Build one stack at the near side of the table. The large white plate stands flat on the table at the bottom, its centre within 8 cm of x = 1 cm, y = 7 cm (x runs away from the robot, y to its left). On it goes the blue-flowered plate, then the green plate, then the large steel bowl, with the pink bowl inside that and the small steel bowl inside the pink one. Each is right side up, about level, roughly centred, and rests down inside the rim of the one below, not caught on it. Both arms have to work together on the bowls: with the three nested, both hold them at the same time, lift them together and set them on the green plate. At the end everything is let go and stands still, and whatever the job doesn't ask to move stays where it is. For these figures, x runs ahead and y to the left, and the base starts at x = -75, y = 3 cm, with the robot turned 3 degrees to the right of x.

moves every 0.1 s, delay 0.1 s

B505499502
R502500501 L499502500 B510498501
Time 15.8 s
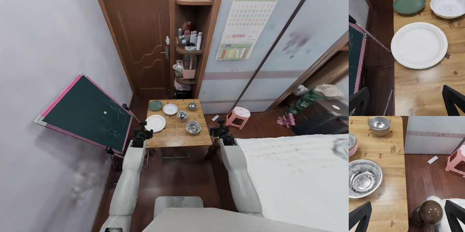C551 R587678363507558581599488499089e577653211 L442683361493561579599514498089e449653209 E500551

R503500501 L499502500 B515497500
R502500500 B518496500
L499502499 B519495500
L499502499 B519495500
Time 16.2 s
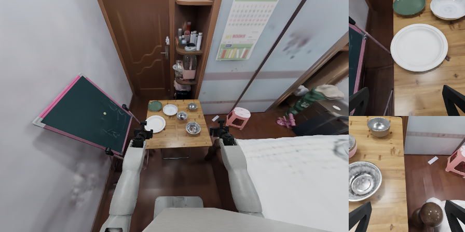C551 R586679367506558581599488500089e578654215 L442684363492561579599514499089e450653211 E500551

B519495500
B519495500
B520495500
B520495500
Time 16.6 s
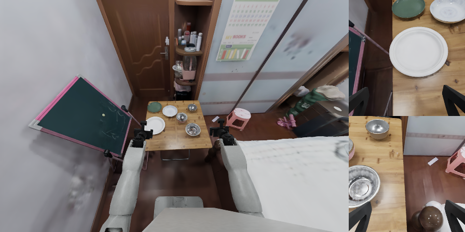C552 R589679365506558581599488502089e582654213 L444684359491561579599514500089e454654208 E500551

B520495500
B520495500
B519495500
B519495500
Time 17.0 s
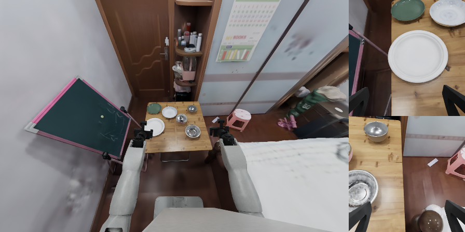C551 R586677362508558581599488499089e575652210 L442682360494561579599514497089e447652209 E500551

B519495500
B519495500
B519495500
B519495500
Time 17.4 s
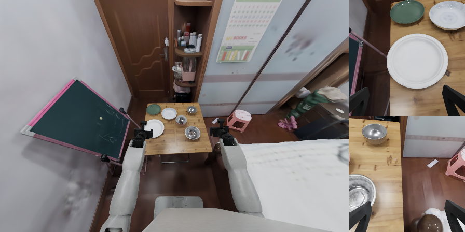C551 R587679365507558581599488500089e578654213 L442684361492561579599514499089e450653210 E500551

B520495500
B520495500
B520495500
B520495500
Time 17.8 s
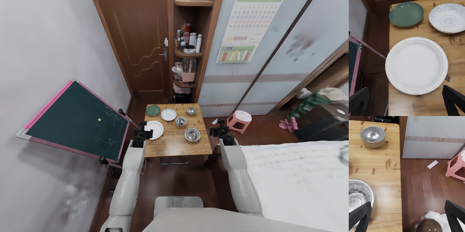C550 R586677365508558581599488499089e575652213 L441682363494561579599514497089e447651211 E500551

B519495500
B519495500
B519495500
B519495500
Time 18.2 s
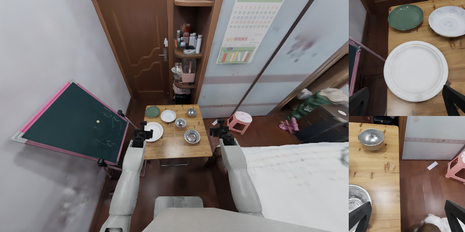C551 R585677362507558581599488499089e575652210 L440682359493561579599514498089e447652208 E500551

B519495500
B520495500
B520495500
B520494500
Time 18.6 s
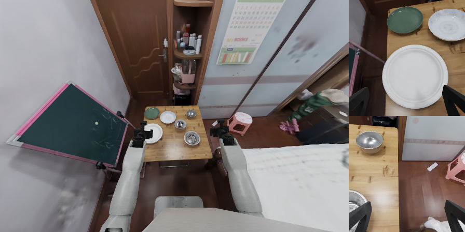C551 R587677367507558581599488500089e578652215 L442682364493561579599514498089e450652212 E500551

B519494500
B519495500
B519495500
B519495500
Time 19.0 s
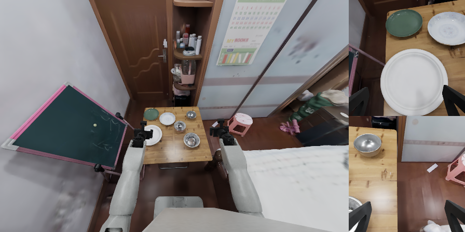C551 R586681360507558581599488500089e577656208 L442686357493561579599514498089e449656205 E500551

B520495500
B520495500
B520495500
B519495500
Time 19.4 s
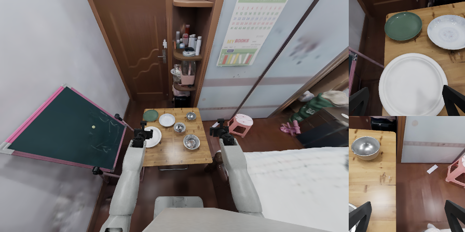C550 R591676370507558581599488499089e581651217 L446681367493561579599514498089e453651215 E500551

B519495500
B519495500
B519495500
B520495500
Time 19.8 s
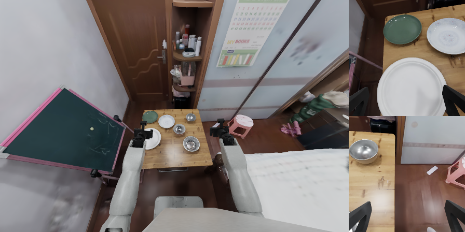C551 R589679364507558581599488500089e580654211 L444684360493561579599514499089e452654208 E500551

B520495500
B520495500
B519495500
B519495500
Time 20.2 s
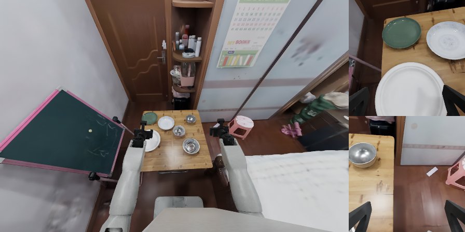C551 R585679363507558581599488499089e575654211 L441684361493561579599514498089e447653209 E500551

B519495500
B519495500
B520495500
B520495500
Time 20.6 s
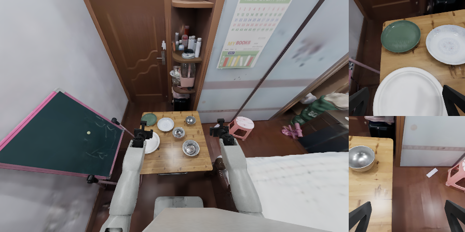C551 R586679367507558581599488500089e577654214 L441684363492561579599514499089e449654211 E500551

B520495500
B519495500
B519495500
B519495500
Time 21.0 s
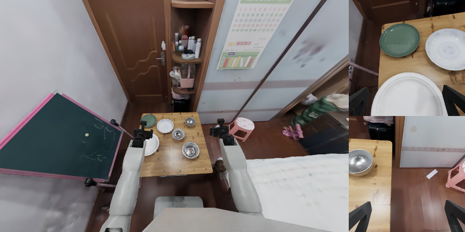C551 R587677362508558581599488499089e577652210 L443682360493561579599514498089e449652209 E500551

B519495500
B519495500
B520495500
B520495500
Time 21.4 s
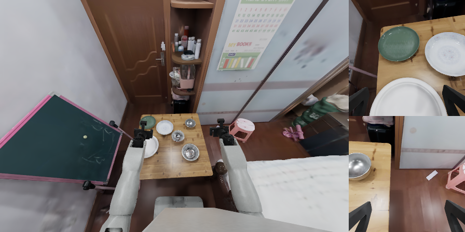C550 R589674366507558581599488500089e580649214 L444679363493561579599514498089e452649211 E500551

B520495500
B520495500
B519495500
B519495500
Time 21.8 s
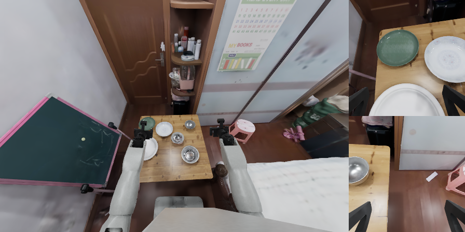C551 R588683367507558581599488500089e579658215 L444688364493561579599514499089e451657212 E500551

B519495500
B519495500
B519495500
B519495500
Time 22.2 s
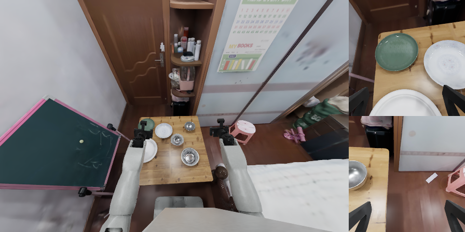C551 R586675369507558581599488500089e576650217 L441680366493561579599514498089e448649214 E500551

B519495500
B520495500
B520495500
B520495500
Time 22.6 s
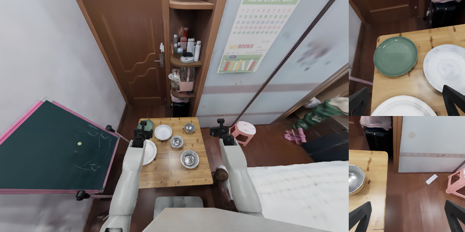C551 R588676363507558581599488499089e578651211 L444681361493561579599514498089e450650209 E500551

B520495500
B519494500
B519494500
B519495500
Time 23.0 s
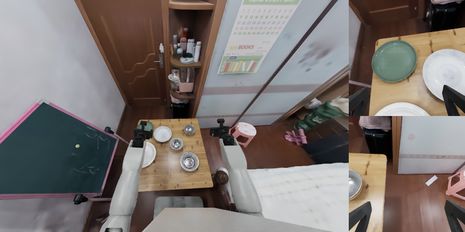C551 R586678363507558581599488500089e578653211 L442683359492561579599514499089e450652208 E500551

B519495500
B520495500
B515496500
B510497500
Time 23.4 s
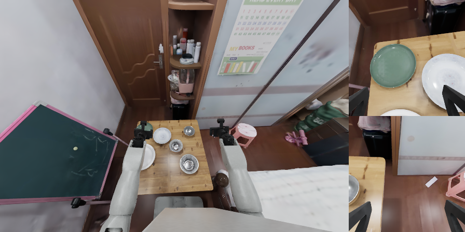C550 R583679366507558581599488500089e574654213 L438684362493561579599514499089e446654210 E500551

B505498500
hold
hold
E500575
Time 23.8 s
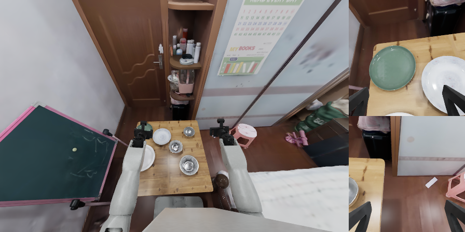C551 R587677365507558581599488500089e577652213 L442682362493561579599514498089e449652210 E500553

E500575
E500531
hold
hold
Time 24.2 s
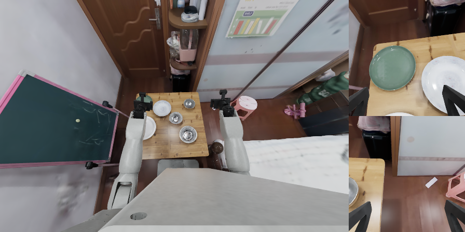C566 R587674360507558581599488499089e577649208 L442679358493561579599514498089e448649205 E500566

R489499499499497497460 L497498490501504504460
R478498497499493495460 L494497478501507509460
R457498494498487490462 L487501456502514517460
R447499491497484487483 L481506441502518522476
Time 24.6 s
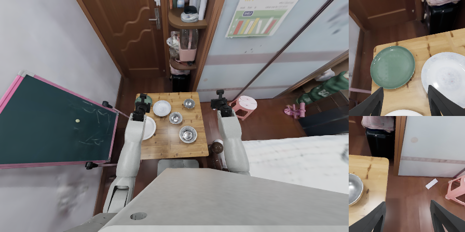C566 R580674360505559581598483506047e578649208 L443678353495559580598520491046e443648200 E500566

R439505488496482485500 L478513435502520525492e431471437
R467503494498490491500 L483513447501516520500e446473451
R467503496498490490500 L486515448501517520500e448469454
R484499500499494492500 L491512461501513514500
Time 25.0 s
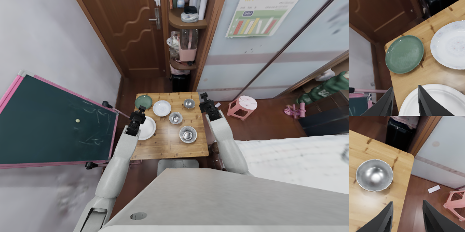C566 R559676355498562578591469527036e584649207 L436681334496555584585546474029e423640182 E500566

R462504496498488491500 L489517458501513516500
R477504498499493494500 L492513470501510512500
R461508495498488490500e501499512 L491516461501514515500
R479504499499493493500e497500508 L492514470501510512500
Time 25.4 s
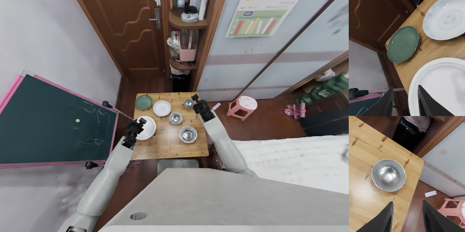C566 R546677353495564577582459540036e587648211 L432687320500552585569562462029e410630170 E500566

R460508496497489491500 L489524460501515517500
R449513494497485487500 L486533449502519522500
R436518493496481484500 L485545443502523526500
R443518496497482484500 L481555442500522527500
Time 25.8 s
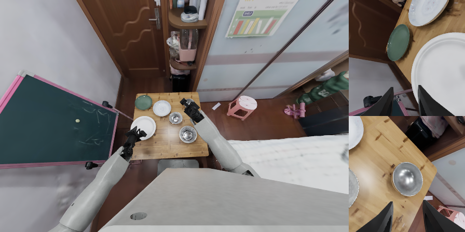C566 R527683349491569572566450556036e587647217 L429695304507548587540579453029e399620164 E500566

R446519499497482484500e487496535 L486553455501519524500
R447521501498482484500e480496535 L488546469502517521500
R445526499498483485500 L491533483502512514500
R439530494496481486500 L493522493501508510500
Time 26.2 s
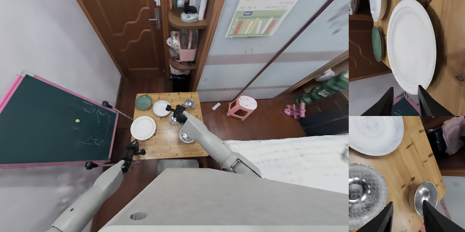C566 R504693346489575566535441573036e583646231 L425716285514551585501586449029e392614164 E500566

R447532499497482485500 L494509500501504505500
R453533504498483485500e460493530 L497501504
R461532505499485487500e458494521 L498499503
R463532500498487490500
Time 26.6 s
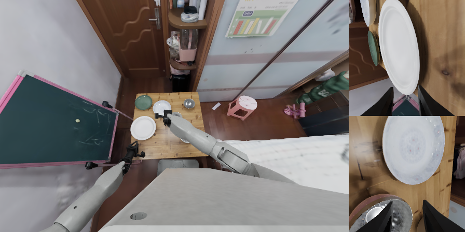C566 R484708344490580559503441580036e572643243 L424720284515551585492586450029e392614165 E500566

R473527495497490492500
R485519500498493494500
R494507504500497497500
R500500506e494500499
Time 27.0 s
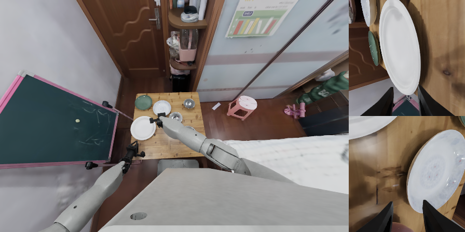C566 R474719341490583554486445582036e561641248 L424720284516550585492586450029e392614166 E500566

R501499503e497502496
hold
R497503495
R497502496
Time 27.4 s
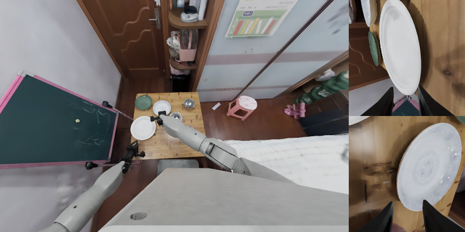C566 R475717344491582556486443581036e560641248 L424720284516550585492586450029e392614166 E500566

hold
hold
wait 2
R501507503 L501505502
R500513505 L501510504
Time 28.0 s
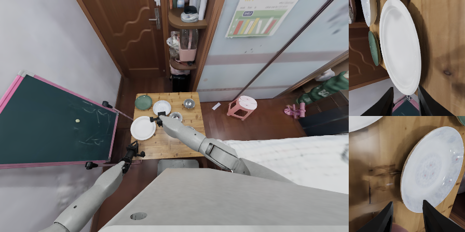C566 R474718343491583555486444582036e559641248 L424720285516550585492586450029e392615166 E500566

R500519508 L501517508
R498521510 L503522510
R497519511 L505519513
R496515511 L505514516
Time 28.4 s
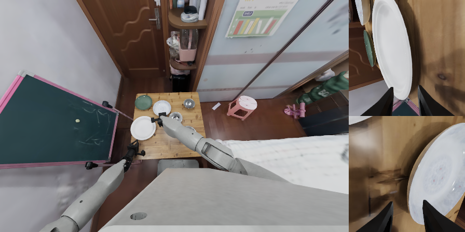C566 R475727346491583555485444582036e554640248 L423727287515551585492586450029e395619170 E500566

R496508511 L505508517
R497505510 L504505517
R498503505500500501464 L505503513
R500501502500500501464 L505503509
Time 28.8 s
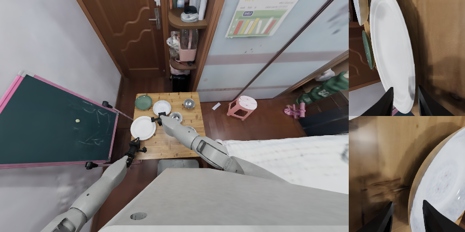C566 R474731348491583555485444582029e548638250 L424729294515550585492587451029e398623174 E500566

R500499501501500500479 L504505502500500500470
L504507497500500500470
L503507495499500500485
L504505496499501500495
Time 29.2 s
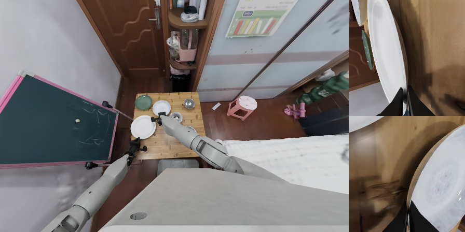C566 R473731349490583555485444581003e547638250 L424730296515549586492587451006e399625175 E500566

R501500502 L503503497499501500495
L503503497499500500495
L504503497
L503503497
L503503498
L503502498
L502502498
L502502499
L502501500
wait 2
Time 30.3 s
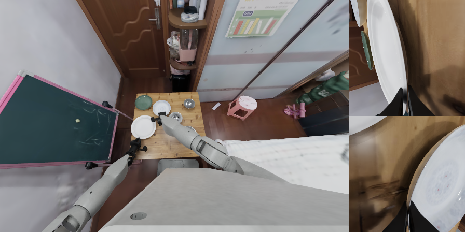C566 R473731349490583556485444581003e548638250 L424731295515550586492587451006e399625175 E500566

hold
R501493499
R501486499500498500498
R501468495500492501498 L500495499500501500495
R501452493502487501498 L500490500500502500495
R504439487503482501498 L502480500501508500495
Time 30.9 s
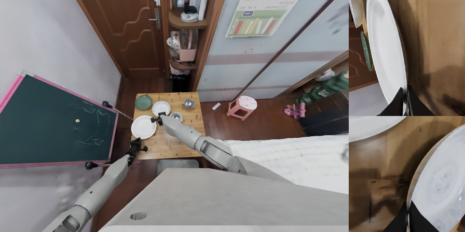C566 R473725345488585551480447583003e556639250 L426730295516550585492586450006e398624175 E500566

R508436482503480501498 L500470500502513501495
R510438474503479501498e568494506 L500464501502519502495
R508456482504485501498e548495504 L496474505502512502495
R508458475503484501498e547493502 L499474504502513501495
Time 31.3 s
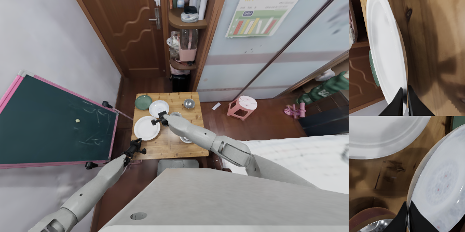C566 R476707336476585548462447576003e578639252 L429722293532551580483586451006e390617176 E500566

R508463462502481501498 L513470502502519500495
R507463453503479503498 L522466499502524499495
R510480463502484502498 L518473503503523501495
R511493473501489500498 L521479507504522501495
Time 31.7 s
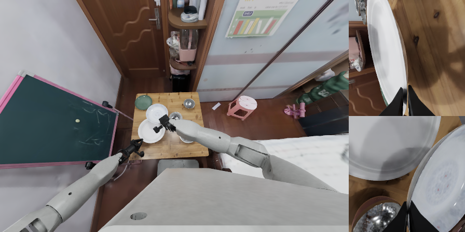C566 R479695320464584541446445564003e594636251 L437714289553552567470585457006e381610181 E500566

R505497488501495500498 L525494506503522499495
R497493495502497502498 L526507504502522498495
R493492500502499502498 L514520507502516500495
R493492501 L506524512503510499495
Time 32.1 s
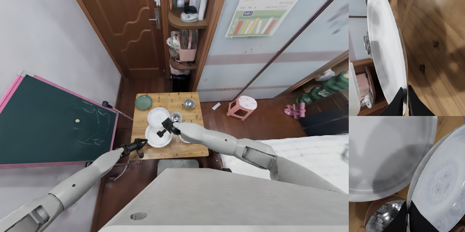C566 R483696315463584539441446560003e601635249 L448715287572552547458586470006e379611189 E500566

R494493500 L502526512503504499495
R494493501 L500528510
R495494501 L500521509
R497496501 L500518507
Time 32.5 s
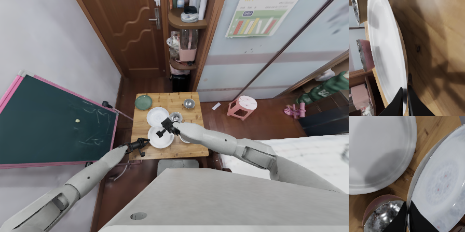C566 R482695315462584539441445560003e601635249 L449727289575551542456586475006e386619195 E500566

R498498500 L499510507
L497506507
L496502507
L496501505
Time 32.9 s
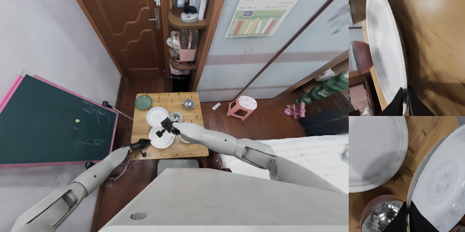C566 R481694315461583539441445559003e600635249 L450731289576549543457587475006e390623196 E500566

L497499504500500500517
L497498504500500500517
L498496504501499500513
L498494505
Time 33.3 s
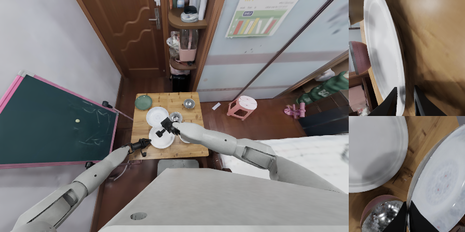C566 R481694315461583539441445559003e600635249 L450732289575551542456586474021e390623197 E500566

L498494505
L498494506
L497496505
L497496505
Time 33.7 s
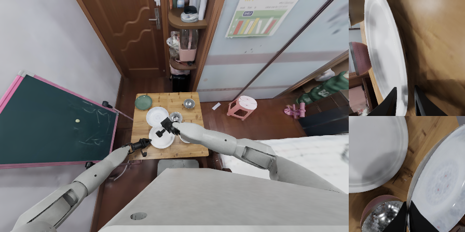C566 R481694315461583539441445559003e600635249 L450732289575551542456586474021e390623197 E500566

L497496505
L497497504
L498498503
L498499501
hold
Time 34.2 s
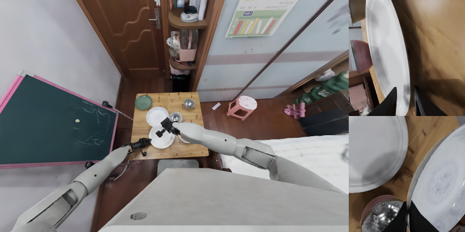C566 R481694315461583539441445559003e600635249 L450731290575550543457587475021e390623197 E500566

hold
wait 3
R503500492500498500498 L496498498
R504499484500496500498 L491497495
R508510469500493500498 L485492492
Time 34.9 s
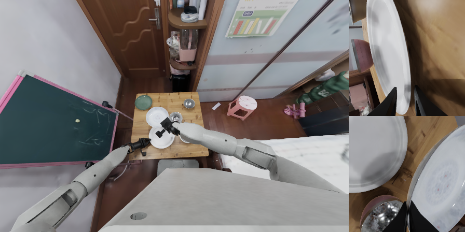C566 R481693314460583539441444558003e601635248 L449730290575550543457587475021e389622196 E500566

R513523460499491500498 L482487490
R515542458498489499498 L482475499498494501511
R515553461498489498498 L483466509497487502511
R512555474499491498498 L483459522495480502506
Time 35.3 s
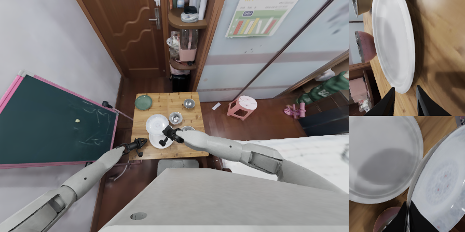C566 R483702299454582534434443549003e607635243 L442723290572551548459586470029e383616193 E500566

R509554483499492498498 L481459529493476502500
R505540493500495499498 L478464537493473502500
R503529497500497499498 L476469542494473503500
R500514498 L475476546494472503500
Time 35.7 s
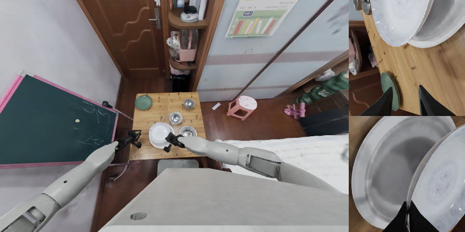C566 R487721293452583529429444543003e607636240 L430708305547559565470580449031e378609189 E500566

R499505499 L476479550494472502500
R500501499 L477483554494471501500
L477485559495471501500
R501502500 L477489558496473501500
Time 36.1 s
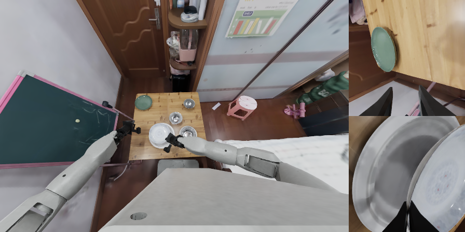C566 R486723293452583528428444542003e606637240 L417701324515569571491572431031e382615192 E500566

R501502500 L478494554496476501500
L488497534498486501500
L494499524500491500500
L495505517498492501500
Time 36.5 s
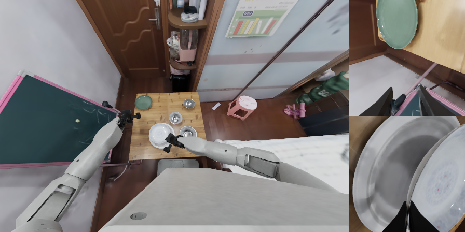C566 R486723293452583528428444542003e606637240 L409698343494572569510569429031e391624204 E500566

L495506510498494501500
L504502506
L504499503
L503500501
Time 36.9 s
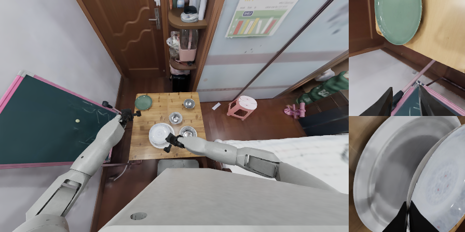C566 R486723293452583528428445542003e606637240 L407700345488574567514568428031e393626207 E500566

L502500500
L502500500
L502500500
hold
R503501499
R506503497
R509508497
R510513495
R508516496
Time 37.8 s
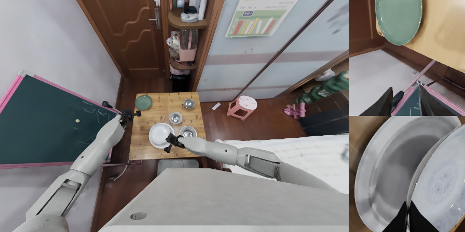C566 R487724293452583529428444541003e606637239 L407700345488574567513568428031e393626207 E500566

R505517496
R503513497
R499507498
R496501499500500501522
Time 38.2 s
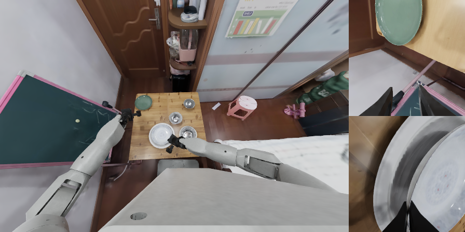C566 R490730292453584528428445542003e606637238 L407700345488574567513568428031e393626207 E500566

R495498502500500501522
R498499501500500500516
R501502498
R503503498
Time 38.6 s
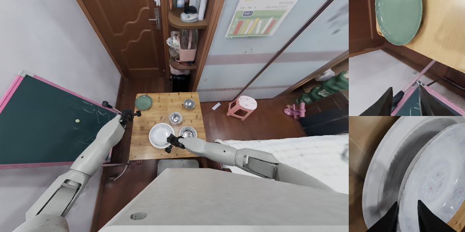C566 R488728292451582529429443542024e605638238 L407700345488574567513568428031e394627207 E500566

R503503498
R503503498
R503503499
R502502499
R502502499
R502502499
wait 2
R503495498 L508499507
R506490497 L517498513
R511477499498503498510 L532510525
R515469503497506496510 L541522533
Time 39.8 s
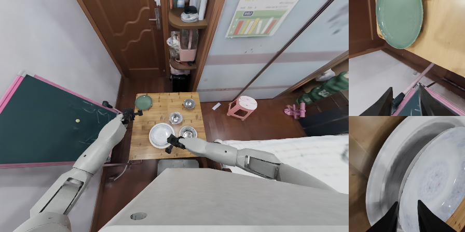C566 R489726291452584528428445542026e607637238 L411700348488573567512568428031e397628210 E500566

R516456517493512494510 L540540532
R518449531490516491506 L536549527
R521449548490519489500 L521542517
R524454557490520489500 L511531510
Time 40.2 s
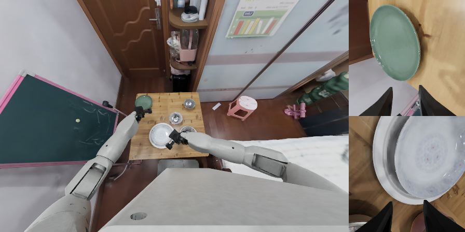C566 R498711297469592523431461561037e611634242 L426716358489573567513568428031e411636221 E500566

R524469558489519489500 L503515505
R525481557489518489500 L495506501
R520494545492514491500 L495500501
R513500532495510494500 L496498502
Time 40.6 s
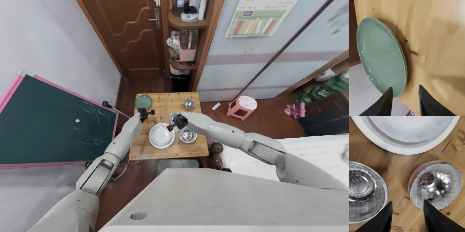C566 R509700320490598514446483582038e607630255 L430723359490574566513567427031e416639225 E500566

R505502514497505498500 L496499501
R499503501 L496499501
R498501498 L496499500
R499501498 L497499500
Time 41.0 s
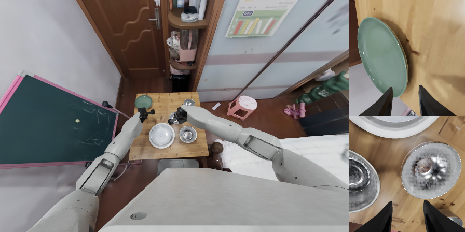C566 R512700326494599511451487586038e603628259 L429722359490574567513567427031e416639225 E500566

R500501498 L498500500
R500501498
R499501498
hold
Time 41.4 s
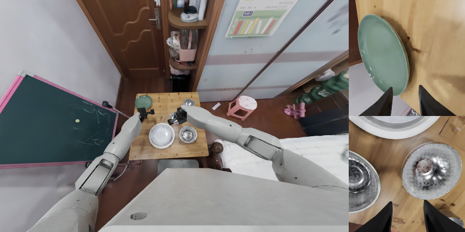C566 R512700326494599511451488586038e603628259 L429722359489574567513568427031e416638225 E500566

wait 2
L498504506
L496508511
L494512517
L497514521
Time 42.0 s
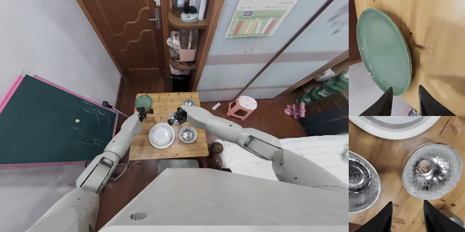C566 R512700325494599511451488586038e603628259 L425724362488574567513568428031e417638228 E500566

L499515520
L502514517
L503511512
L503511507
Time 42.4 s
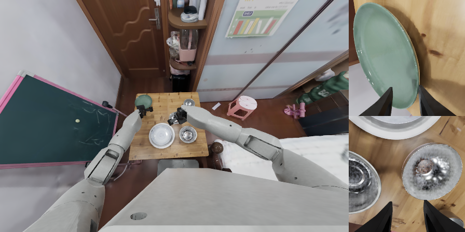C566 R512700325494599511451488586038e603628259 L423728370488573567513568428031e422638236 E500566

L503508502500501499468
L504507497500501500468
L503504497500500500483
L502501499
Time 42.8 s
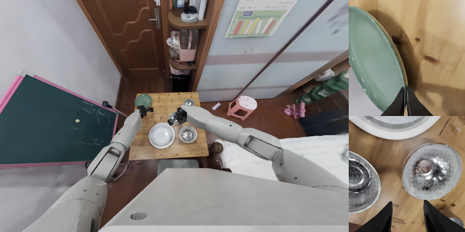C566 R512700325494599511451488586038e603628259 L424732370489574567513568427003e424638238 E500566

L503500500
L504500500
L503501500
L503500501
L503500501
L502500500
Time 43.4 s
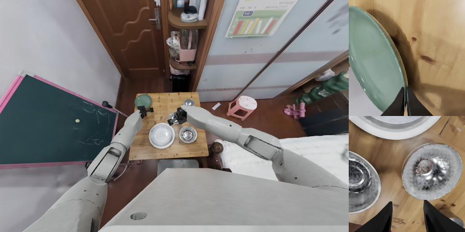C566 R512700325494599511451488586038e603628259 L424732369488574566513568427003e424638238 E500566

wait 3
L502495499
L503490498
L506480487501502500497
L507474476501503501497
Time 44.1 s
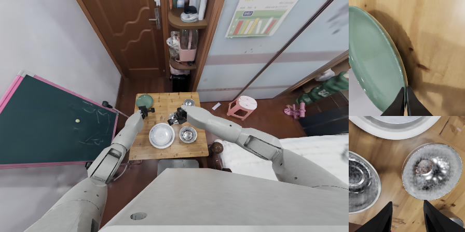C566 R512700325494599511451488586038e603628259 L429730368490574566513567427003e423639235 E500566

L509471464501505501497
L512476453500505501497
L518482446500506501497
L521486445500506501497
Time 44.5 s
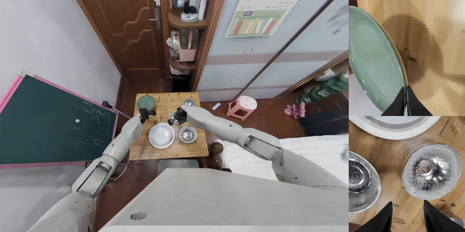C566 R512700325494599511451488586038e603628259 L435719354495574568509568427003e413638220 E500566

L522489444500506501497
L522488446500506502497
L522488447500507502497
L523490447500507501497
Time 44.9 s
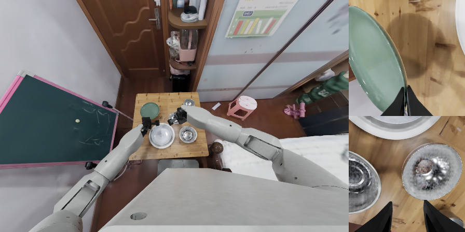C566 R512700325494599511451488586038e603628259 L446715332501574567503567426003e405634203 E500566

L523493446501506501497
L523495446501506501497
L525497444500506501497
L524497445500506501497
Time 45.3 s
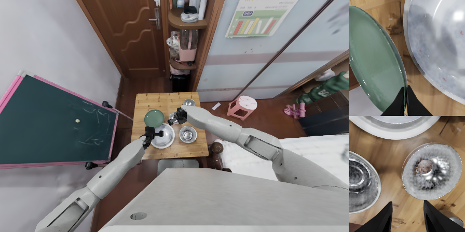C566 R512700325494599511451488586038e603628259 L457712310506574567497567426003e400630189 E500566

L523499447501506501497
L523502448501506501497
L519510457500505501497
L515517466500504501497
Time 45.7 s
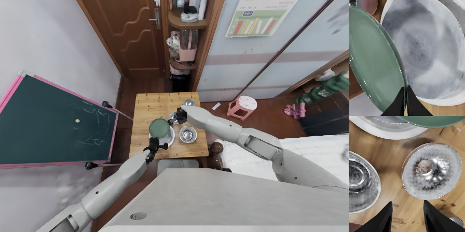C566 R512700325494599511451488586038e603628259 L468713289512574566491567426003e398626179 E500566

L505518485
L500517497
L499509503
L499501504
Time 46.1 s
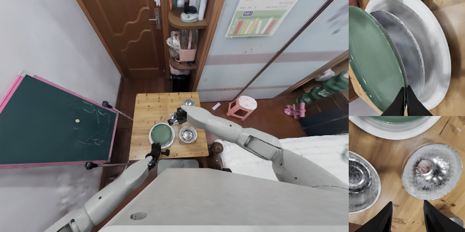C566 R512700325494599511451488586038e603628259 L470720282512575565488566426003e400626175 E500566

L500497505
L499498504
L499498504
L499498504
L499498503
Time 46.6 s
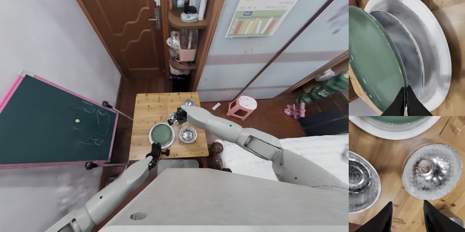C566 R512700325494599511451488586038e603628259 L470720282512575565488567426003e400626176 E500566

hold
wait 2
L498504499
L496508496
L495514495
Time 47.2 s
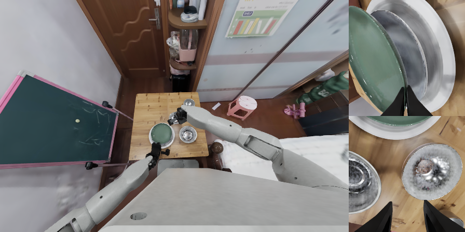C566 R512700325494599511451488586038e603628259 L470720283512574566488568427003e401626176 E500566

L497517494
L499515495
L501511496
L502504500500500499523
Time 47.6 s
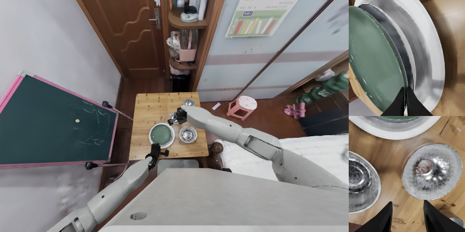C566 R512700325494599511451488586038e603628259 L468725282512574566487567427003e402627175 E500566

L502499503500500499523
L502498503497500500517
L501500501493500501500
L501501500484500502500
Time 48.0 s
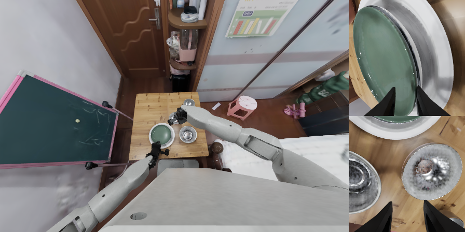C566 R512700325494599511451488586038e603628259 L469724284512574566488567427025e402628177 E500566

L500501499476500504500
L499500501472500505500
L498500502471500505500
L498499503475499504500
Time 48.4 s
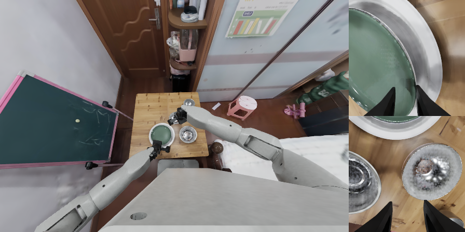C566 R512700325494599511451488586038e603628259 L469725282508593537484538409025e400629187 E500566

L498499505478499504500
L499501504488499502500
L500501504496499500500
hold
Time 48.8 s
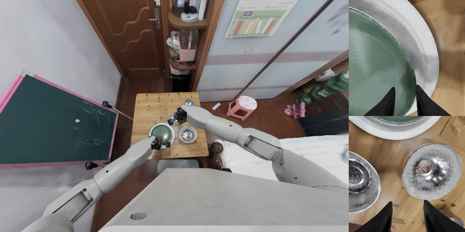C566 R512700325494599511451488586038e603628259 L469724284503599515483515403025e400631200 E500566

L500504492
L500504492
L500504492
L501503494
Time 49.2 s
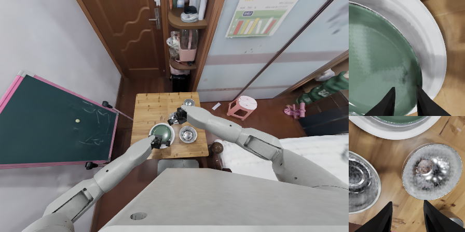C566 R512700325494599511451488586038e603628259 L468724285503599515483516403025e400631200 E500566

L501502495
L501502497
L500501498
hold
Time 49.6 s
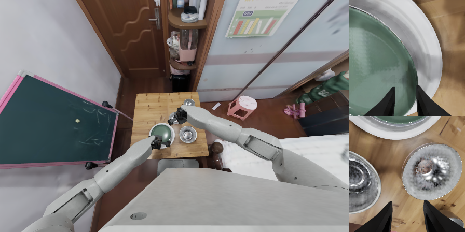C566 R512700325494599511451488586038e603628259 L469724284504599514483514402025e400631200 E500566

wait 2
R507497508501501500500 L499496498
R513494517 L499491496
R527491534502504500500 L503482500500501501512
R539490549502506500500 L505476506501502501512
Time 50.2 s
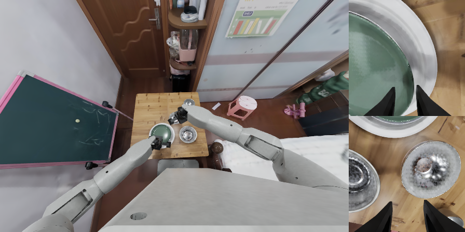C566 R513699328493599511452487587038e604628260 L470722282504599512483513402028e400631200 E500566

R549492560503508500500 L514473523502504500507
R551496562504508500500 L522471540502505500500
R546503555503507500500 L529474554502505500500
R527505530501503500500 L523483542503503500500
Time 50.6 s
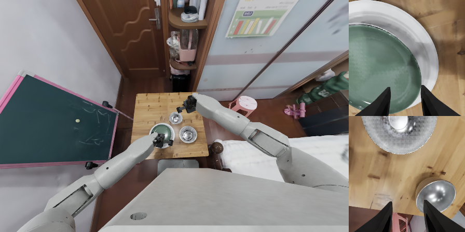C566 R531696350493598516461483591038e607624263 L475714288503599510478510403037e401632206 E500566

R525506529501503500500 L526487542502503500500
R519506527501502501500 L531493543500505500500
R521509525500503500500 L536494556500506500500
R511502516 L541491562503505499500
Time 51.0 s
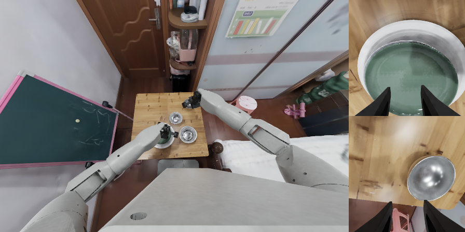C566 R541700361494598517465482592038e607622266 L486712302504600508472509404037e410636220 E500566

R502498508 L536494559503504499500
R497498502 L525500540502503500500
R496499501 L517504525500503501500
L509504510
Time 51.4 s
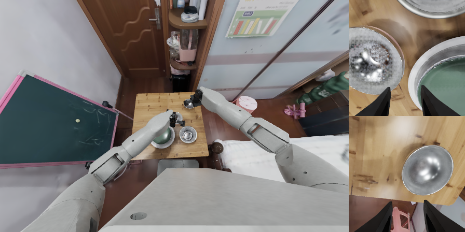C566 R543700364494598518467482593038e606621267 L499709323506599511467513406037e424639236 E500566

L501501506
L498499503
L498499503
L498500502
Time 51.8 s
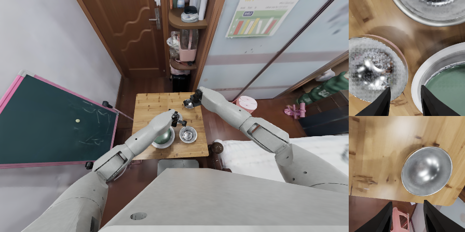C566 R543700364494598518466481592038e606621267 L501711323505599510466512407037e426639238 E500566

L499499501
L499499501
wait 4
L499506501
L499512503
L500519504
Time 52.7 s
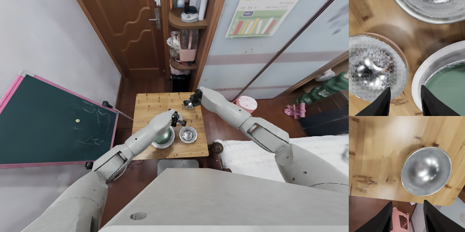C566 R543700364494598518466481592038e606621268 L500712324505599511465512407037e427639238 E500566

L502523503
L506520502
L506517501
L505514501
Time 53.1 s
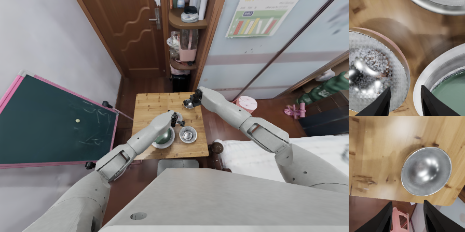C566 R543700364494598518466481592038e606621268 L498719326504599511466512407037e429640238 E500566

L505511500
L505506499500500499463
L505502498500500499463
L504501498500500499478
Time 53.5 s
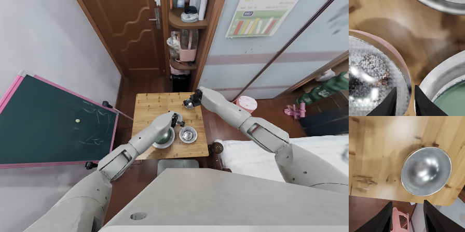C566 R543700364494598518466481592038e606621268 L498723326504599511466512407013e431641238 E500566

L504501498
L504501498
L504500499
L503500499
L503500499
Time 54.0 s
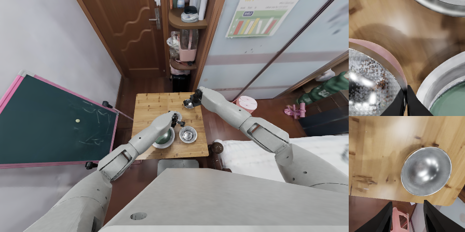C566 R543700364494598518466481592038e606621268 L499723326504599511466512407004e431641238 E500566

hold
hold
hold
hold
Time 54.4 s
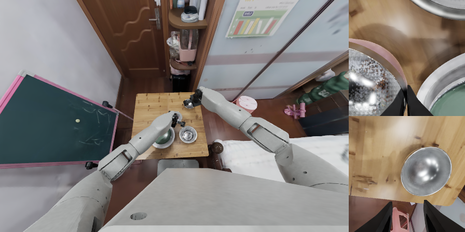C566 R543700364494598518466481592038e606621268 L499723326504599511466512407004e431641238 E500566

hold
L500495500
L500490500
L502477497500502500497
L504467493500503500497
L507461484501507500497
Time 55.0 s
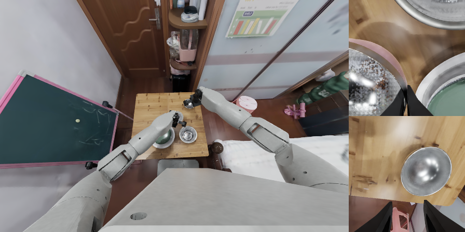C566 R543700364494598518466481592038e606621268 L502717324506599510464511407004e430640238 E500566

L512459476501510500497
L518464466501511500497
L523470461501511500497
L526478457501512501497
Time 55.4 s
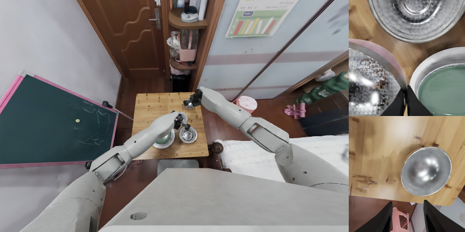C566 R543700364494598518466481592038e606621268 L508702314507599510453512413004e424639236 E500566

L527485452500512501497
L525496456500510500497
L522505462500509500497
L515518475500506500497
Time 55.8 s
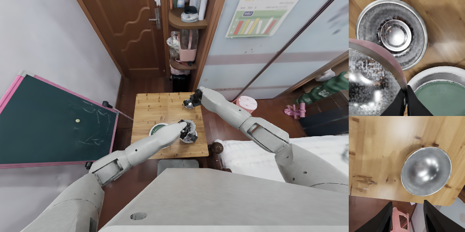C566 R543700364494598518466481592038e606621268 L519698295508599508440512421004e423640233 E500566

L509526487501503500497e504503495
L502525496e503502498
L498521499
L497510503
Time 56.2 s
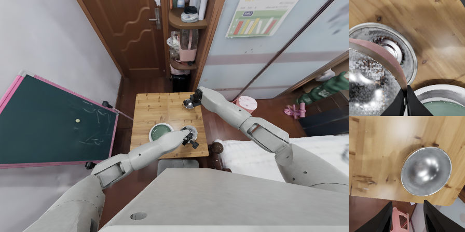C566 R543700364494598518466481592038e606621268 L522708288508599508436511424004e424641230 E500566

L500502504
L501499502
hold
hold
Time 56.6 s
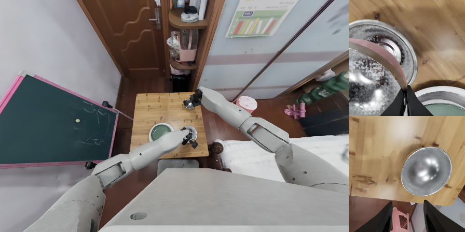C566 R543700364494598518466481592038e606621268 L522709289508599508436511424004e425641229 E500566

hold
L500504502
L500510503
L501517503
L500522502
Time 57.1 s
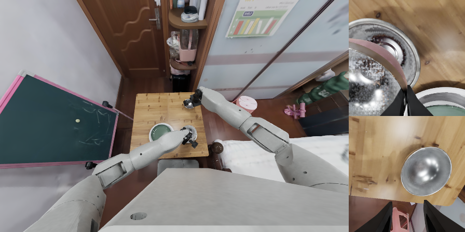C566 R543700364494598518466481592038e606621268 L522711290508599509436512424004e426641230 E500566

L501522500
L501520499
L501515497
L501510497
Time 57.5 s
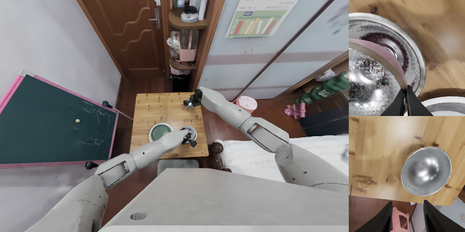C566 R543700364494598518466481592038e606621268 L522719292508599510437513424004e428642229 E500566

L502505500499501500515
L504501502499501500515
L504499501500500500512
hold
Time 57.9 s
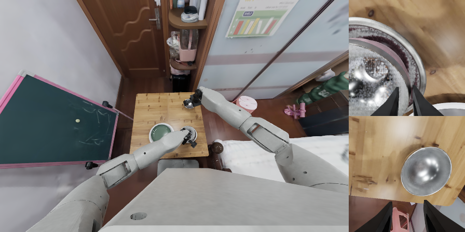C566 R543700364494598518466481592038e606621268 L523721292509599509436512424017e429643229 E500566

hold
L498501500
L498501499
hold
R500502500 L498496499
R500505500 L499490499
R500519500 L498479499502501497500
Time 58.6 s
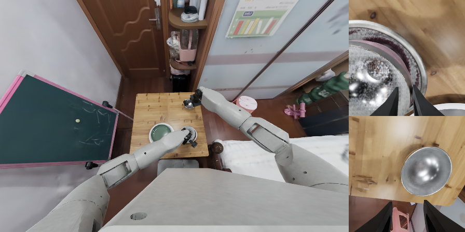C566 R543700364494598518466481592038e605622268 L523720291509599509436512424017e429642229 E500566

R499532499 L495472499504501495500
R499533497 L486468497510502491513
R498521495 L485480498508501493513
R498517496 L479481491508502492507
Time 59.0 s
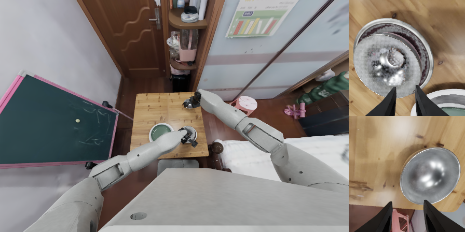C566 R543709365494598518467481592038e602623268 L523707293519597518437526427026e421640227 E500566

R499510500 L485488494506502494500
R500505499 L484485491509503490500
L481493494508502492500
L473489492510502490500
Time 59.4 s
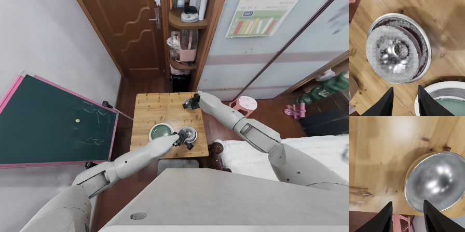C566 R543713365494598517467481592038e600624267 L518701292531590529439543433029e410636219 E500566

L477494491508502492500
L477500488506502493500
L479504491507502493500
L485504495504500496500
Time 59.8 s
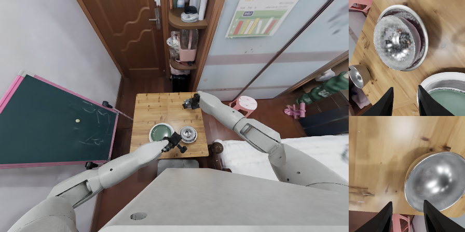C566 R543713365494598518466481592038e600624267 L510698290543581540444559441029e398630212 E500566

L491505494
L498501498
hold
hold
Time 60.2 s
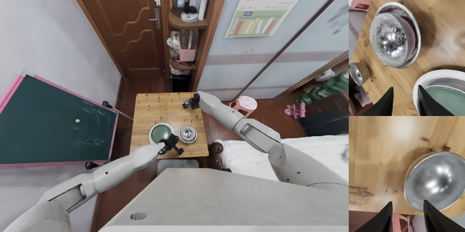C566 R543713365494598518466481592038e600624267 L507700288544580540445560442029e395627208 E500566

hold
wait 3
R501506501
R501511501
R500517502
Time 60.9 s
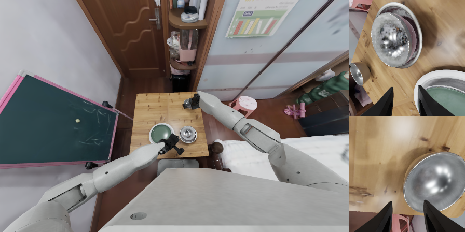C566 R543713365494598518466481592038e599624267 L507700288544580541445560442029e395627208 E500566

R499521502
R498521502
R497519501
R498514501
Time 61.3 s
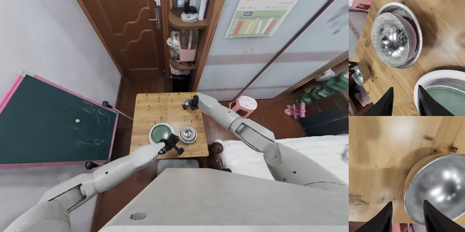C566 R543721366494598518467481592038e595625268 L507700288544580541445560442029e395627208 E500566

R499510501
R500505501500500500462
R500502500500500500462
R500501500500500500477
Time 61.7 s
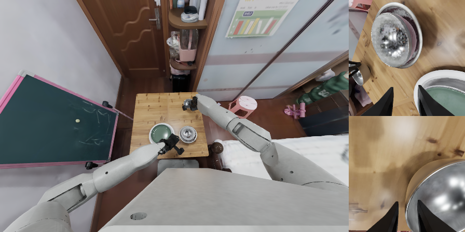C566 R543724366494598518467481592013e592626269 L507700288544580541445560442029e395627208 E500566

hold
hold
hold
R500495499
R501490497500499500497
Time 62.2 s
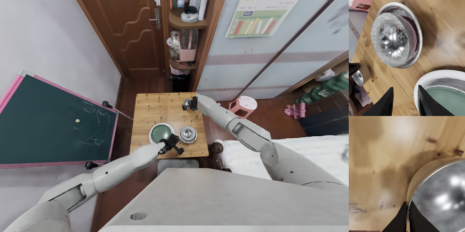C566 R542724366494598518467481592004e593626268 L507700288544580541445560442029e395627208 E500566

R500477487501495500497
R503468479501492500497
R506465465500488500497
R508467456500486500497
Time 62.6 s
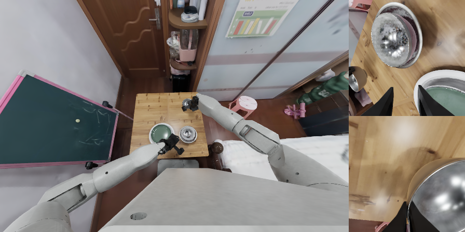C566 R540714360491598517458480589004e602625265 L507700288544580541445560442029e395627208 E500566

R506472448501485500497
R505476443501485499497
R504481440500485499497
R503484440499484500497
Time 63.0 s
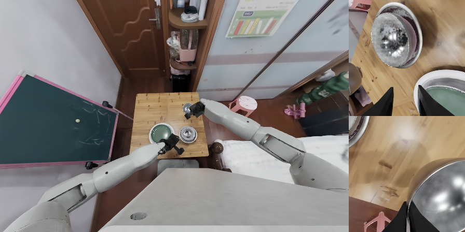C566 R541703339488598516441480578004e620621256 L507700288544580541445560442029e395627208 E500566

R503487440500484500497
R505489440500485500497
R504495439500485500497
R503499439500485500497
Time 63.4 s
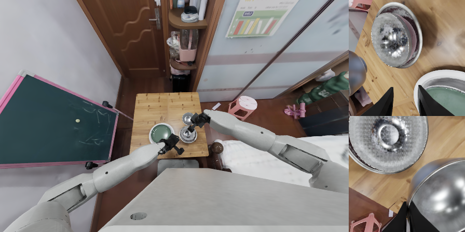C566 R541698315485598513425480563004e633617246 L507700288544580541445560442029e395627208 E500566

R502508450500488500497
R501516460499491500497e508502479
R502519480500495500497e500506486
R499519491
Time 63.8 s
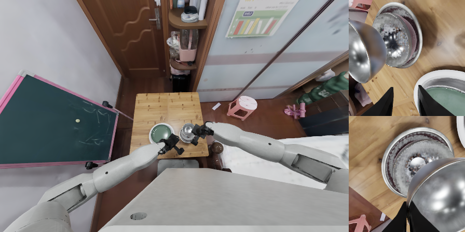C566 R542702297484598510416481550004e639615238 L507700288544580541445560442029e395627208 E500566

R499512497
R499503502
R498498501
R499498501
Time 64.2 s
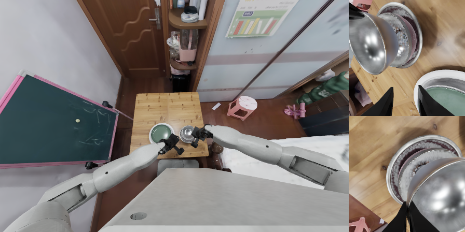C566 R542706295484598509415481550004e639617236 L507700288544580541445560442029e395627208 E500566

R499499501
hold
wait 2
R500505502
R500509503
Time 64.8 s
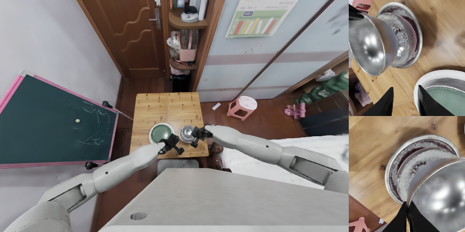C566 R542706295483598510415481549004e638617237 L507700288544580541445560442029e395627208 E500566

R500517503
R501523502
R501524500
R500522498
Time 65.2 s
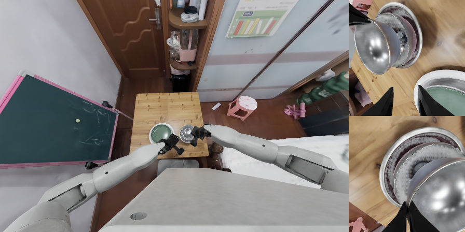C566 R542711298483598511415480549004e636619237 L507700288544580541445560442029e395627208 E500566

R500516497
R499510498
R498505499499500500515
R496502501499500500515
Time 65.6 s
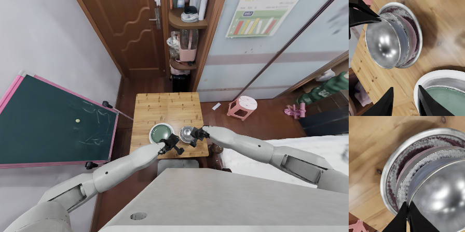C566 R542717297483598510415480549004e634621237 L507700288544580541445560442029e395627208 E500566

R496501501500500500512
hold
R501502499
R501502499
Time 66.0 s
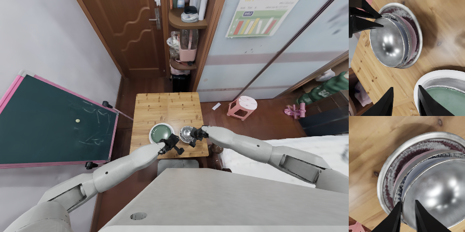C566 R540717297483598510415480549017e634621237 L507700288544580541445560442029e395627208 E500566

R501502499
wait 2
R502495499 L504501497506502494500
R502489499 L508502495511503489500
R503478498500499501500 L505517490514503487500
R504483499 L499525486510503490500
R506480501501499502500 L499530486511503490500
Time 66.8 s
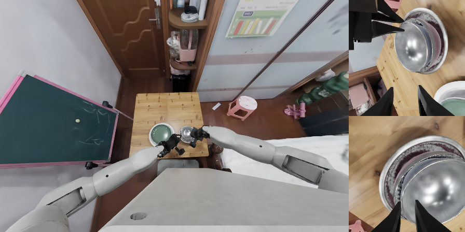C566 R540712296482598510415479548017e636620237 L512699290559562552456579456029e395628204 E500566

R505488501 L502521492510503490500
R507485500503495510513 L501524494510502490500
R512483503507491519513 L502524496512503488500
R526489502509490521507 L501520496507502494500
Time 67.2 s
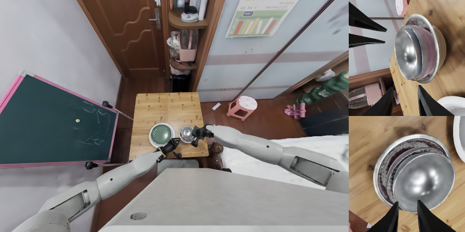C566 R539705298469594514416466542026e641615235 L512706288570541559470591473029e397629200 E500566

R528500498505494512500 L500513495
R525506496504493512500 L502501497
R510502498504493513500
R516505499505493514500
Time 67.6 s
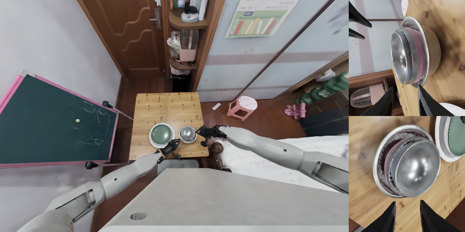C566 R547703299445582518423442528029e650607229 L512711286571537559472593475029e400631199 E500566

R516507500505494512500
R520511499505493513500
R515508498504493512500
R515512499505493513500
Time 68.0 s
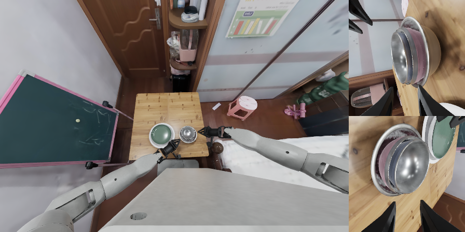C566 R552703301428566518435425514029e652605227 L512711286571537559472593476029e400631199 E500566

R511511499505494512500
R510514500505493513500
R508512498504493513500
R507514500504493512500
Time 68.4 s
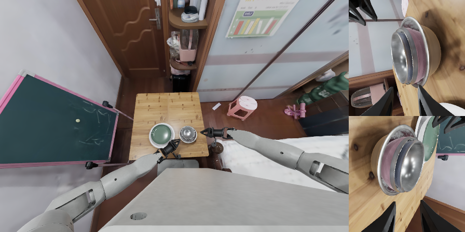C566 R556707300414549515451413501029e650607227 L512711286571537559472593476029e400631199 E500566

R506513501505493513500
R503508503503496508500
R499504504
R496499502
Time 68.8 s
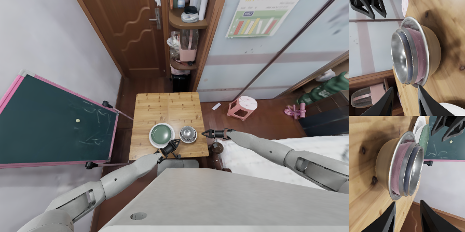C566 R558711299407536510464407494029e645612230 L512711286571537559472593476029e400631199 E500566

R500499502
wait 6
R498504502 L502507501
R496509504 L504513502
R494517508 L507522503
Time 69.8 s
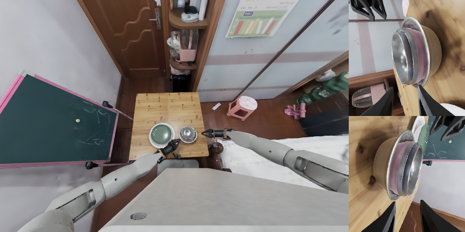C566 R558711300407535510464407494029e644613231 L512712286571537560472593476029e401631200 E500566

R490521510 L510526504
R487522510 L512523507
R486519509 L514517509
R486514505 L512509510
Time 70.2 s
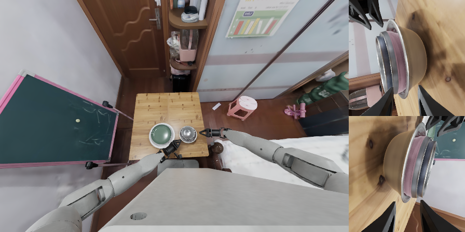C566 R555719304407535510464407494029e638618234 L515721287571538559472593475029e407635201 E500566

R486511501 L510505509
R489507499 L506503506500500500482
R492506498 L503503503499500500482
R495504498500500499483 L502502500499500500480
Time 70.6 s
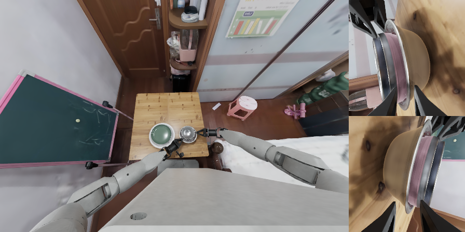C566 R550722305407535510465407494029e634622236 L519722290571537560472593476015e411638203 E500566

R497504498500500499483 L501501500500500500490
R499502499500500500480
R499501499500500500490
hold
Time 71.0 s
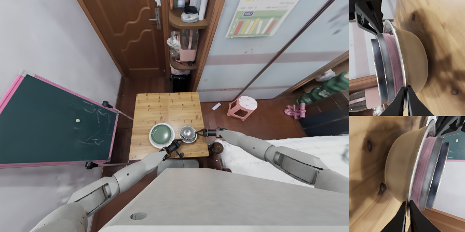C566 R549723305407536510464407494005e633622236 L519723290571537559472593475005e411638203 E500566

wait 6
R500497500 L501497500
R501494501 L500493501
R494484501 L493484501
R486475501 L487475501
R474468500 L475469499
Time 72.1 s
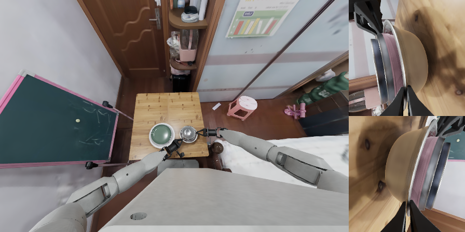C566 R549720305408537511462408494005e635621235 L519720290571538559471592474005e409636203 E500566

R464466499 L465467500
R458469498 L458469499
R455473497 L455473499
R453478498 L452478499
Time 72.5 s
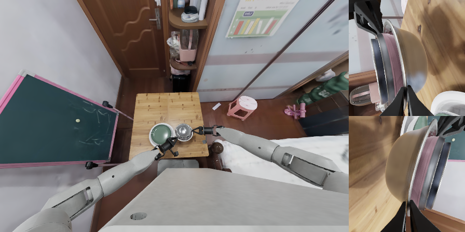C566 R536709306408537511462408494005e637619235 L506709291571538559472592475005e396628201 E500566

R451480498 L451481499
R449483498 L450484499
R448485498 L449486500
R448488499e476518503 L449490500
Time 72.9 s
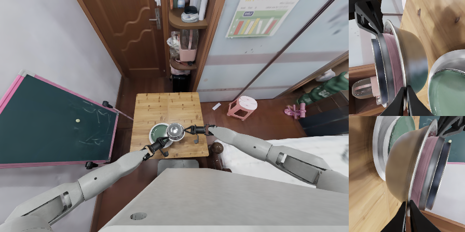C566 R519703305408537511462408494005e633622237 L488703290571538559472593474005e384617200 E500566

R447490499e473519503 L448492500
R448494500 L449497499
R449500498 L450502499
R460511497 L461514498
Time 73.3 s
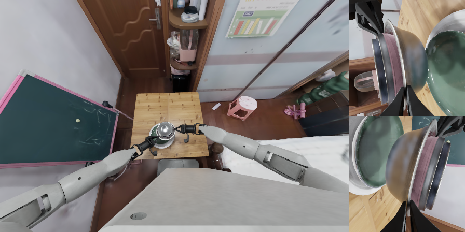C566 R500701306408537511462408493005e623628239 L469700291571537559472593476005e376608200 E500566

R472520498 L472522500
R486521499 L487523500
R494519500 L496521501
R498509500 L499512501
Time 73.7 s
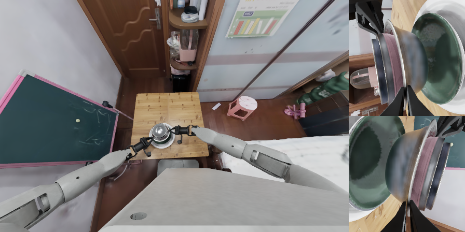C566 R490709305407537510463407494005e613633240 L460708290571538559472593475005e375607200 E500566

R499502500 L500503503
R498497500 L498499501
R497497500 L498498501
R497497500 L497498501
R497497500 L498498501
R498497500 L498498501
R498498500
R499498500
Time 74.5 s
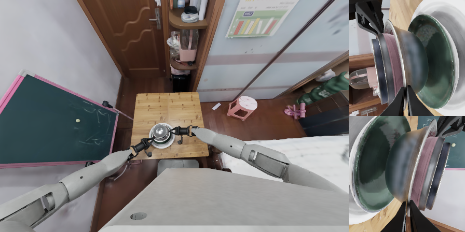C566 R491711305408537510463407494005e612634241 L460711290571538559472593475005e377610200 E500566

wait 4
R500504500 L501505500
R500508500 L500509500
R499514500 L500513500
R500517499 L500517500
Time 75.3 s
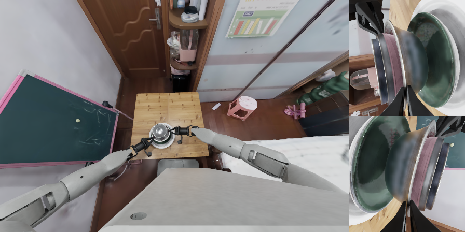C566 R490712305407536510464407494005e611634241 L460711291572537559472593476005e377610200 E500566

R501515499 L501514500
R501510500 L501510500
R503505500500500499522 L499504499500499500522
R504503500500500499522 L498501498500499500522
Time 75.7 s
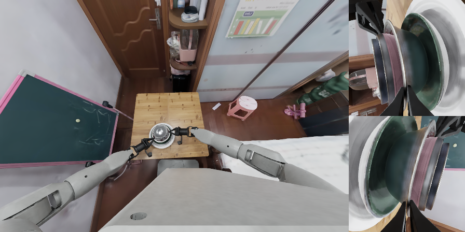C566 R490716305407536510464407494007e609635241 L460715291572537559472593476007e379613200 E500566

R504503500500500499517 L498501498499500500517
R505505500 L498502498
R505505501 L499502499
R505505501 L498502498
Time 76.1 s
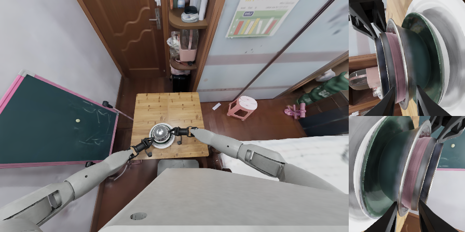C566 R490715305407535510465407494026e609635241 L460715291572537559472593476025e379613200 E500566

R504505500 L498502498
R504505500 L498502499
R503504501
R503503501
R501502501
R501501500
R507497501 L496497496
R513494501 L492494492
R521478496500501500513 L485478488500500500513
R526463492500501500513 L482465484500500500513
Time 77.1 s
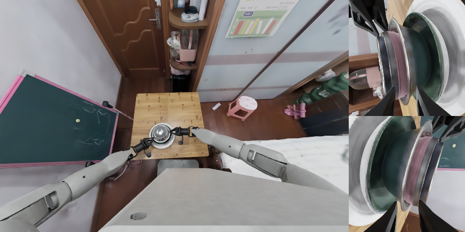C566 R493714305407536510463407493029e612634240 L458713289572537559472593476028e377609200 E500566

R523457488500500501519 L483460487500500501519
R521465484499500500512 L484463491500500501513
R511481487499500500506 L493479494500500500507
R502494491 L498493496
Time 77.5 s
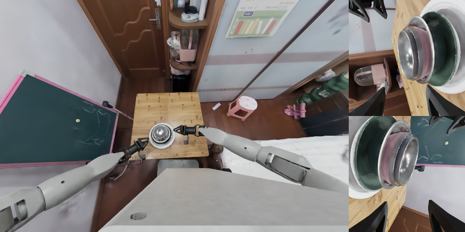C566 R502698303407536511463407493049e626627237 L452699285572537559472593476049e368597198 E500566

R498500496 L502500498
R497500497 L503502498
R498501497 L502501499
R498501498 L502501499
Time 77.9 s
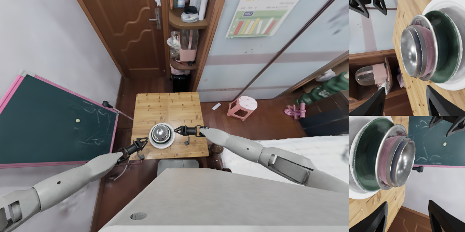C566 R502697302407536511463407493049e627627236 L451698285571537559472593476049e367595198 E500566

R498501498 L502501499
hold
hold
hold
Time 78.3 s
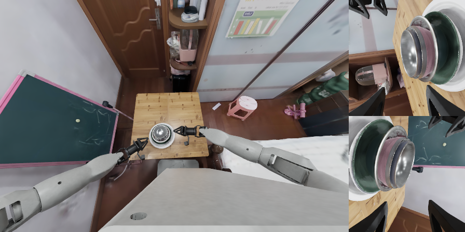C566 R502698301407536511463407493049e627627236 L452698285571537560472593476049e367595198 E500566

hold
hold
hold
hold
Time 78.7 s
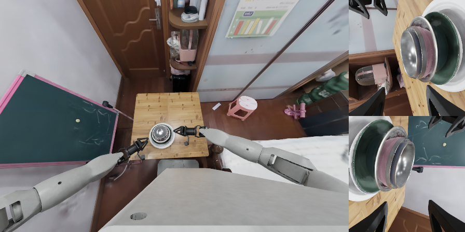C566 R502698301407536511463407493049e627627236 L452698285571537560472593476049e367595198 E500566

hold
hold
hold
hold
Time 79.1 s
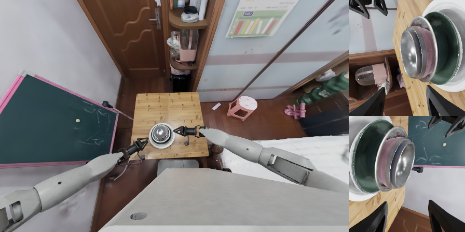C566 R502698301407536511463407493049e627627236 L452698285571537560472593476049e367595198 E500566

hold
hold
hold
hold
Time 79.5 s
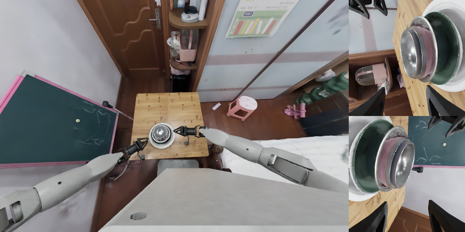C566 R502698301407536511463407493049e627627236 L452698285571537560472593476049e367595198 E500566

done
